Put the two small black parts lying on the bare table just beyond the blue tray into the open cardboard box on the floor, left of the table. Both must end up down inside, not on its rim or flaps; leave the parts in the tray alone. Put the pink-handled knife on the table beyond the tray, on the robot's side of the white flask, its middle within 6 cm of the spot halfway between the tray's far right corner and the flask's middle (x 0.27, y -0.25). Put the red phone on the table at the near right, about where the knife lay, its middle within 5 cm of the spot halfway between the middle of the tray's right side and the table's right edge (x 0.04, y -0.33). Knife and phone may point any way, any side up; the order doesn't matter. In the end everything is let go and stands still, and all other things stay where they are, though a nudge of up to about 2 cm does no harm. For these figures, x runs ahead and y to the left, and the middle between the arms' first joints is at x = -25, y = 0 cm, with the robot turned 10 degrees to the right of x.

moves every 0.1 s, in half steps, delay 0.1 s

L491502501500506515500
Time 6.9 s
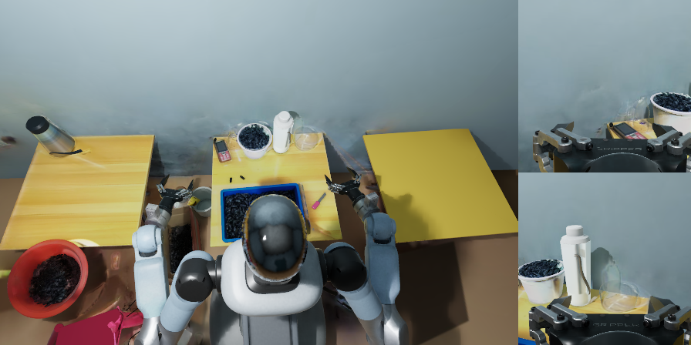C562 R576761393465527590593501536104e600770239 L417762386521525595598500479104e412771231

L483506504498510530500
L480508507496512535500e424434496
L484506506498514536500e421428497
L488510503496516535500
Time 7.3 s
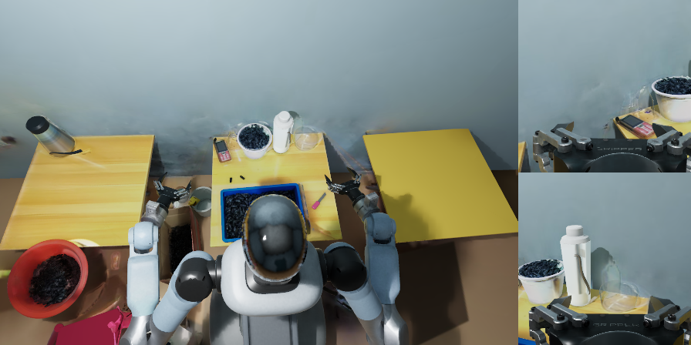C562 R576761393465527590593501536104e600770239 L414762387522530593594520471104e403764231

L491512505496516535500
L492506508498518534494
L497508507497518533494
L499508508495518533488e448444521
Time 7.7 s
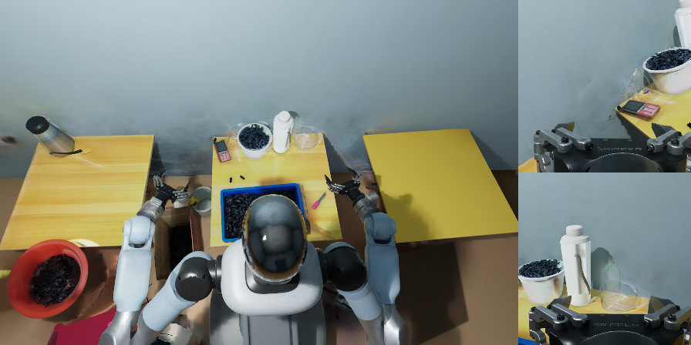C562 R576761393465527590593501536104e600770239 L413764389525538589581542460101e392753233

L505508509496520531491e450444524
L505512509497522532488
L507512509496522531492
L509512510496522531488
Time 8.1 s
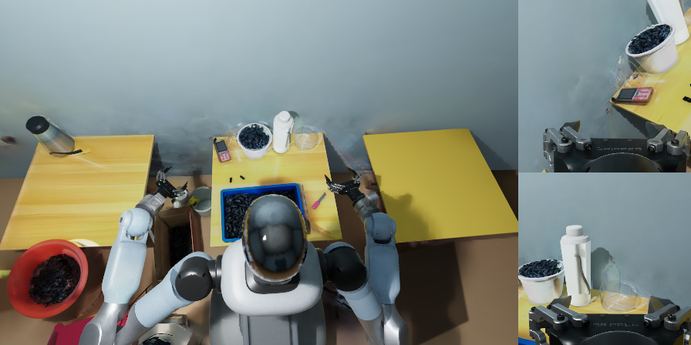C562 R576761393465527590593501536104e600770239 L414766390528546584563557448087e382743238

L511510509496524531491
L512514507496524529488
L513514510496524529492
L516518509495524528488
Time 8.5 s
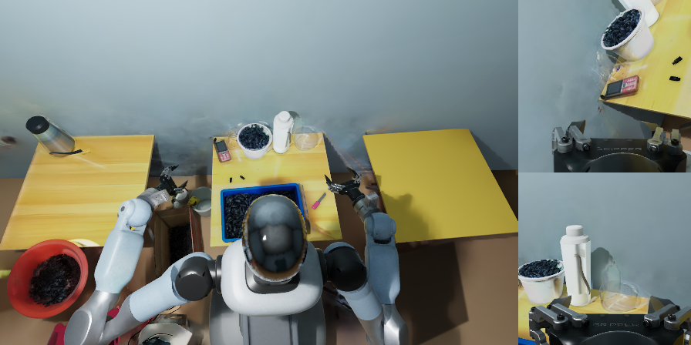C562 R576761393465527590593501536104e600770239 L416768392531555578539567437073e375735246

L518516510495526528492
L517518507495526528488
L517520507495526528492
L518522508495526526488
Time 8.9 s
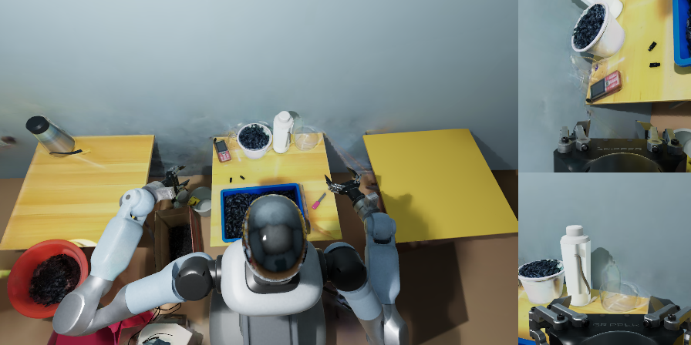C562 R576761393465527590593501536104e600770239 L420771394532564570511570430060e370726255

L521522507495526526492
L522524505493526525488
L524524506493528525492
L521526507495528526479
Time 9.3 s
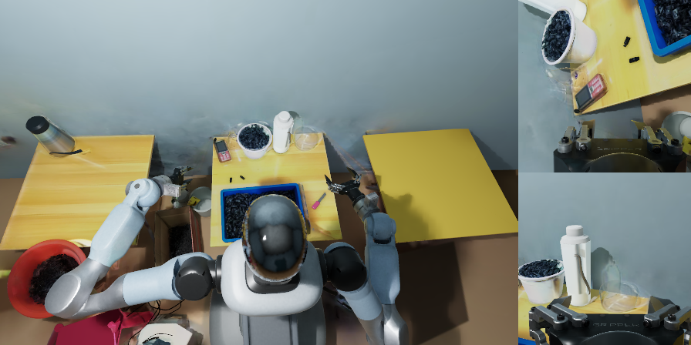C562 R576761393465527590593501536104e600770239 L424776395532573561484567428047e366718266

L521526507495528526482
L522526505493528525488
L524526506493528525500
L524526506495528526500
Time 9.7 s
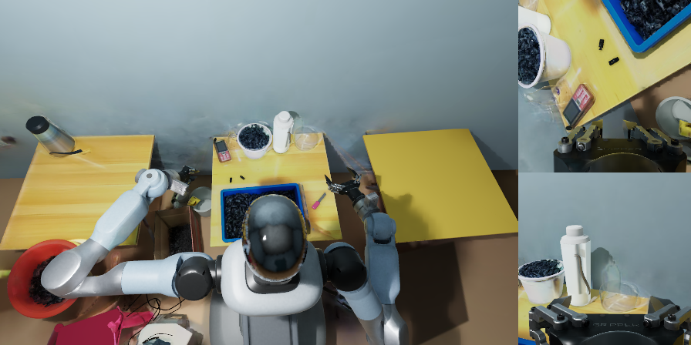C562 R576761393465527590593501536104e600770239 L429780397529580552457560432027e365708279

L524528506495528526500
L525528507494528524500
L527528507494530524500
L527526507496530524500
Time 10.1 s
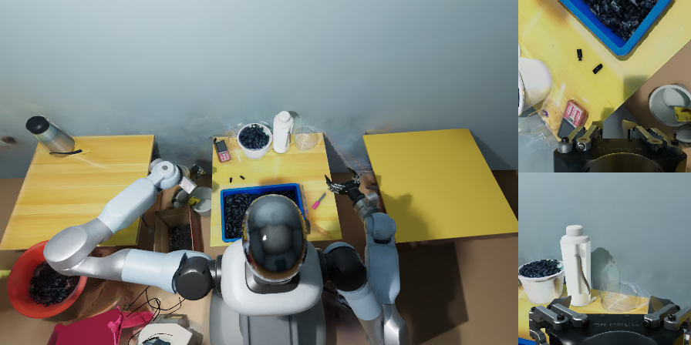C562 R576761393465527590593501536104e600770239 L434785399524587544434548442027e367699293

L529526508496530524500
L532526507496530524500
L531526509496530524500
L535526509499530523500
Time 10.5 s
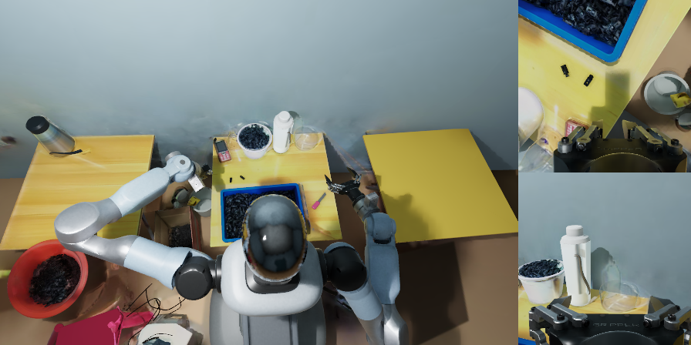C562 R576761393465527590593501536104e600770239 L441790401517591538416533458027e372691309

L537526511499530523500
L542526509498532521500
L543524512500532522500
L545520513500528520500
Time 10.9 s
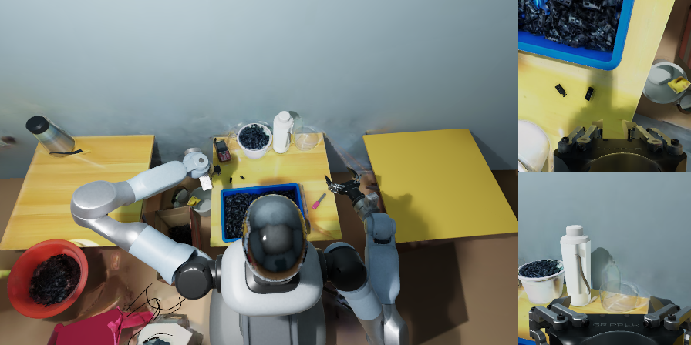C562 R576761393465527590593501536104e600770239 L448795403509594534404518478027e380686323

L542516509501524518500
L531514509501520513500
L518508503499510506500
L516506504500508504500
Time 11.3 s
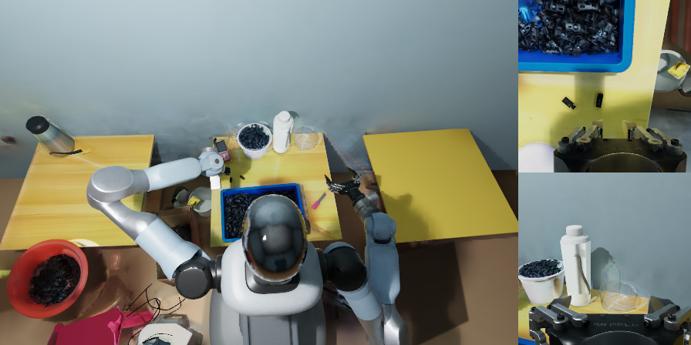C562 R576761393465527590593501536104e600770239 L456798405504594533400507494027e389683333

L517506505501510507500
L518506503499510506500
L516504503500508504500
L514504504500506504500
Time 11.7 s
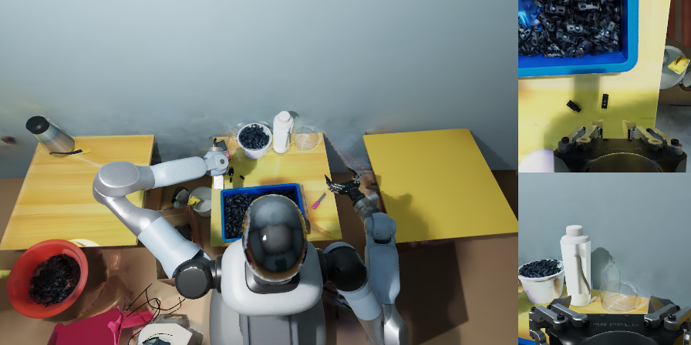C562 R576761393465527590593501536104e600770239 L459799405503594533400503500027e392682337

L514506502500508504500
L516504504500508504500
L510504502
L504502500
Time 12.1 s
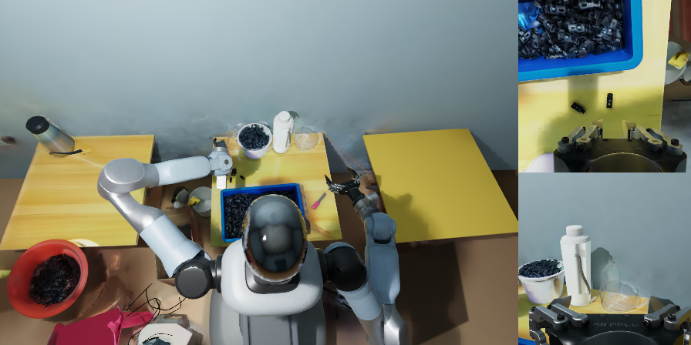C562 R576761393465527590593501536104e600770239 L461800406501594534400500505027e395682339

hold
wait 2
L502524496502502501500
L501546492502504501500
L502562486498506499500
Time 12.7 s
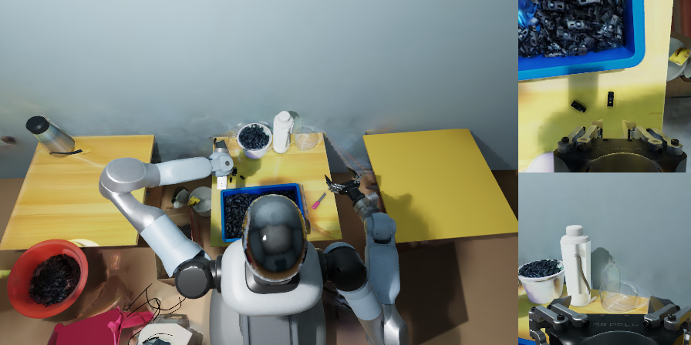C562 R576761393465527590593501536104e600770239 L462802407501594535400499506027e395683341

L501560494
L500552504
L501542509
L501528509
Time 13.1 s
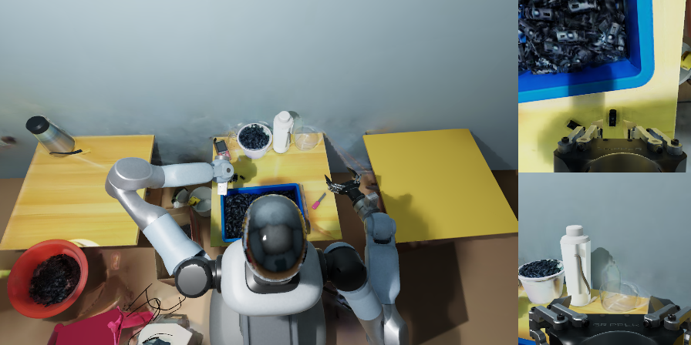C562 R576761393465527590593501536104e600770239 L462813406503594535400500508027e397689344

L499520506
L500510504500500500473
L499504502500500500473
L500500500500500500484
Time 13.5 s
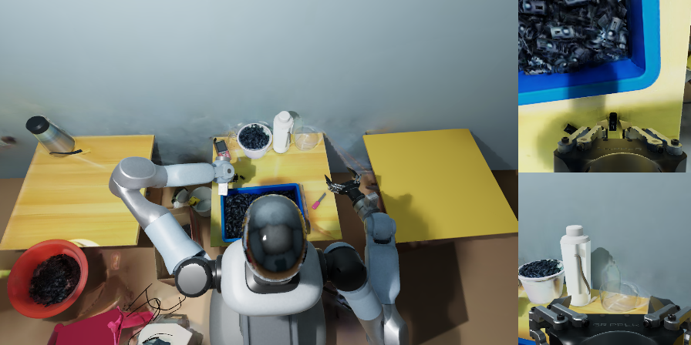C562 R576761393465527590593501536104e600770239 L462817407502594534400500508013e398691345

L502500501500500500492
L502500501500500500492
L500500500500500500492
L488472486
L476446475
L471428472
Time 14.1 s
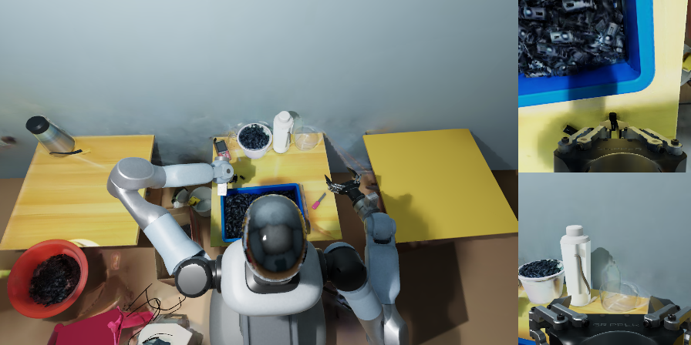C562 R576761393465527590593501536104e600770239 L460814405502594534400500508009e396689343

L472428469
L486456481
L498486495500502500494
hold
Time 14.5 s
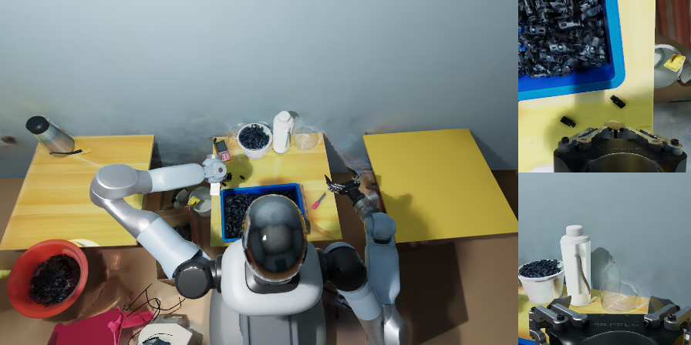C562 R576761393465527590593501536104e600770239 L456803401503594534400500508000e390683335

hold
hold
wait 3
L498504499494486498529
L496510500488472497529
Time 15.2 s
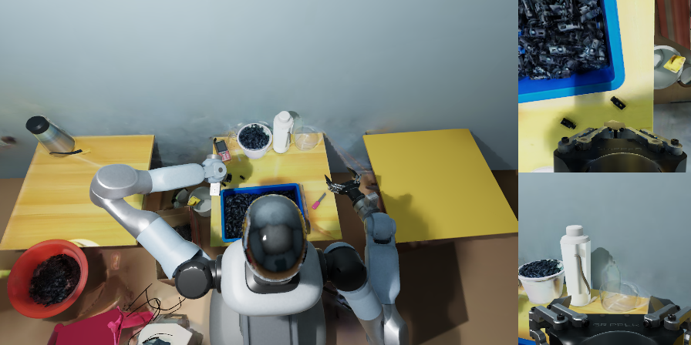C562 R576761393465527590593501536104e600770239 L456803400502594533400500506003e390683335

L496512505488466497522
L496512505488466497506
L497512503488468497500
L496510505488468497500
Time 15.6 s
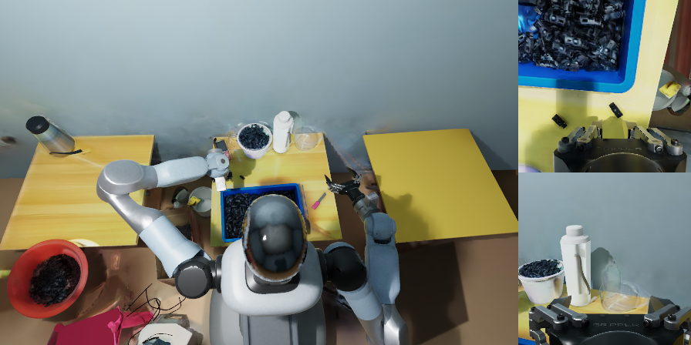C562 R576761393465527590593501536104e600770239 L455806400498597524402502482028e394684339

L496512505486468496500
L496514505488466497500
L494518504488466497500
L495522502486468496500
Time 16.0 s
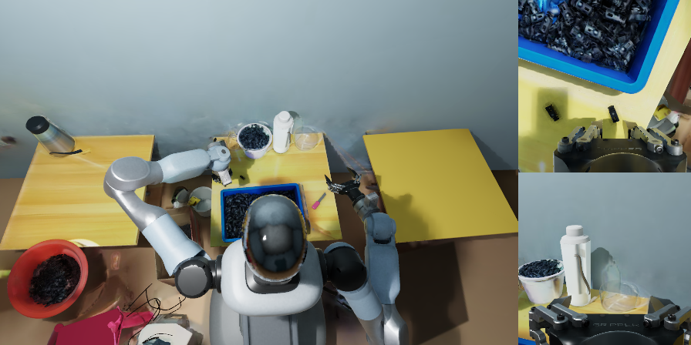C562 R576761393465527590593501536104e600770239 L454808400495599514409501459028e397687343

L493532506492476499500
L495540507496486500500
L500536500496494498500
L497526501
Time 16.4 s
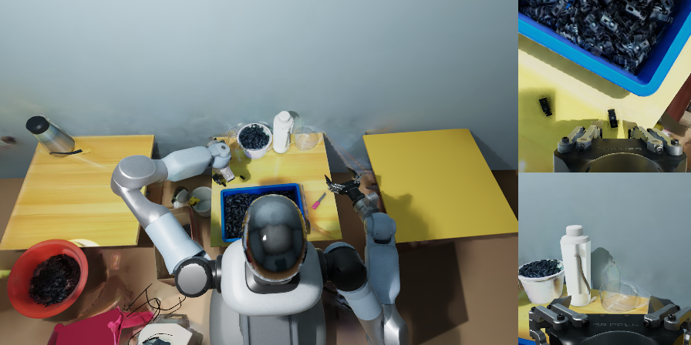C562 R576761393465527590593501536104e600770239 L453815401495600508416500446028e399691346

L498512499500500500472
L501504498500500500472
L501502498500500500483
L501502498500500500491
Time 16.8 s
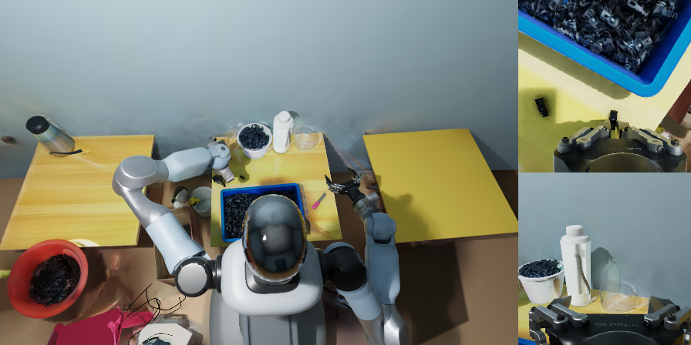C562 R576761393465527590593501536104e600770239 L453817401495600507416500446010e399692347

L501500498500500500491
L501502498500500500491
L489474495
L477446492
L471428496
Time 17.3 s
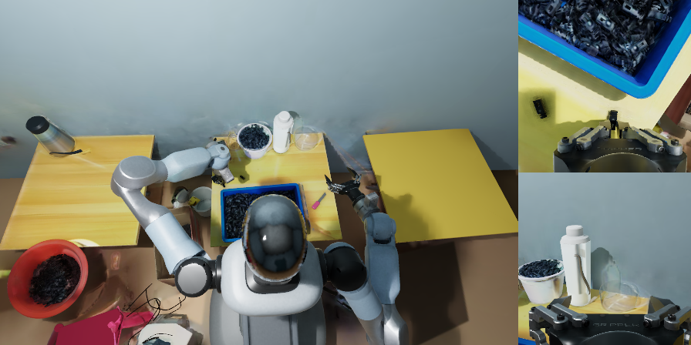C562 R576761393465527590593501536104e600770239 L452814400495600507416500446010e398691345

L473428497
L485456500
L497484503
hold
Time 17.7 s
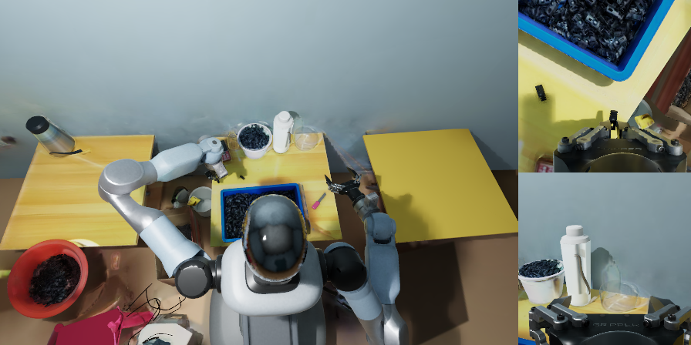C562 R576761393465527590593501536104e600770239 L447803400495600508416500446010e393686339

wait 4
L489500500e495500496
L463502500502498501491e480504481
L428506500506496502491e460510461
L397510491506494502491e443516441
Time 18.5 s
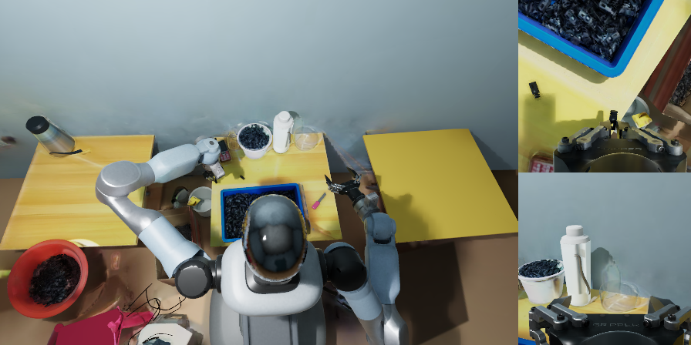C562 R576761393465527590593501536104e600770239 L442804400495599509416500446010e390686336

L374516479506492502491e432522421
L358522466507492503491e427530401
L354532444507492503491e426538383
L360540425506490502491e432548369
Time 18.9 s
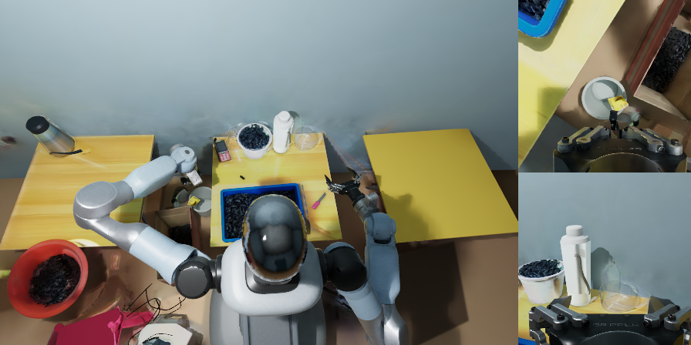C562 R576761393465527590593501536104e600770239 L415807395491599514419501442010e377692318

L373548406502490501491e443558358
L391556393503492499491e457564351
L414564385502492496491e472570347
L443568380501494494491e489574352
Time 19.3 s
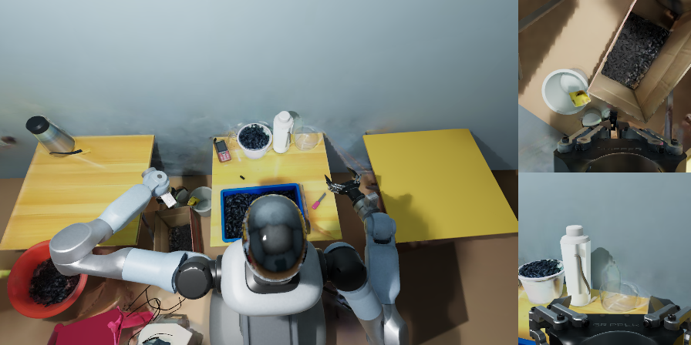C562 R576761393465527590593501536104e600770239 L389818376489598516422501437010e366704289

L465568383501494494491e506574359
L488566386501494494491e518572371
L515560409502498490491e528572388
L522550422502498490491e532562405
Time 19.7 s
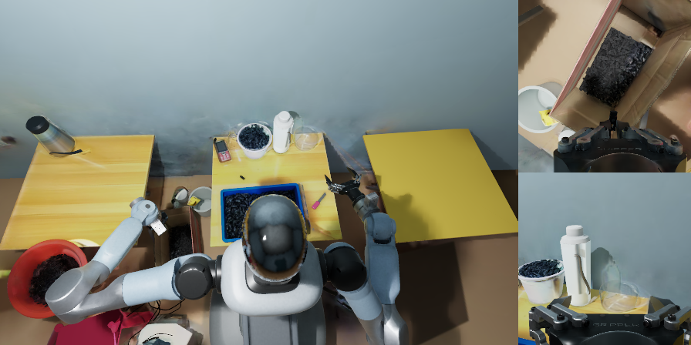C562 R576761393465527590593501536104e600770239 L382832352492598516424504435010e367719262

L521542440501496492491e531550426
L523530457e526538448
L516516478e517522470
L509504495e507508490
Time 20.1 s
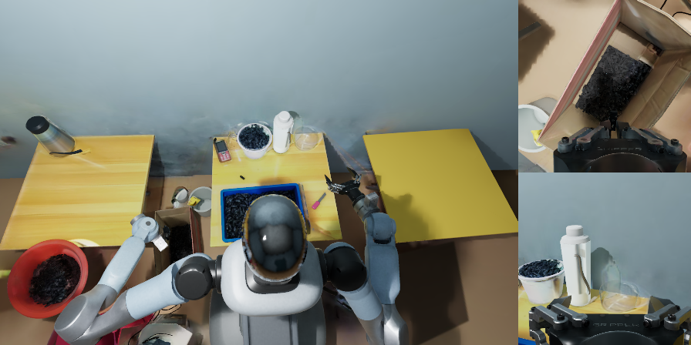C562 R576761393465527590593501536104e600770239 L386839340496599516425508434010e372728248

L500500500
hold
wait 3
L499526506
L498554510502502501491
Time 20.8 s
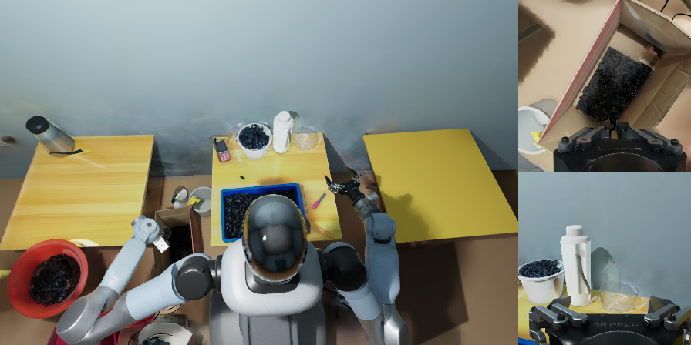C562 R576761393465527590593501536104e600770239 L386841340497599517426509434010e373729248

L494568508
L492568508497504501491
L492566509
L488566512
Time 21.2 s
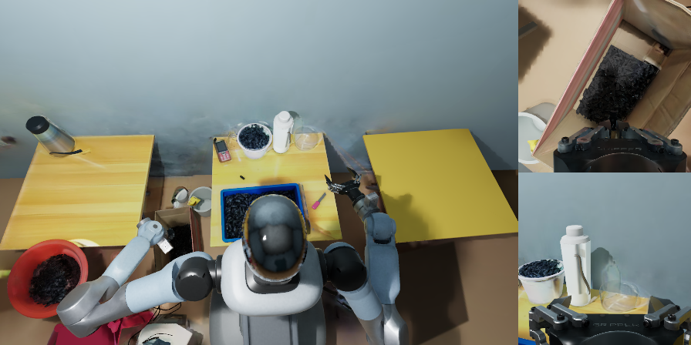C562 R576761393465527590593501536104e600770239 L386853342497598517424509436009e370730256

L492566514502502501491
L496566514
L497568512
L496568514500500500491
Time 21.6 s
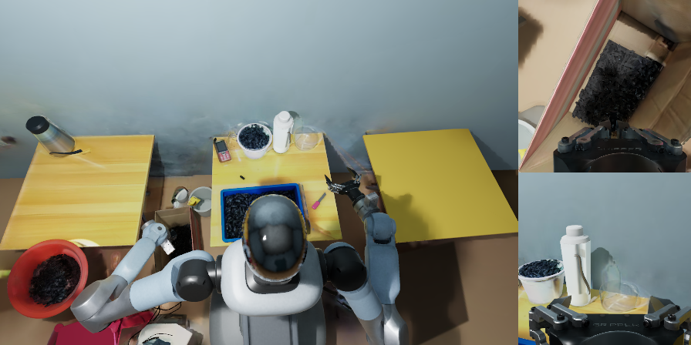C562 R576761393465527590593501536104e600770239 L385867345496598518423509437009e373741258

L495566513502502501491
L493566512
L493568510500502500491
L493568512e521544528
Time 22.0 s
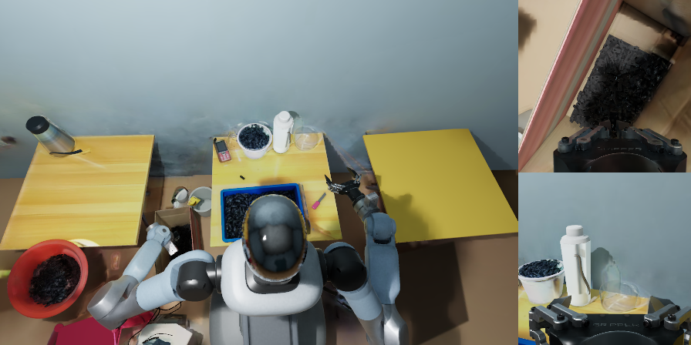C562 R576761393465527590593501536104e600770239 L385881347497598519421509439009e378754260

L493566510e520540530
L492566509499502502491
L493568510
L492568509
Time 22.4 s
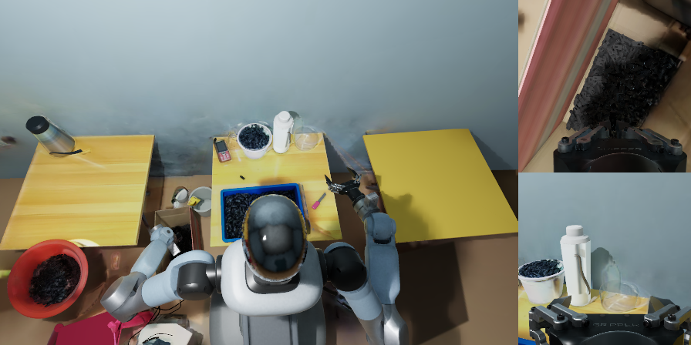C562 R576761393465527590593501536104e600770239 L384894350497598519420509441009e383763265

L492568509499500502491
L492568509499502502491
L492568509
L489566511501500503491
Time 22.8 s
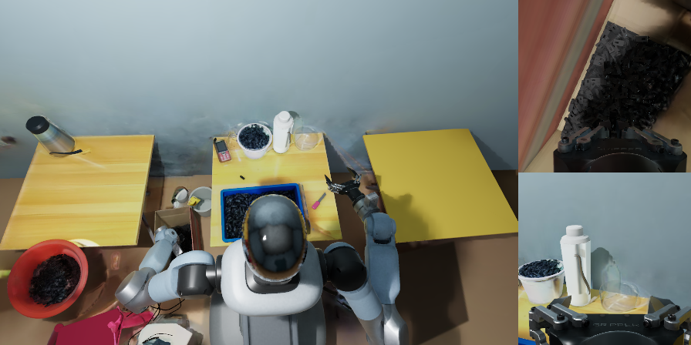C562 R576761393465527590593501536104e600770239 L384908352497598519419509442009e389771272

L490540504
L493536501
L492538508499502502491e517514538
L497540507e518516540
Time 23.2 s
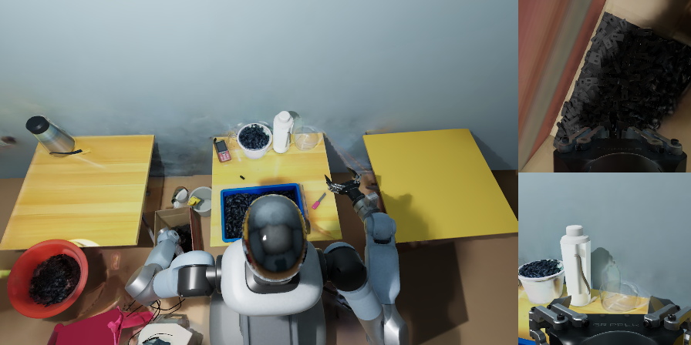C562 R576761393465527590593501536104e600770239 L383917354496598520419509442009e394776278

L490524502
L491520501
L495520502
L498520504
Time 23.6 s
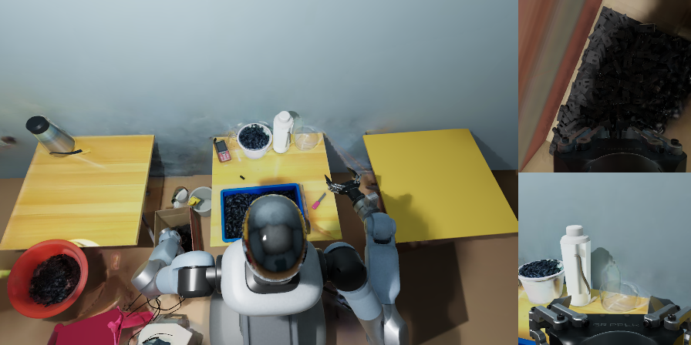C562 R576761393465527590593501536104e600770239 L383923355496598520418508443009e397779283

L494516504
L492516503502502501491
L495516502
L496516498
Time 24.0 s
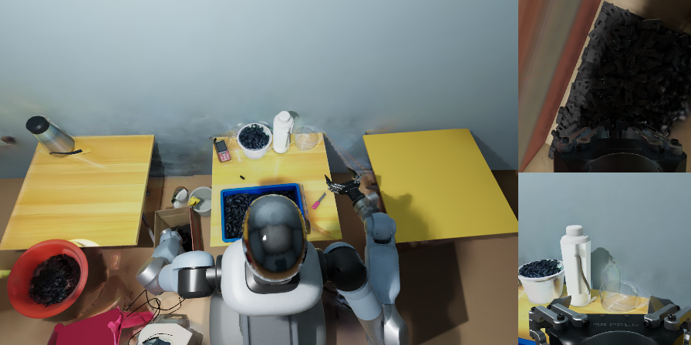C562 R576761393465527590593501536104e600770239 L383926356496598520418509444009e400781287

L497512503
L495506502499500502519
L496502500499500502519
L497500501500500500516
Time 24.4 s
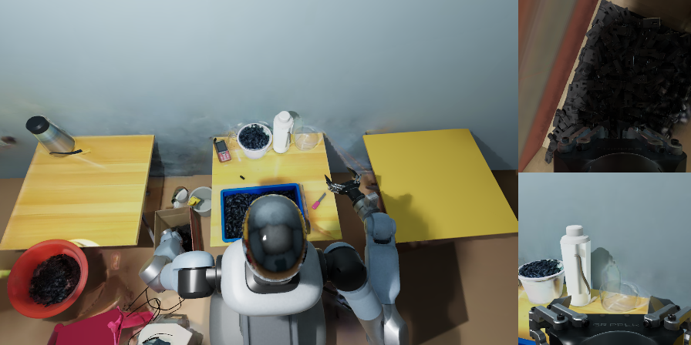C562 R576761393465527590593501536104e600770239 L383928356496598520418508444017e401782289

L497500501500500500505
hold
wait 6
L501466498
L502432496500498500500
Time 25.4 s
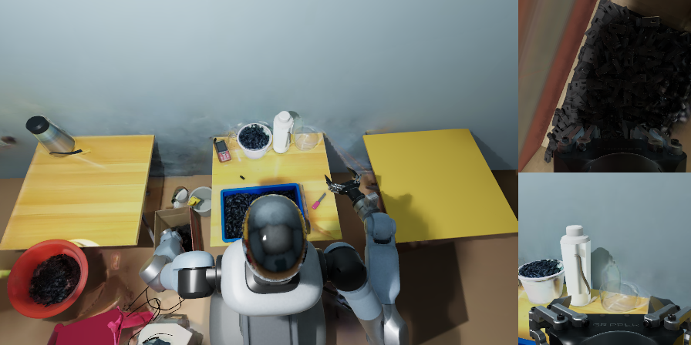C562 R576761393465527590593501536104e600770239 L383927356496598520418508444027e400781287

L503400499503498499500
L509386499502498496500
L513380499
L511380500503500499500
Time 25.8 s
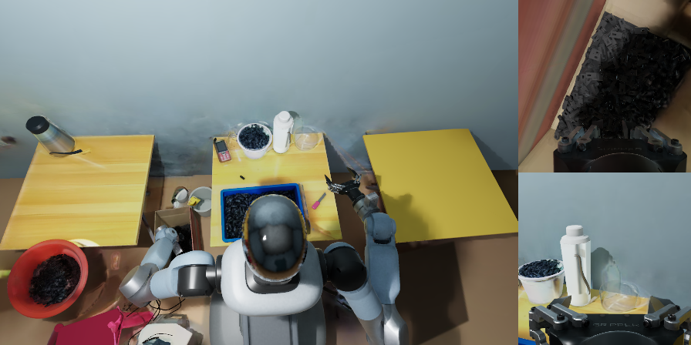C562 R576761393465527590593501536104e600770239 L382908354495598519420508441027e389771275

L512382498503498499500
L510380498
L507380499503500499500
L508380497503498499500
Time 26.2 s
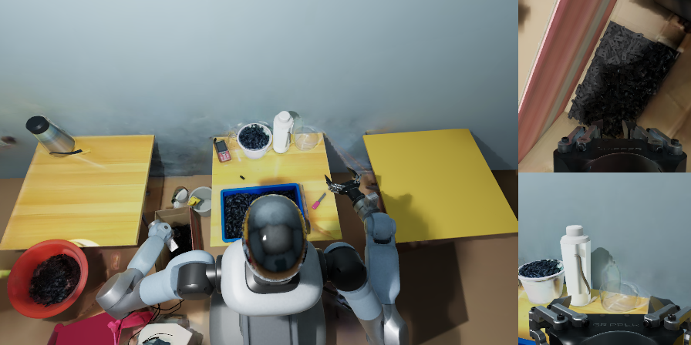C562 R576761393465527590593501536104e600770239 L382884353496598520421509439027e378756266

L509382495
L509382495501500498500
L509382499501498498500
L510384502
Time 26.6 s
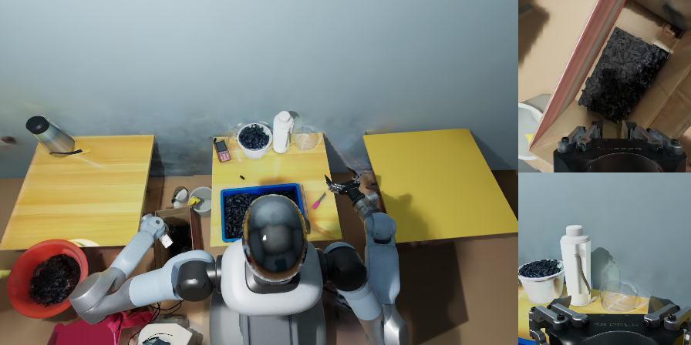C562 R576761393465527590593501536104e600770239 L383859353496598520423510437027e370734266

L524390515498500499500
L534398523498498499500
L536420528498498499500
L533438529499498497500
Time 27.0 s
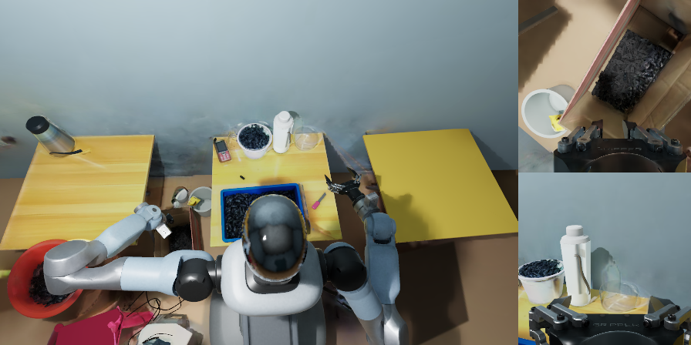C562 R576761393465527590593501536104e600770239 L387837357497598520426511434027e365701282

L539448541502496496500
L538450549503496497500
L543458547502496494500
L543464542501498494500
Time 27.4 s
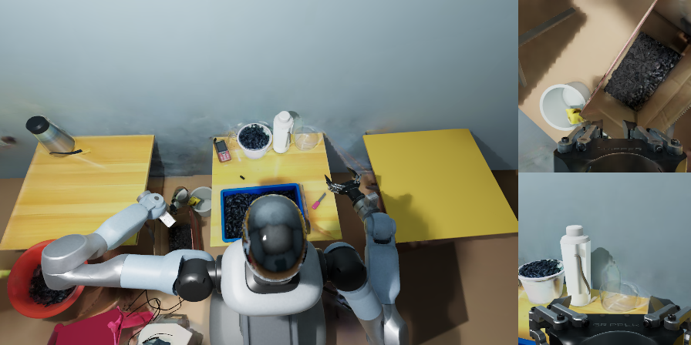C562 R576761393465527590593501536104e600770239 L394827365499598520429513431027e366697285

L541464546502498494500
L541466548502498496500
L541468546500498496500
L542468549500498496500
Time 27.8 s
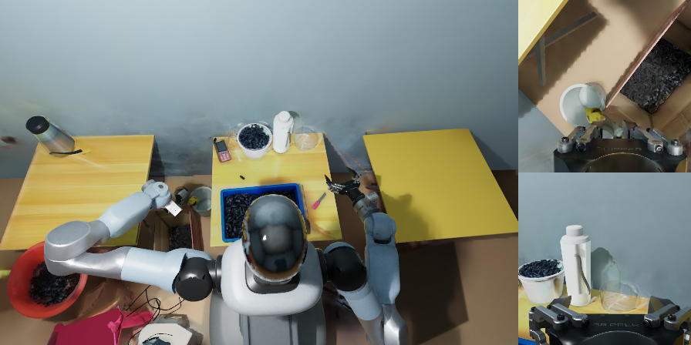C562 R576761393465527590593501536104e600770239 L403820374503598521431517430027e368692294

L541470548500498496500
L542470549500500496500
L545472547498500495500
L545474547498500495500
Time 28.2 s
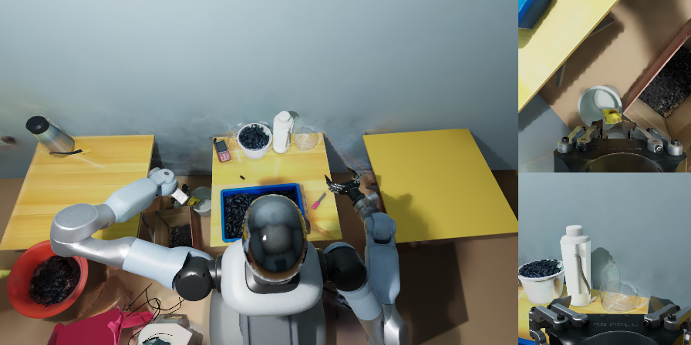C562 R576761393465527590593501536104e600770239 L412813383506598520433519428027e372686304

L546476546498500495500
L549476543498498495500
L552478542497500497500
L553480540497500497500
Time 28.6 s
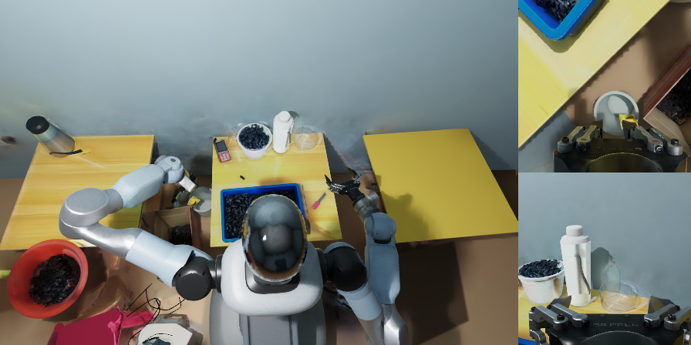C562 R576761393465527590593501536104e600770239 L422808392510598518434521427027e377682315

L555482539495500496500
L558486538493500497500
L560488537493500497500
L562490533493500497500e536504552
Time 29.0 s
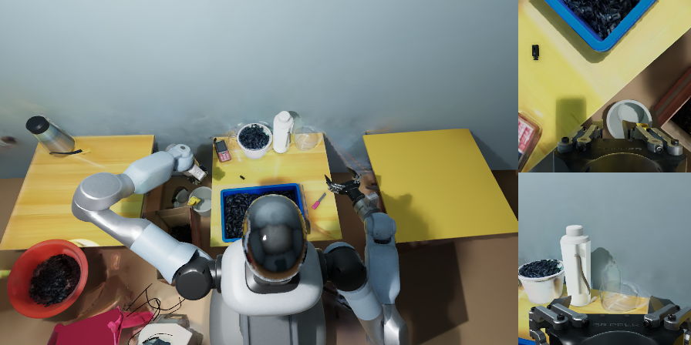C562 R576761393465527590593501536104e600770239 L434804400513598514436519426027e384680325

L564494529492500499500
L565496530492500499500
L566498528492500499500
L564498527491500501500
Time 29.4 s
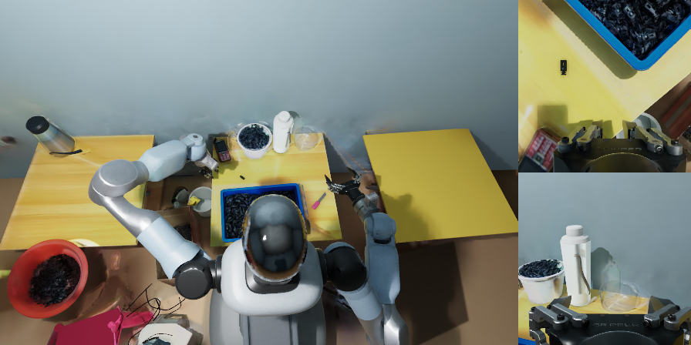C562 R576761393465527590593501536104e600770239 L447802405514599508436516425027e393680336

L568498525492500503500
L568498525492498503500
L542500514
L534500512497500503500
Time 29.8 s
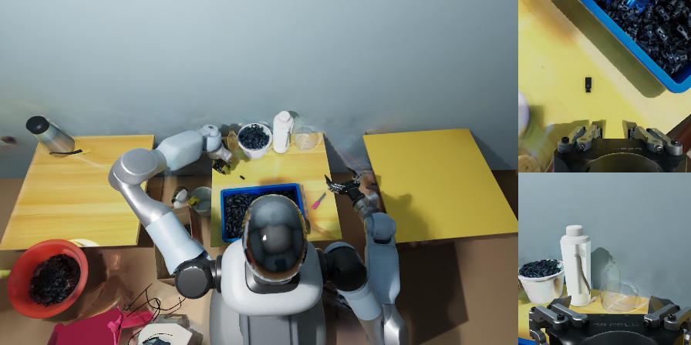C562 R576761393465527590593501536104e600770239 L459802410513599503436510424027e404680346

L537498509494498504500
L545498511495500502500
L527500509
L523500503497500503500
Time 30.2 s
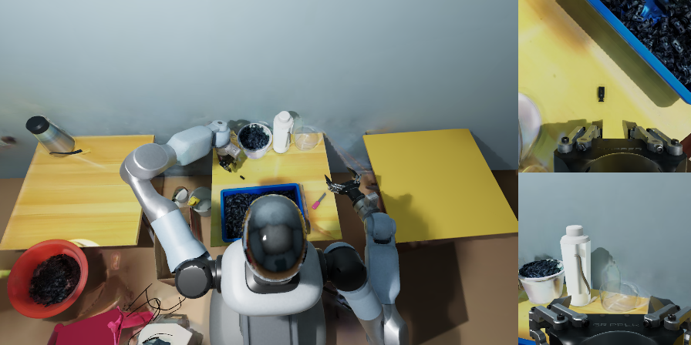C562 R576761393465527590593501536104e600770239 L466801412511599500437507423027e410681350

L524498499494500504500
L525498502
L516500503497498501500
L516500498497498503500
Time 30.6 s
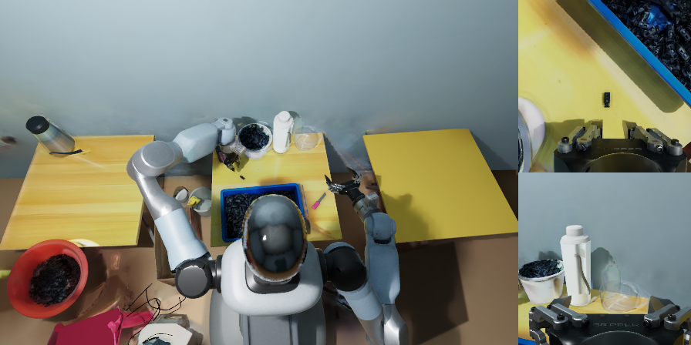C562 R576761393465527590593501536104e600770239 L469800413509600497437503423027e415681353

L520498500
L520498500497500503500
L513500499
L511502500e502512505
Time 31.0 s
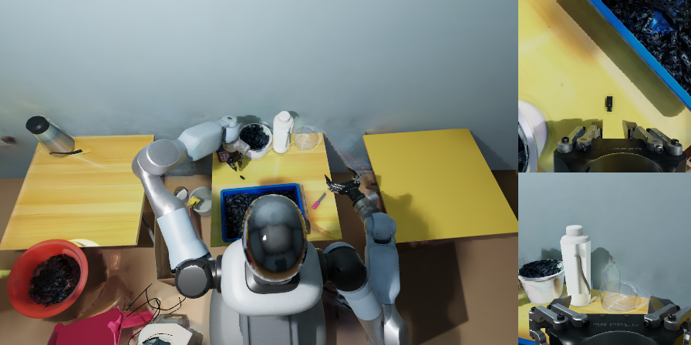C562 R576761393465527590593501536104e600770239 L472800413507600495437500422027e418681354

L505502498e495512502
L503504497
hold
hold
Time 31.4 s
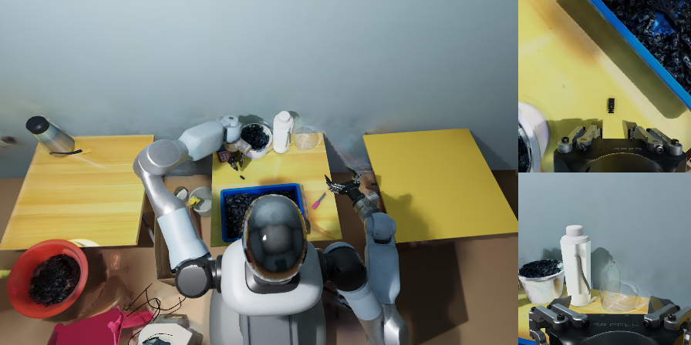C562 R576761393465527590593501536104e600770239 L473800413507600495437500422027e418683355

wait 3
L507522494500502500500
L513544490
L513558484498504499500
L513560486
L508552491
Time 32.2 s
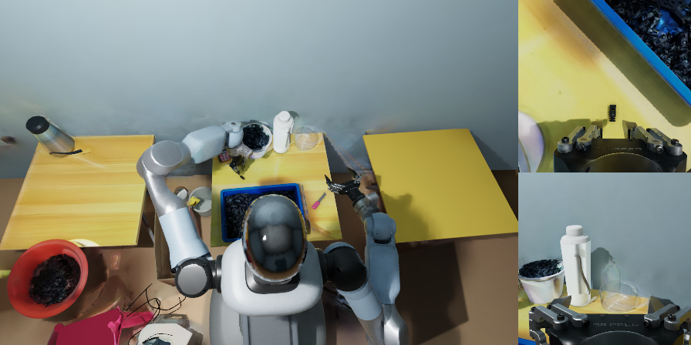C562 R576761393465527590593501536104e600770239 L475808411507600495436501423027e419686357

L505544493
L501530498
L501520498e498524506
L502510501499500502472e497518503
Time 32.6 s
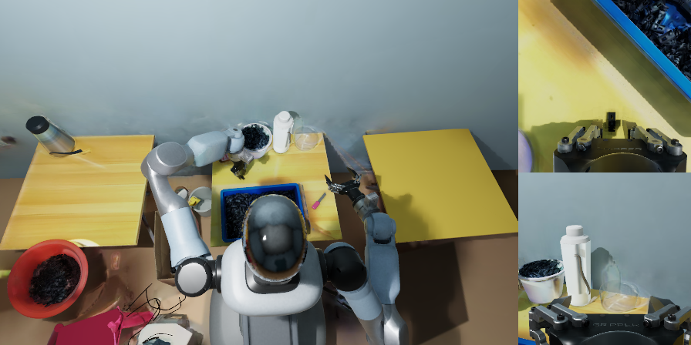C562 R576761393465527590593501536104e600770239 L476816410507600494436500423027e420691359

L504504500498500499472
L502500501500500500483
L502500501500500500492
L500500500500502500492
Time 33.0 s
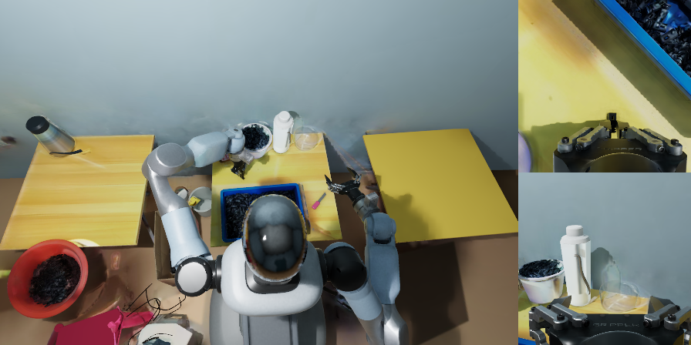C562 R576761393465527590593501536104e600770239 L476817410507600494436500423009e419693359

L501500498500502500492
L489472491
L474444485
L467428486
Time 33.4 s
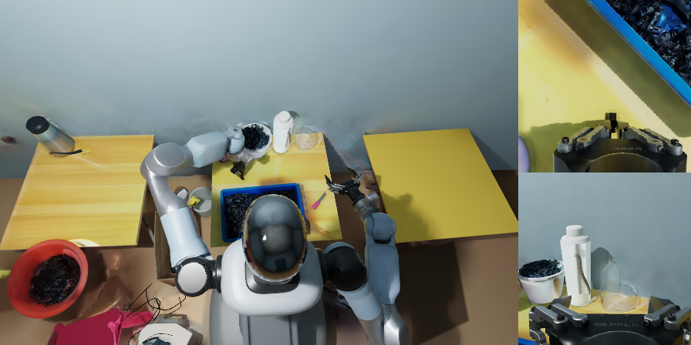C562 R576761393465527590593501536104e600770239 L474814409507600493435499424009e418691358

L470430483
L484458487
L495486496
hold
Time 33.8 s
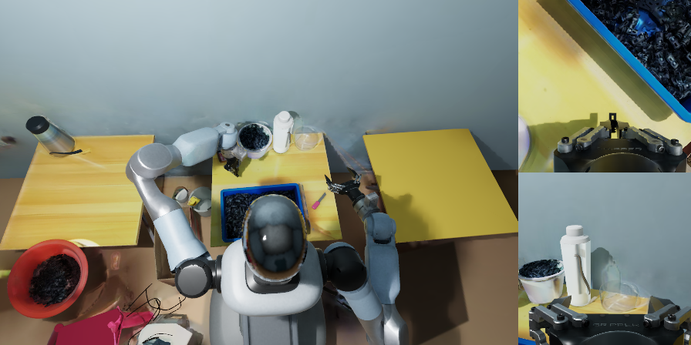C562 R576761393465527590593501536104e600770239 L469803407507600494436500423009e412684353

hold
hold
L491500501e494500498
L466500507504500502492e481498488
L429500513508498506492e460498476
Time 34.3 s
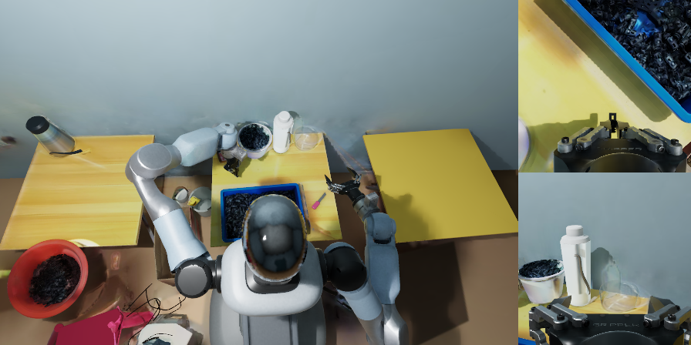C562 R576761393465527590593501536104e600770239 L468803407507600494435500424009e410684352

L394500514510498507492e442498462
L367502511512498507492e429500448
L344504503513498510492e419504435
L333506489513498510492e412508421
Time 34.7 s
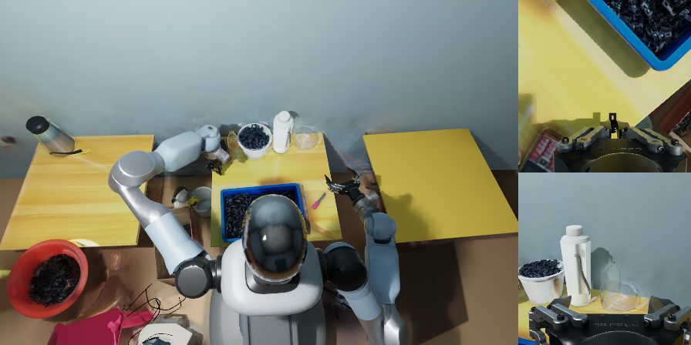C562 R576761393465527590593501536104e600770239 L444804410501600503436503424009e398684343

L326510474511498509492e409516407
L324518453511500511492e408524394
L331526437509502510492e414532381
L350534419508502508492e422540371
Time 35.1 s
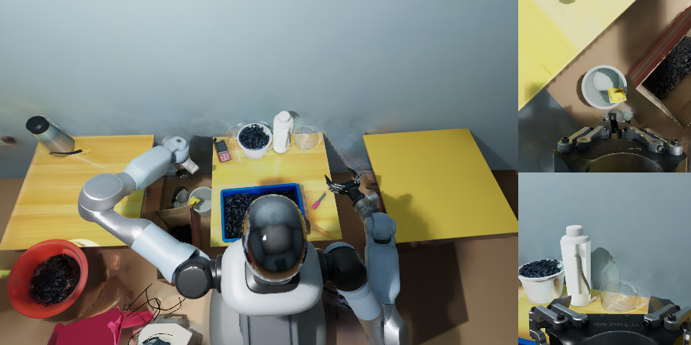C562 R576761393465527590593501536104e600770239 L407807404492599512435504424009e380689323

L368540407507502505492e433550362
L395550394506504502492e445558359
L420556392506504501492e460566359
L449560391504506500492e476574363
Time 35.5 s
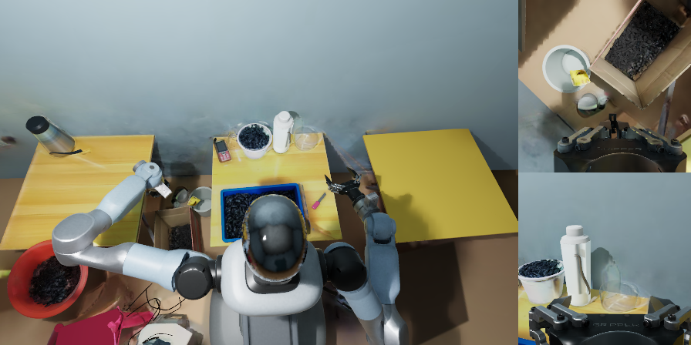C562 R576761393465527590593501536104e600770239 L380816384488598518432505426009e367699295

L473562399505506498492e490578370
L498562408504506495492e504578380
L513560414504506495492e514576391
L532552435507508494492e522574403
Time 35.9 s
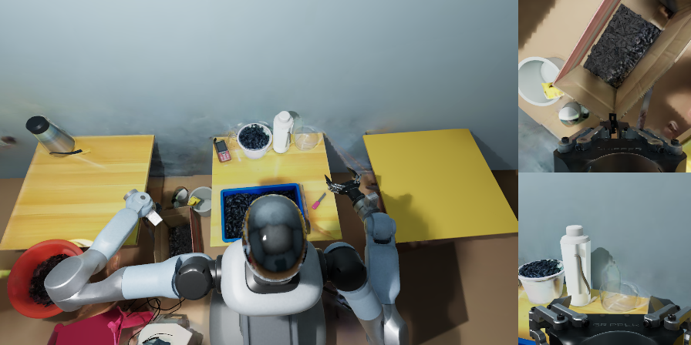C562 R576761393465527590593501536104e600770239 L374829364489597521429507430009e365715269

L538544447505508493492e526568418
L540536458505506493492e529558432
L538526473507504494492e526548448
L530520480504502495492e520534463
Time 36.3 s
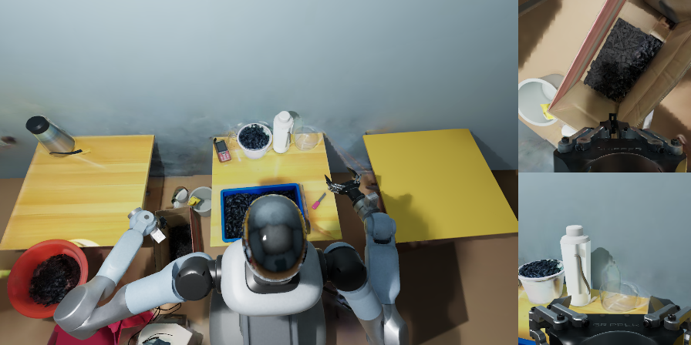C562 R576761393465527590593501536104e600770239 L380838353493596525426512434009e370728253

L520510489e512522481
L509502499e505510493
hold
hold
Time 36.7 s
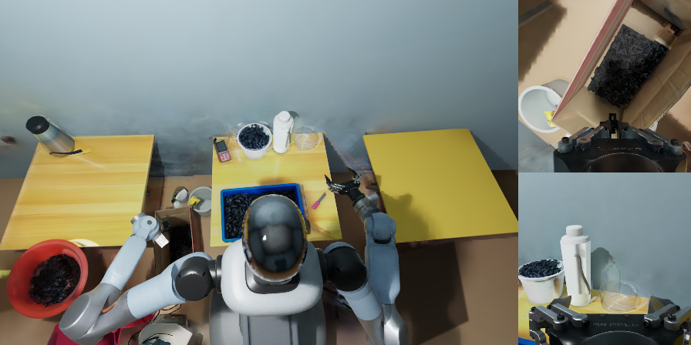C562 R576761393465527590593501536104e600770239 L383840351495596527426514435009e373732249

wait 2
L498530499500502500492
L499560497499504502492
L497574492
L497572497497502501492
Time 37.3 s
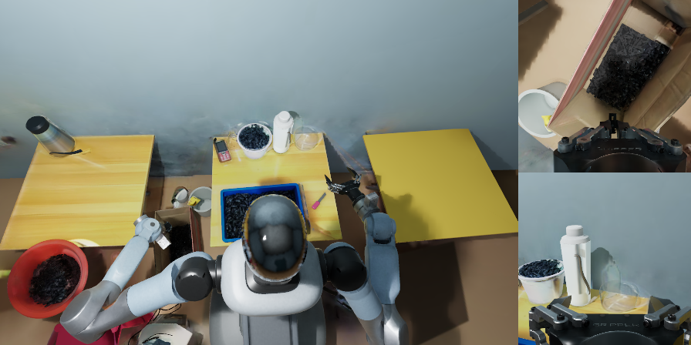C562 R576761393465527590593501536104e600770239 L384847351495596527424514436009e372733252

L497572497496502500492
L496570500
L498572499498502499492
L499572497
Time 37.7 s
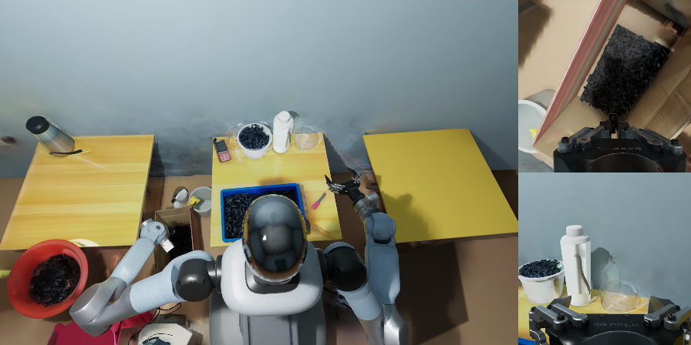C562 R576761393465527590593501536104e600770239 L384862350495597525423512437009e373741256

L498572499498502499492
L499572497
L496572498497502501492
L497574497
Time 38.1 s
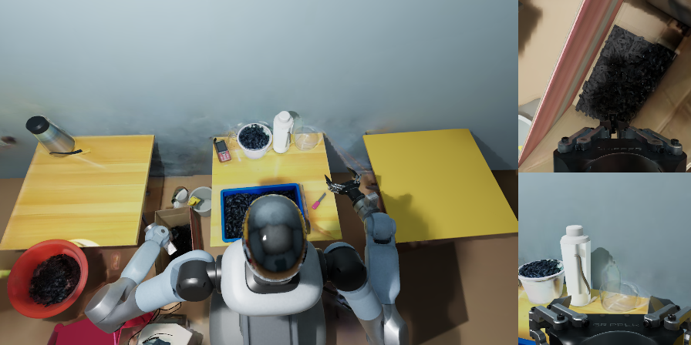C562 R576761393465527590593501536104e600770239 L384876350495597524422512439009e378752258

L496572498
L495574496498502499492
L495574496
L495572496497500501492
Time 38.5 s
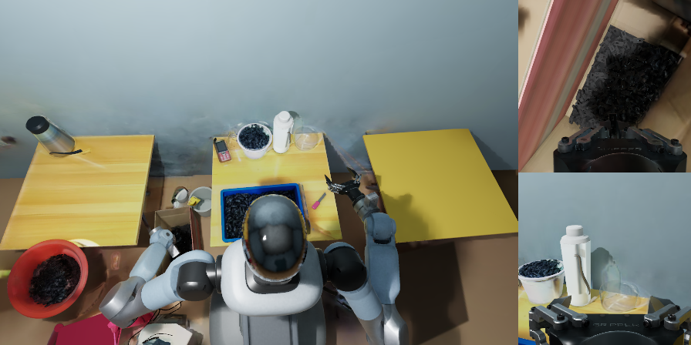C562 R576761393465527590593501536104e600770239 L384891350496597524420511441009e384762261

L495572496497500501492
L497574497497502501492e522534535
L493574495e522534540
L493572495497502501492
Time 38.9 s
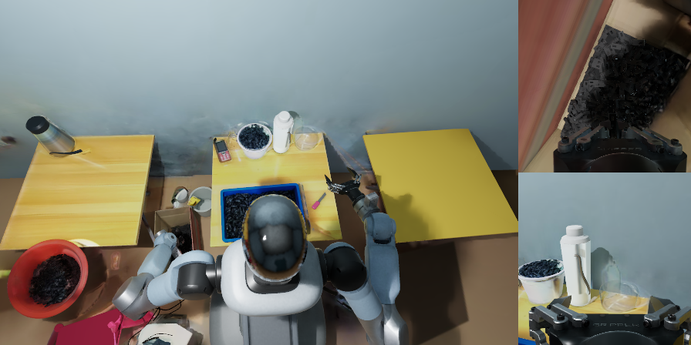C562 R576761393465527590593501536104e600770239 L384906349496597522419510442009e389770267

L493544495
L493538497
L493542501499500502492
L498546495
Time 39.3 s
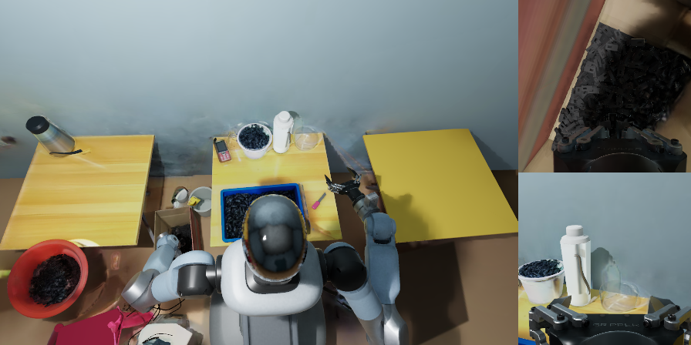C562 R576761393465527590593501536104e600770239 L384916349496598521419509443009e393775272

L494526498
L493520497
L496520500500502500492
L499522497
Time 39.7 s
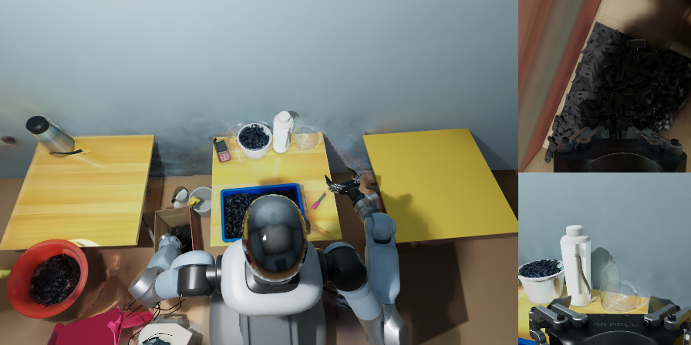C562 R576761393465527590593501536104e600770239 L384922348496598521418509443009e396778276

L494518498
L496516498
L497516501
L497516501
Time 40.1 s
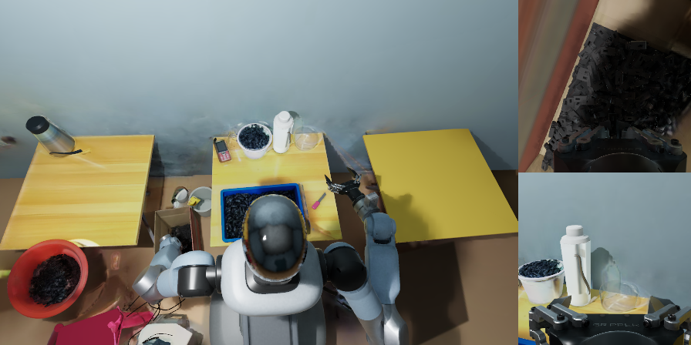C562 R576761393465527590593501536104e600770239 L384926348496598521418509443009e399780279

L498514499499500502492
L496508498
hold
hold
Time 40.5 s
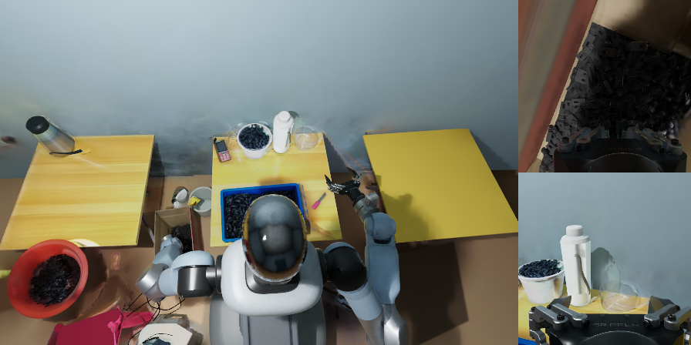C562 R576761393465527590593501536104e600770239 L384928348496598520418508444009e400781281

hold
hold
L497500501500500500520
L500500500500500500520
L500500500500500500516
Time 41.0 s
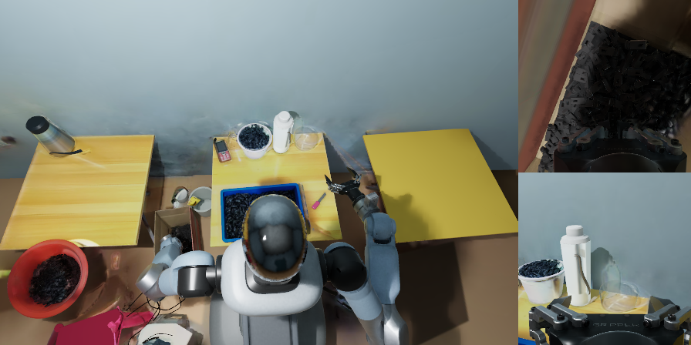C562 R576761393465527590593501536104e600770239 L383928348496598520418508443018e400781281

hold
hold
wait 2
L498458504498496499500
L498416510499494497500
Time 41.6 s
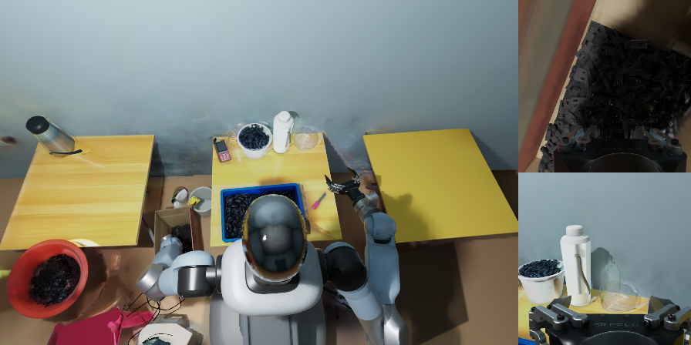C562 R576761393465527590593501536104e600770239 L384927348496598520418508443028e399780280

L495388522501494498500
L503382523501494498500
L508380523502494496500
L504380521502494496500
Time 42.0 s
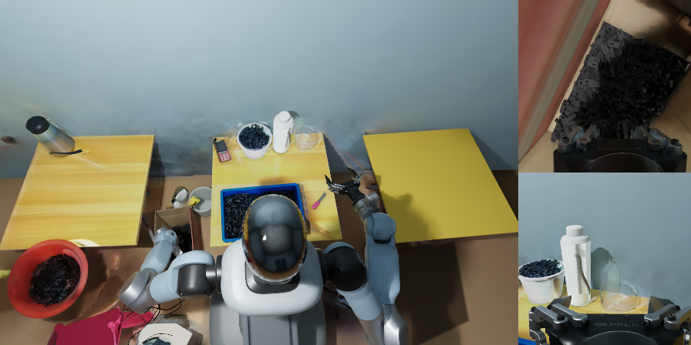C562 R576761393465527590593501536104e600770239 L382906350496598518422508437028e390771270

L502382520501494498500
L502382520501494498500e452432484
L502382520501494498500e451426492
L496380520501494498500
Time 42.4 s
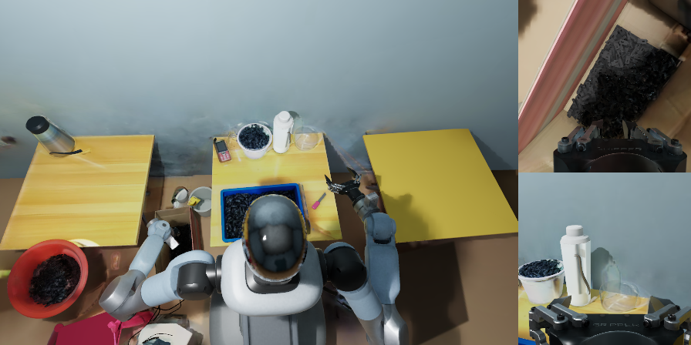C562 R576761393465527590593501536104e600770239 L382882353496599517427509432028e381759265

L501388518501494498500
L497392516500494500500
L502438512
L499480506
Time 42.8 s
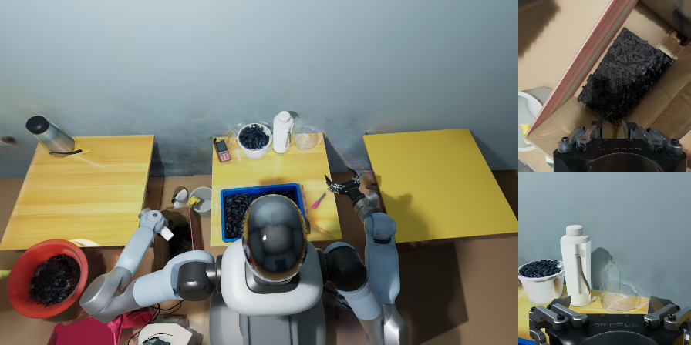C562 R576761393465527590593501536104e600770239 L382861357497599517431510429028e374747264

L502502496
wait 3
R500502500e504498500
R497506501500494496500e518488503
R494512504499488491500e538476508
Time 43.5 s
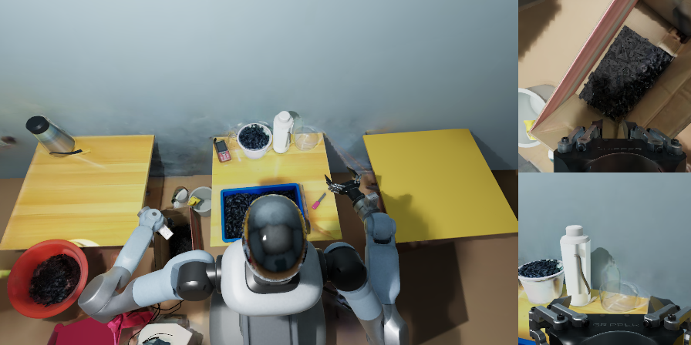C562 R576761393465527590593500536104e601769239 L382860357497599517430510429028e373746264

R495520507499484487500e554464512
R495528507498478484500e566452518
R494536504497472481500e578438527
R495542502495468476500e585426536
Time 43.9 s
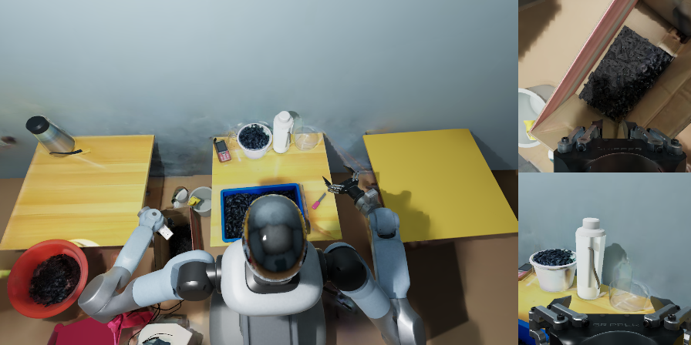C562 R573764394455531584586492550104e613761243 L382860357497599517430510429028e373746264

R493548501494464473500e589416547
R490550498495460472500e587406561
R492558492493456471500e580400571
R493562486489452469500e574394586
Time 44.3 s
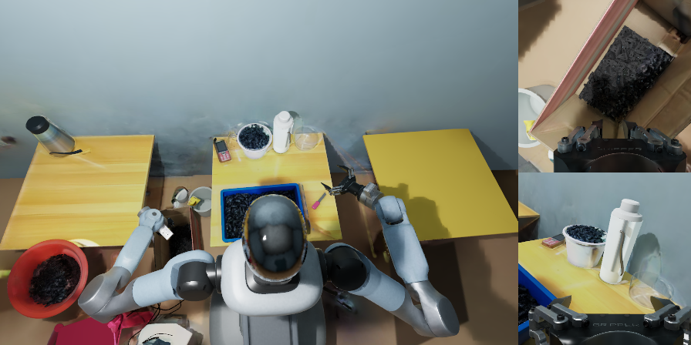C562 R570773394439543567565479572104e630744253 L382860357497599517430510429028e373746264

R499564482490448467500e563392601
R500564478490446467500e549394610
R505564478487446469500e534398619
R507560475485444470500e518404625
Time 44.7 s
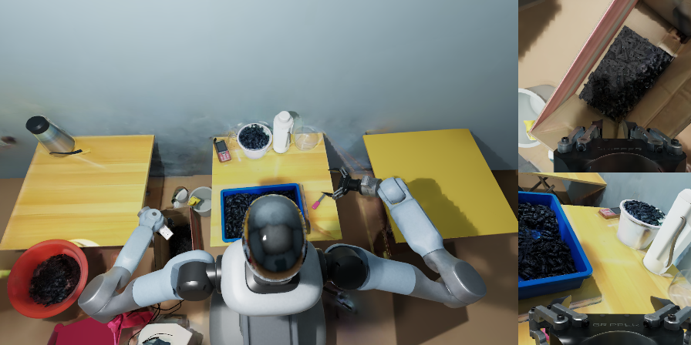C562 R567784389430561537526474593104e642722274 L382860357497599517430510429028e373746264

R513556475487444470500e504412628
R517552477488446471500e490422624
R518548477488448473500e479434621
R521540481488450473500e468444615
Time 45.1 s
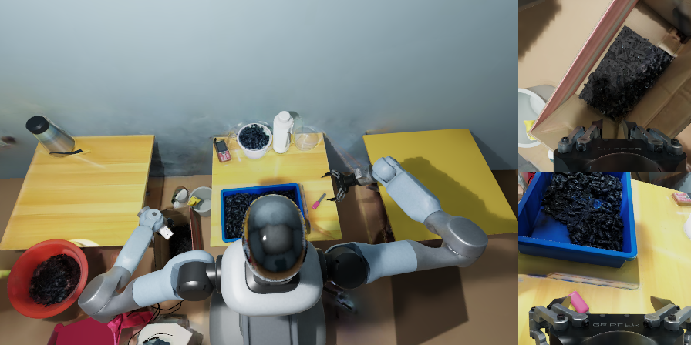C562 R568795383436577502481482596104e642705300 L382860357497599517430510429028e373746264

R520534489489454476500e463456606
R518528493490458478500e460468594
R519522497493464482500e462476579
R513516499495472487500e467482562
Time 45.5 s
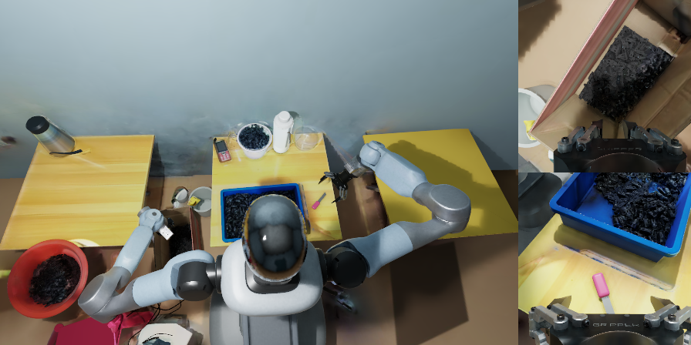C562 R571801380453585477448495585104e635696321 L382860357497599517430510429028e373746264

R512512498495480491500e474488545
R509510499496488494500e484496528
R506506501e493500512
hold
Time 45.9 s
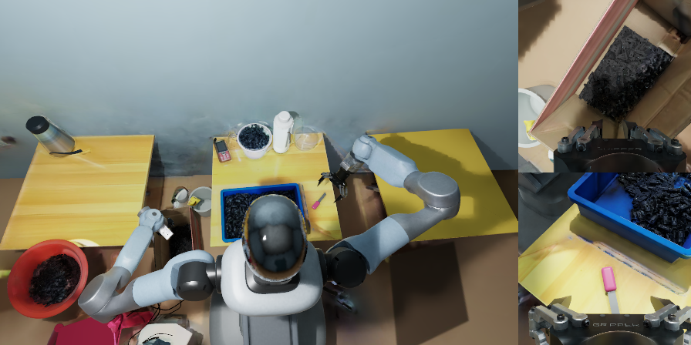C562 R572803380461587469438500578104e631693329 L382860357497599517430510429028e373746264

hold
hold
hold
R489516491500500500460
R474534480500500500460
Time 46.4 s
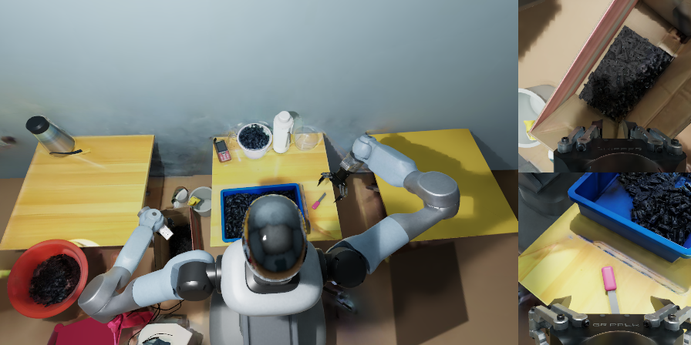C562 R572803380461587469438500578099e630693330 L382860357497599517430510429028e373746264

R468546469498498499460
R468546469498498499470
R475542476498500499482
R480536481498500499492
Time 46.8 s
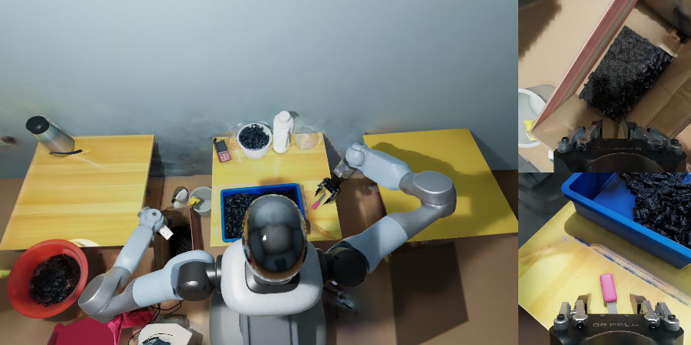C562 R567811376461587469438500578050e630695332 L382860357497599517430510429028e373746264

R488526486
R491518490
R496510494500500500460
R497504497500498500460
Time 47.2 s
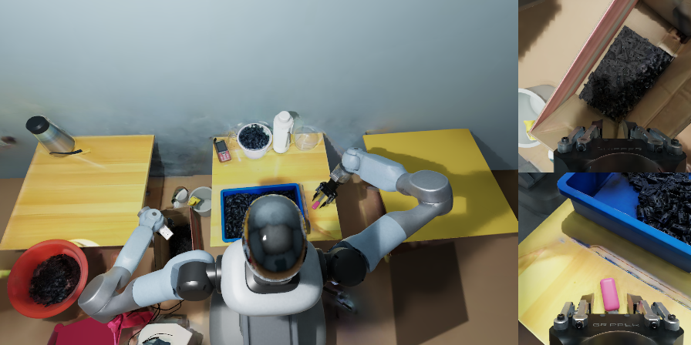C562 R564816374462587469438501578039e629696333 L382860357497599517430510429028e373746264

R498502499500500500468
R499502497500500500479
R499500497500500500479
R501500498500500500479
R493478510
R487456521
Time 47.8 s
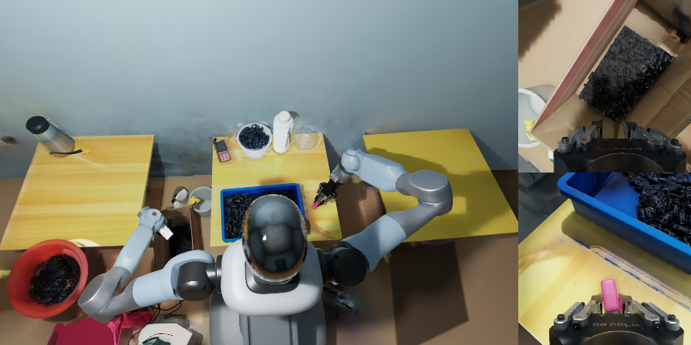C562 R564816373462587468437501578022e629696334 L382860357497599517430510429028e373746264

R478442532
R480440533
R489464521
R495486511
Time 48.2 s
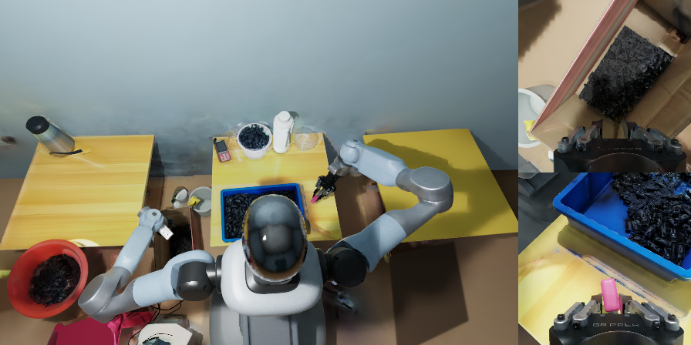C562 R561806378462587468437501578022e627693334 L382860357497599517430510429028e373746264

hold
hold
hold
hold
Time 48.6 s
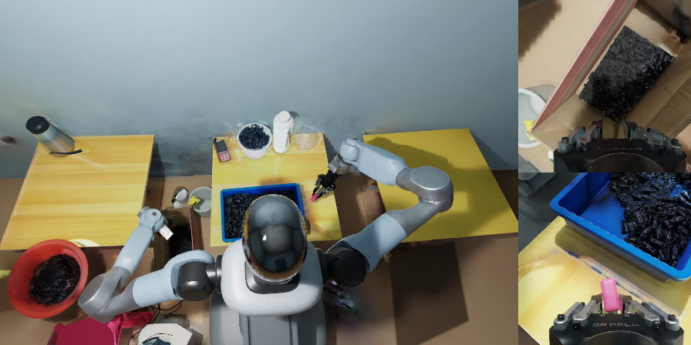C562 R561806378462587468437501578022e627693335 L382860357497599517430510429028e373746264

R490498524500508500490
R482498547501516498490
R477498560502518496490
R474498561502518496490
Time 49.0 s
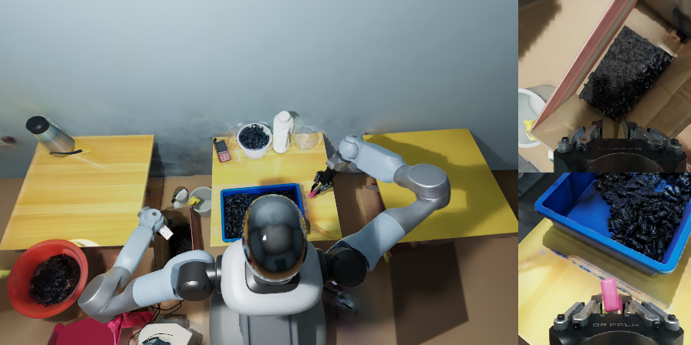C562 R559805384460587471443502582022e625692337 L382860357497599517430510429028e373746264

R473496563503516499490
R473496563503516499490
R470494561503516499490
R466492559504516500490
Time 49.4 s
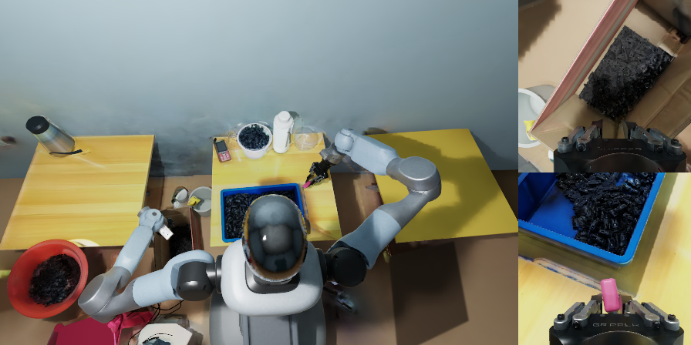C562 R553804396459588477454502589022e620692344 L382860357497599517430510429028e373746264

R463494556504514502490
R460494553502514501490
R454498548500514500490
R449500543499512502490
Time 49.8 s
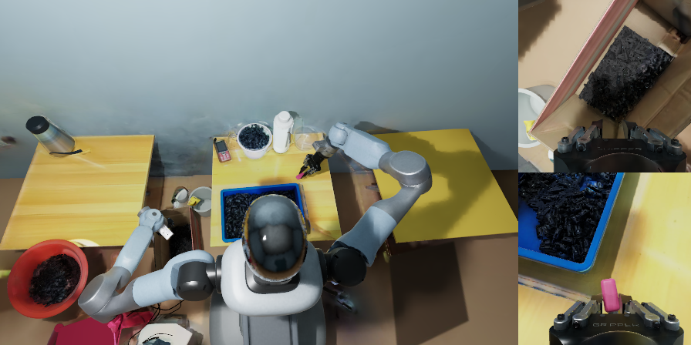C562 R545803407456588483464500593022e614693349 L382860357497599517430510429028e373746264

R448506541498512504490
R450510542498512504490
R452516541499510502490
R457518540501510503490
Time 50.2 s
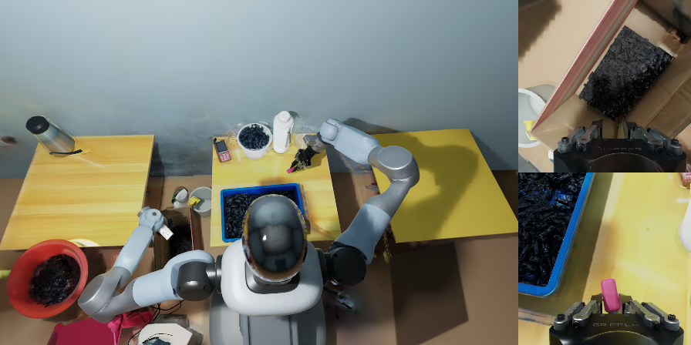C562 R535804415453587485472501596022e608695355 L382860357497599517430510429028e373746264

R474514526501506503490
R487522516
R490526513
R490528509
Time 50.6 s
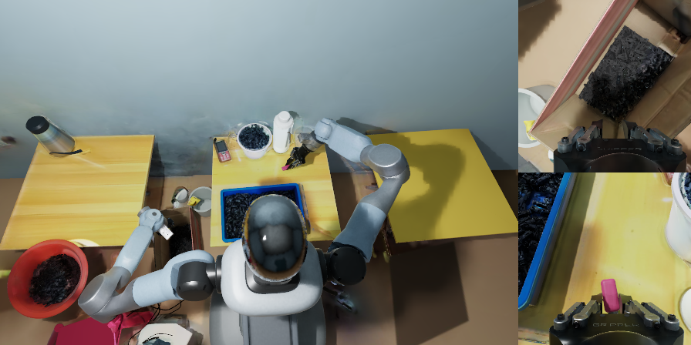C562 R530808420452587487476501597022e603698359 L382860357497599517430510429028e373746264

R492522509
R492516508
R493512506
R495512502
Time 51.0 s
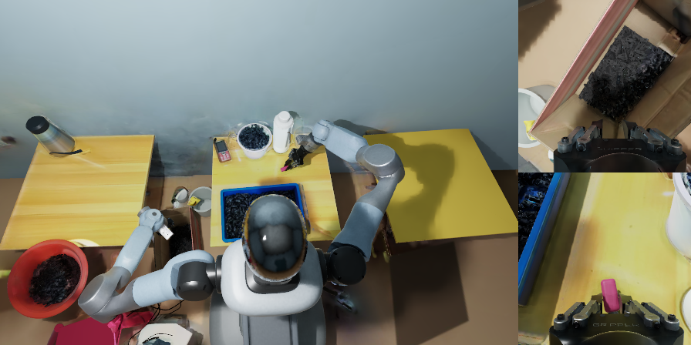C562 R529813421452587487476501597022e601701361 L382860357497599517430510429028e373746264

R496514500
R496514500
R497514501
R497508501500500500523
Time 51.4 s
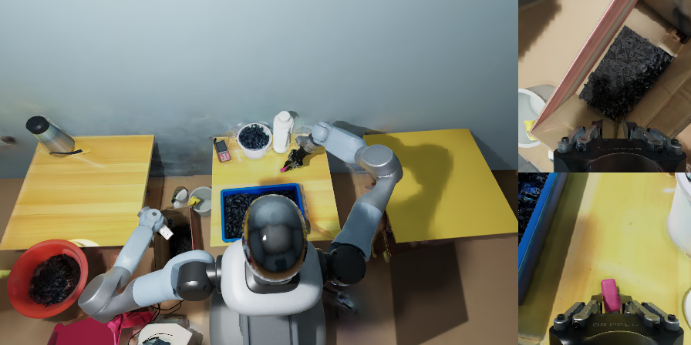C562 R529815421452587487476501597022e600702361 L382860357497599517430510429028e373746264

R497502501500500500523
R497500501500500500520
R497500501500500500506
hold
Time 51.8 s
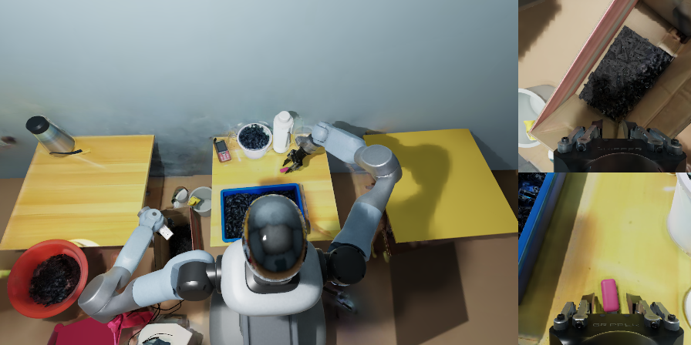C562 R529816422452587487476501597044e600703361 L382860357497599517430510429028e373746264

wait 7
R506466501
R514434504
R486428507503510508500
R456444505504518515500
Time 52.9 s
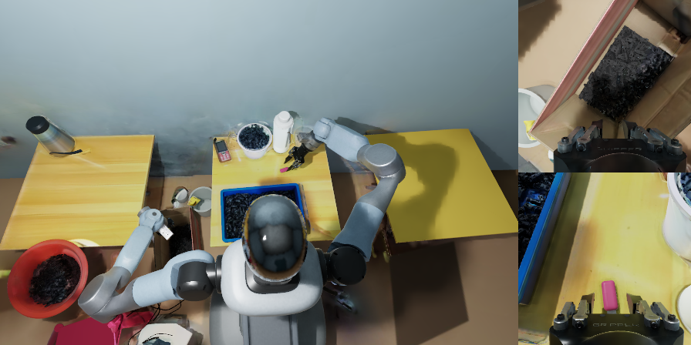C562 R529808423451586489478501598044e602700360 L382860357497599517430510429028e373746264

R438476493503522519508
R430492496505526519508
R429508489501526518508
R428514485500528520500
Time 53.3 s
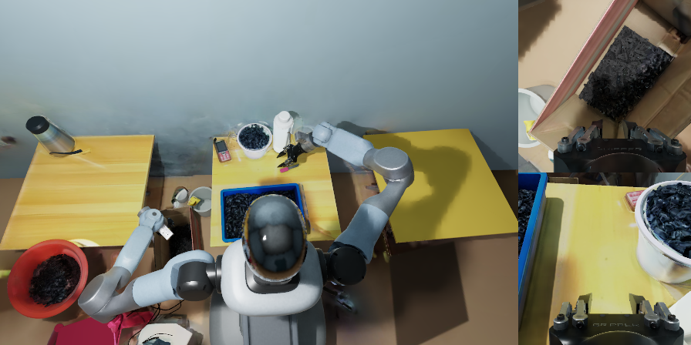C562 R517803425439579502497495600052e608700356 L382860357497599517430510429028e373746264

R430520481499530517506
R433524474496528516500
R431522468496524514505
R435522468497524512500
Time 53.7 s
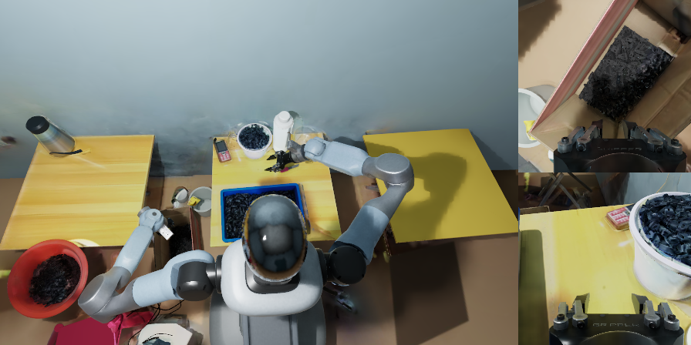C562 R503806423432572517520496598058e610706355 L382860357497599517430510429028e373746264

R431518468497524512505
R427514471498524510500
R424508479499524508505
R424504485499524508500
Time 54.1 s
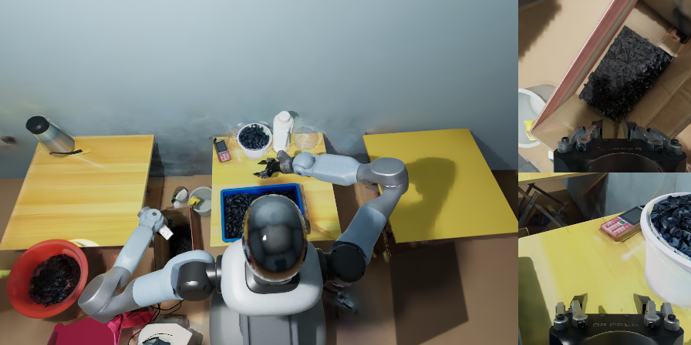C562 R490810420432567530540499592063e608713356 L382860357497599517430510429028e373746264

R426502495501526507516
R426500499503526508515
R425498507503528508510
R430498516504532506500e423518537
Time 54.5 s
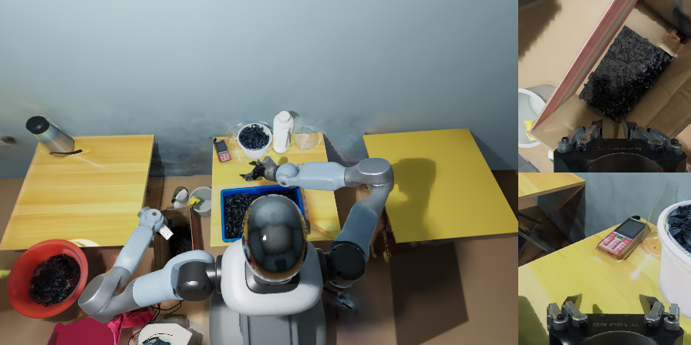C562 R476810421437563545558500581079e599720361 L382860357497599517430510429028e373746264

R441494527507534505500e416508538
R459494535508530501500
R477496527504520500500
R479496519502520501500
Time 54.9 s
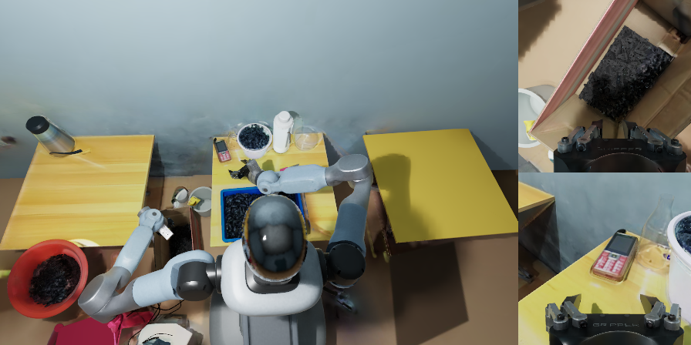C562 R465809426447559561575499566080e585723368 L382860357497599517430510429028e373746264

R481494520503524503500e443496517
R475494513503520503500e440490518
R487496514503514499500
R489498511502514501500
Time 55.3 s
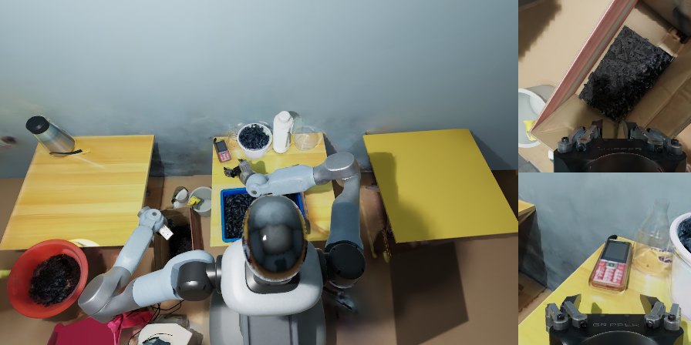C562 R461809429456558568584500555080e574724370 L382860357497599517430510429028e373746264

R490498504502514501500
R484500497499514502500e460498507
R487498501499514502500e458494506
R488496503500514500500
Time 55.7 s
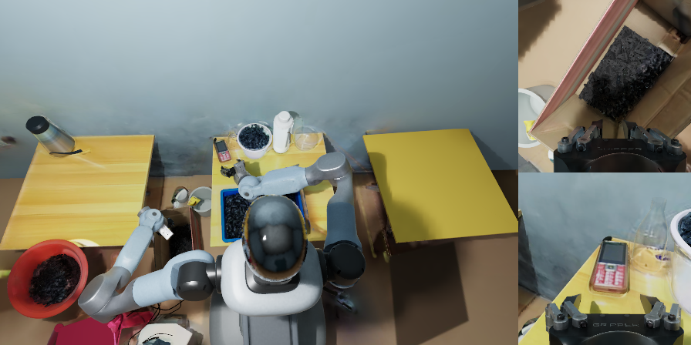C562 R458809429462558573589501546080e568725371 L382860357497599517430510429028e373746264

R494498504500510500500
R495498502
R501500503
hold
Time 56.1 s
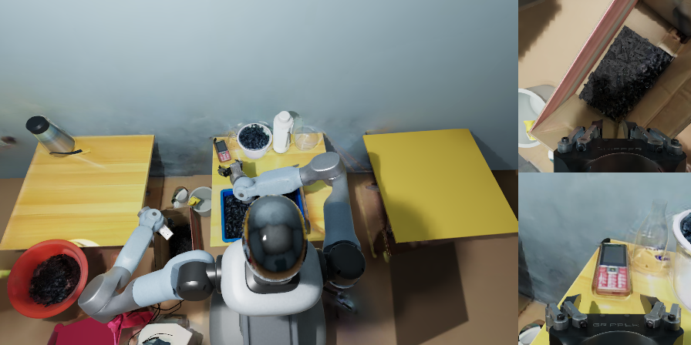C562 R457808430466558574591500541080e563726372 L382860357497599517430510429028e373746264

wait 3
R493508521499508502500
R486516542498516504500
R484520554500514504500
R487524555500512504500
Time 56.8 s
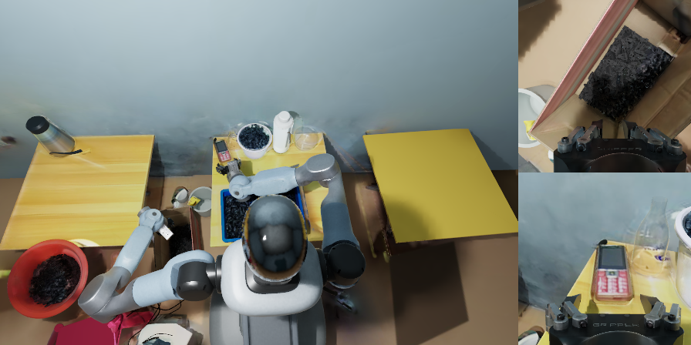C562 R454810434470558576594502535080e558728372 L382860357497599517430510429028e373746264

R491524546499508502500
R491522537e470502498
R495516526e478494501
R500508522
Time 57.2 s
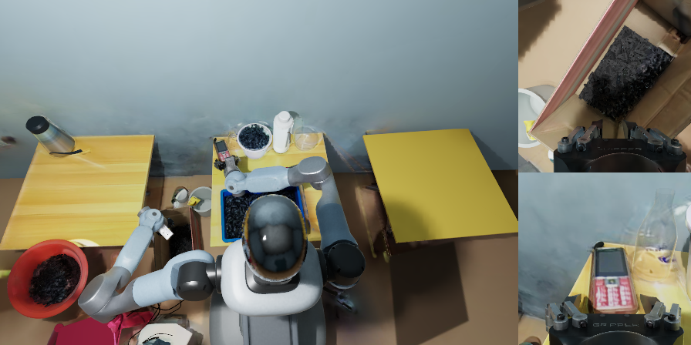C562 R452815442472558577595504531080e552731371 L382860357497599517430510429028e373746264

R499502513502500501460
R500502504500500500460
R500502500500500500460
R500502500500500500460
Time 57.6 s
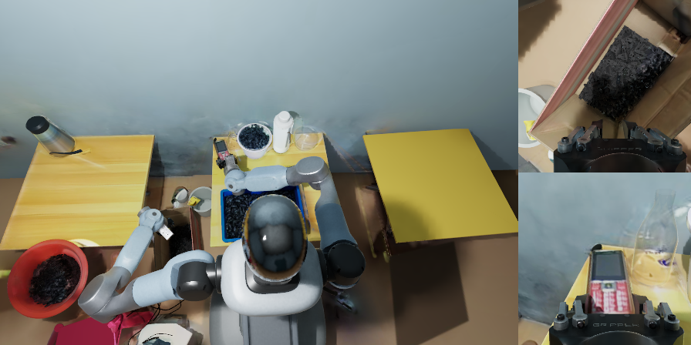C562 R452816444472557577595504531057e551731371 L382860357497599517430510429028e373746264

R501502498501500498460
R501502498501500498460
R503478484
R507456468
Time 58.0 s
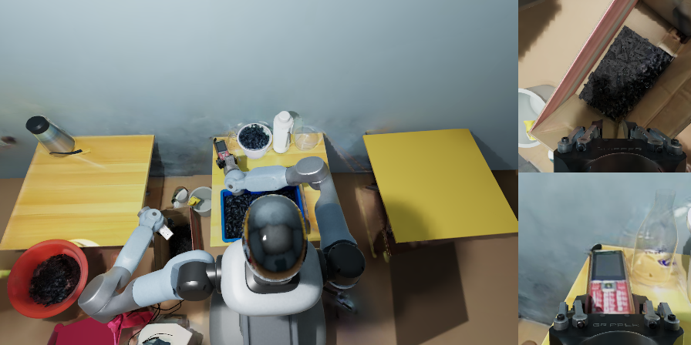C562 R452815444473557577595504530057e551731371 L382860357497599517430510429028e373746264

R504440460
R501436461
R498460475
R495482491
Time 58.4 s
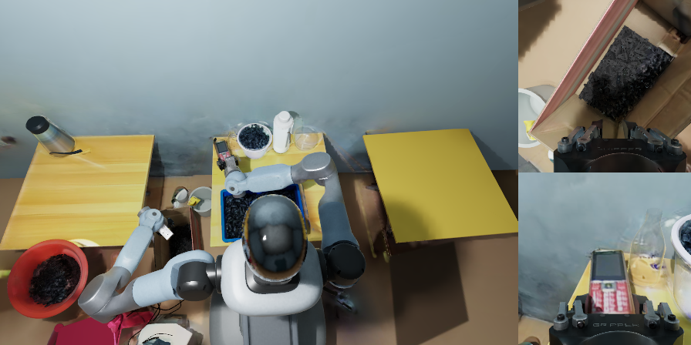C562 R454806437473558577595503531057e555725372 L382860357497599517430510429028e373746264

R500496500
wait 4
R510492476498490504490
R520488452498480506490
R534484447498478506490
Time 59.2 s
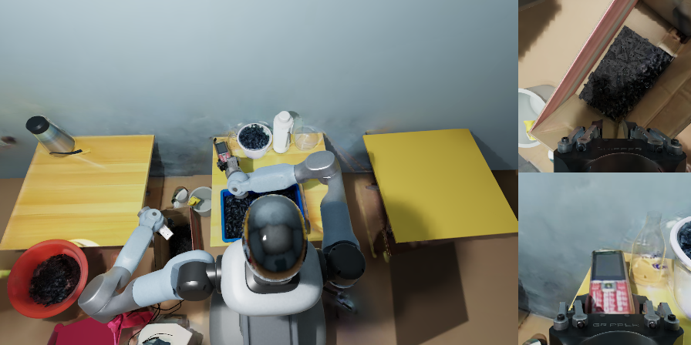C562 R455804434469558576594505535057e560723372 L382860357497599517430510429028e373746264

R536482446498478506490
R543476451499482506490
R548478453500484504490
R546478452500484504490
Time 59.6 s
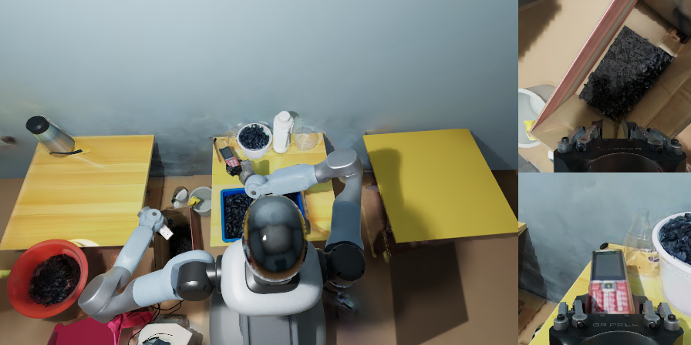C562 R464801425457557570588510546057e578718370 L382860357497599517430510429028e373746264

R546478454500486504490
R545480452500488504490e565468475
R545482450499488506490e564470473
R547486451500488504490
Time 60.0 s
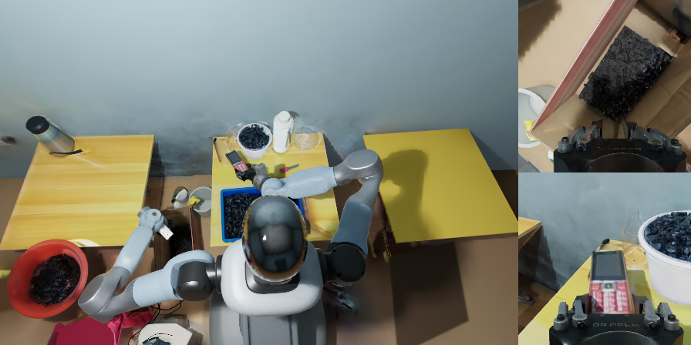C562 R475796416449555566583513554057e593713365 L382860357497599517430510429028e373746264

R550490454500490504490
R551490457500492504490
R557490463499494502490
R558492466
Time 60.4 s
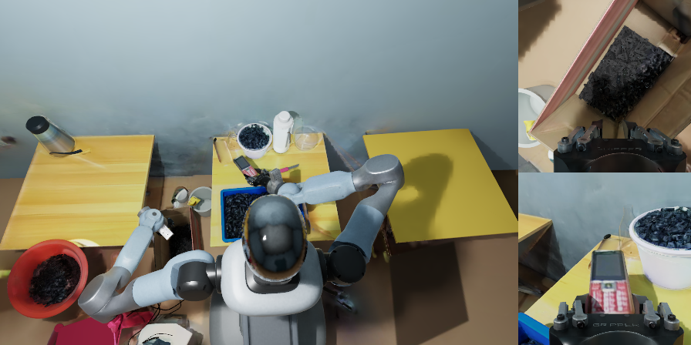C562 R486794408444554563580515558057e607709358 L382860357497599517430510429028e373746264

R558494471502496501490
R560496471
R565496475
R562496477
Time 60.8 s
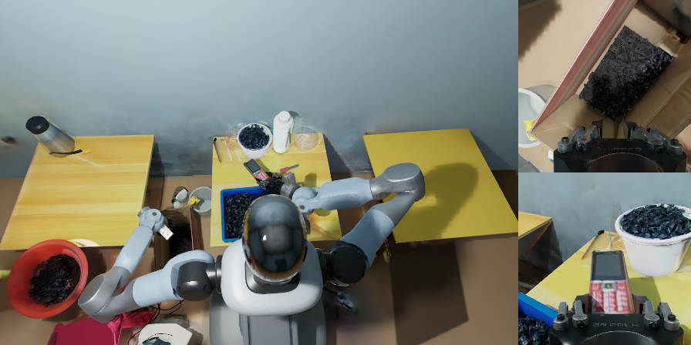C562 R499793403442553562579516560057e619706347 L382860357497599517430510429028e373746264

R561496474
R561498469
R561498469
R560500467
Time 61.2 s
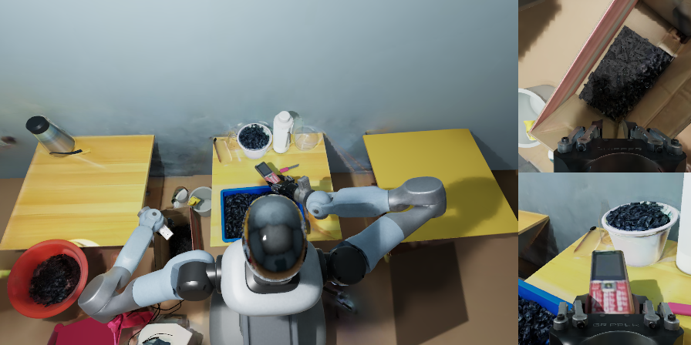C562 R512792398442553562579516560057e630705332 L382860357497599517430510429028e373746264

R560500467
R558500466501498498490
R558498466
R558496466
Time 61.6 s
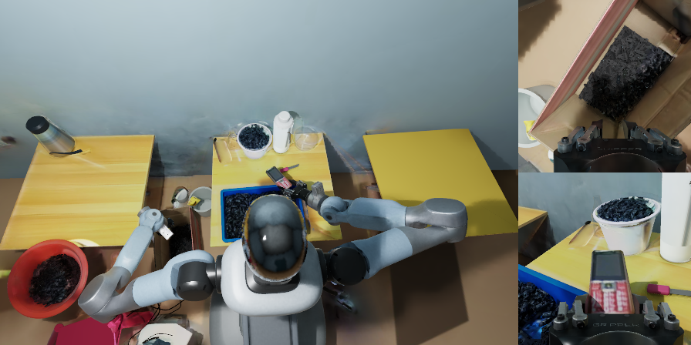C562 R525792391442553562578515560057e639706313 L382860357497599517430510429028e373746264

R558498466501502498490
R559498469
R556496465502500496490
R559496469502502494490
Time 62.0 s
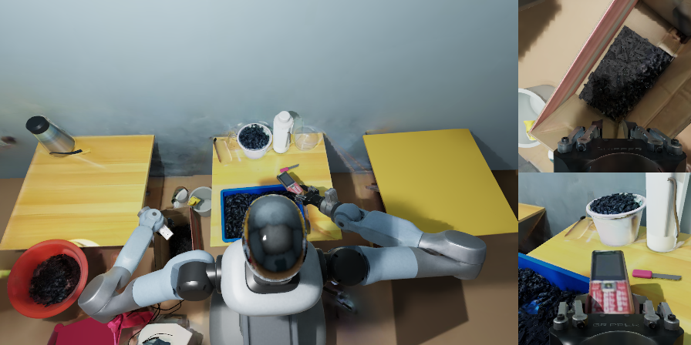C562 R537792384443554562579513560057e644710287 L382860357497599517430510429028e373746264

R558494471
R559498469502504496490
R565502469502506494490
R560502467502504494490
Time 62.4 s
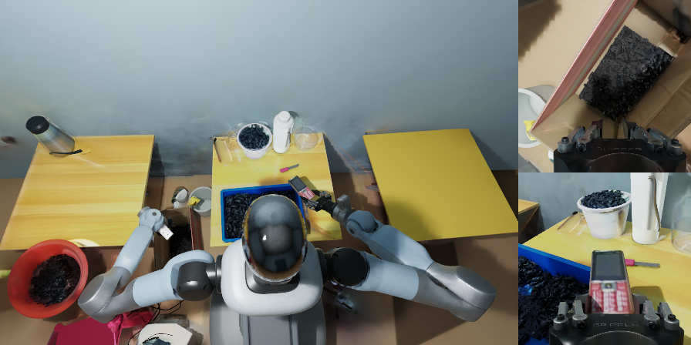C562 R550791378446554564580510559057e641715262 L382860357497599517430510429028e373746264

R563506470501504494490
R563514470501504494490
R565522471501506492490
R558536471499504493490
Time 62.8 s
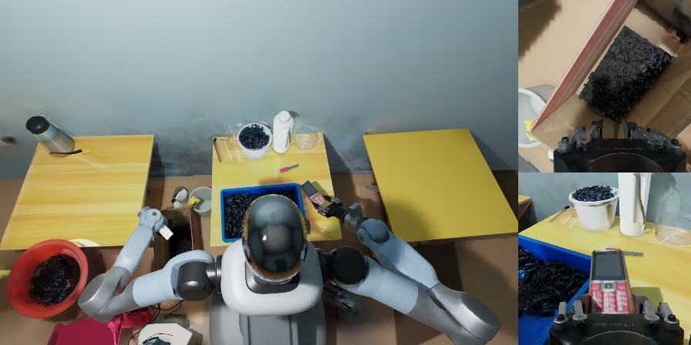C562 R562792372450555567582506556057e634714246 L382860357497599517430510429028e373746264

R549544471498504495490e483496469
R538558477e495504491
R522562483
R512544492
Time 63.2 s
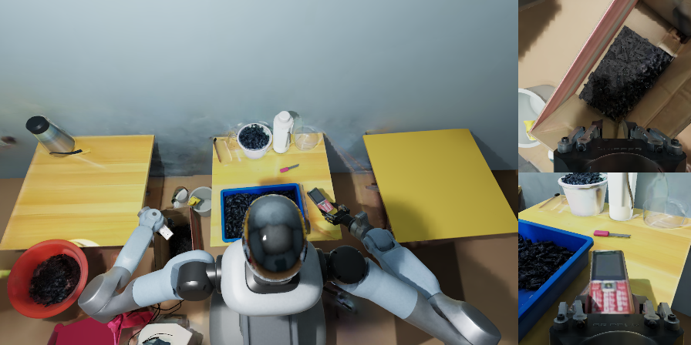C562 R570801367453557568584504554057e632713241 L382860357497599517430510429028e373746264

R509538495
R505536498
R505538493
R504530495
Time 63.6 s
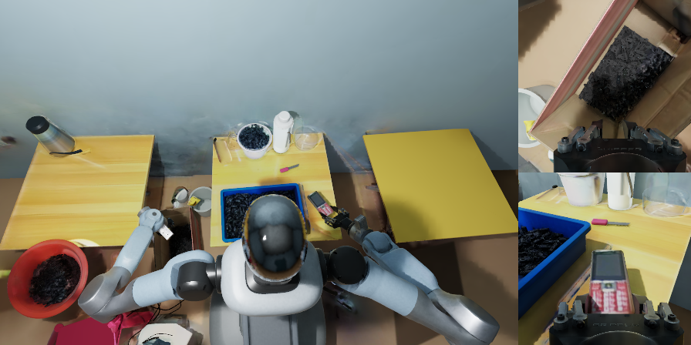C562 R572808366453557568584504554057e634714244 L382860357497599517430510429028e373746264

R503522497
R503518497
R503518499
R501518498
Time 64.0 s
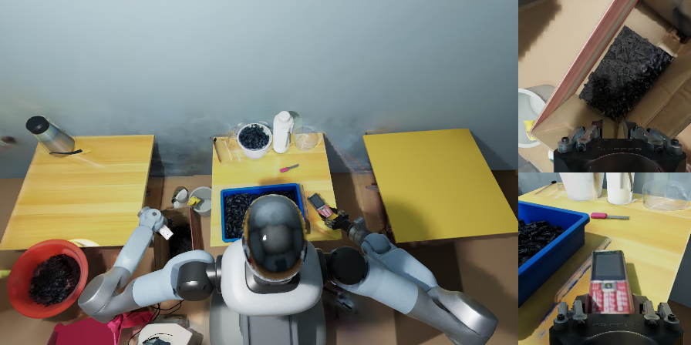C562 R572812366454557568584504554057e635715247 L382860357497599517430510429028e373746264

R501518498
R501518498
R503512499
R503506499
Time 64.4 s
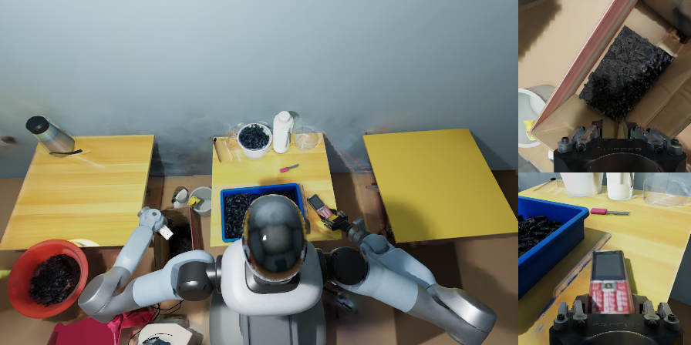C562 R572815366454557568584504554057e636716249 L382860357497599517430510429028e373746264

hold
hold
hold
hold
R498502499500498500525
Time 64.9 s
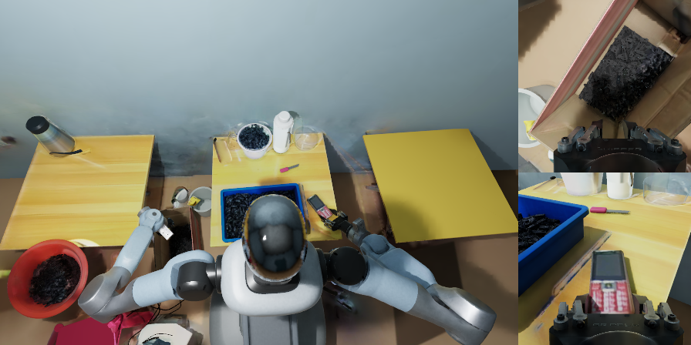C562 R572815366454557568584504554057e636716249 L382860357497599517430510429028e373746264

R498500499500498500525
R501500498500500500522
R503502499498500499507
hold
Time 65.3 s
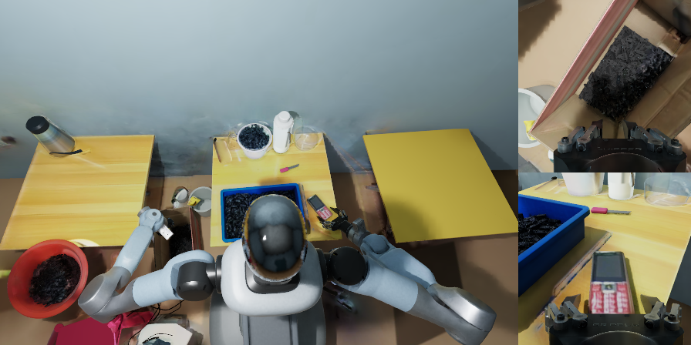C562 R572815366453557567584504555081e636716249 L382860357497599517430510429028e373746264

hold
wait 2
R509464484
R520430469
R524412465
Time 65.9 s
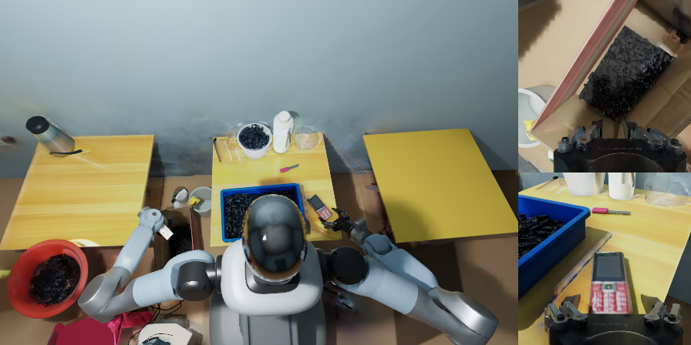C562 R574811363453558567583504555082e634713244 L382860357497599517430510429028e373746264

R525410467
R514446482
R503482497
hold
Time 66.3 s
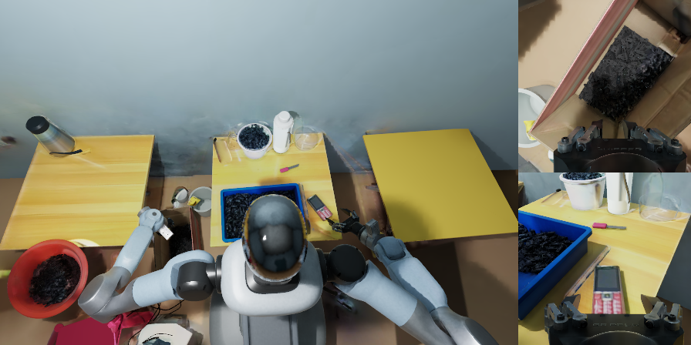C562 R578798358453558567584504555082e625706231 L382860357497599517430510429028e373746264

hold
hold
hold
hold
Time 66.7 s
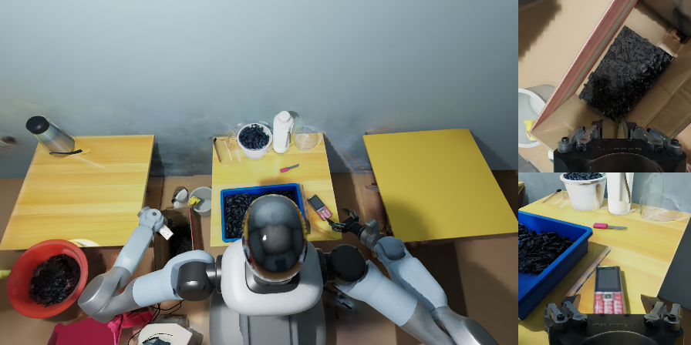C562 R577798358453558567584504555082e625706231 L382860357497599517430510429028e373746264

hold
hold
hold
hold
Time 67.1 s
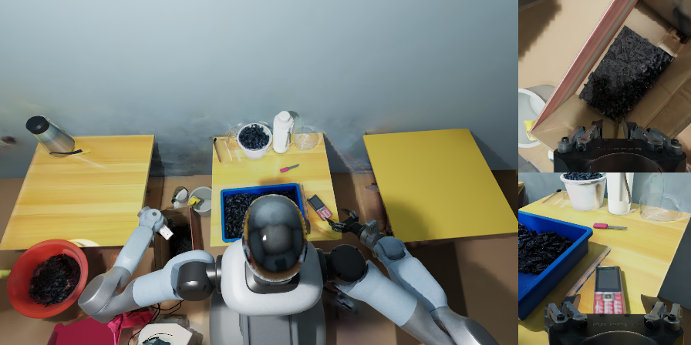C562 R577798358453558567584504555082e625706231 L382860357497599517430510429028e373746264

hold
hold
hold
hold
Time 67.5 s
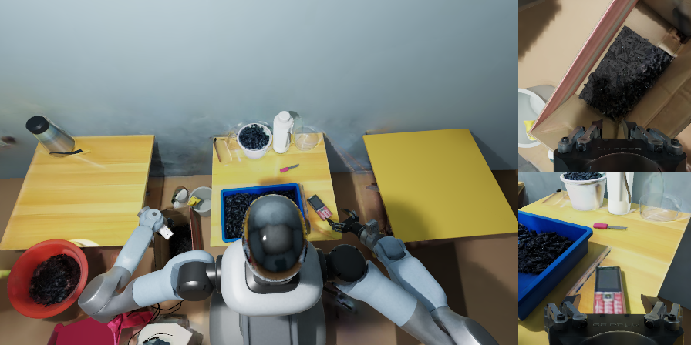C562 R577798358453558567584504555082e625706231 L382860357497599517430510429028e373746264

done
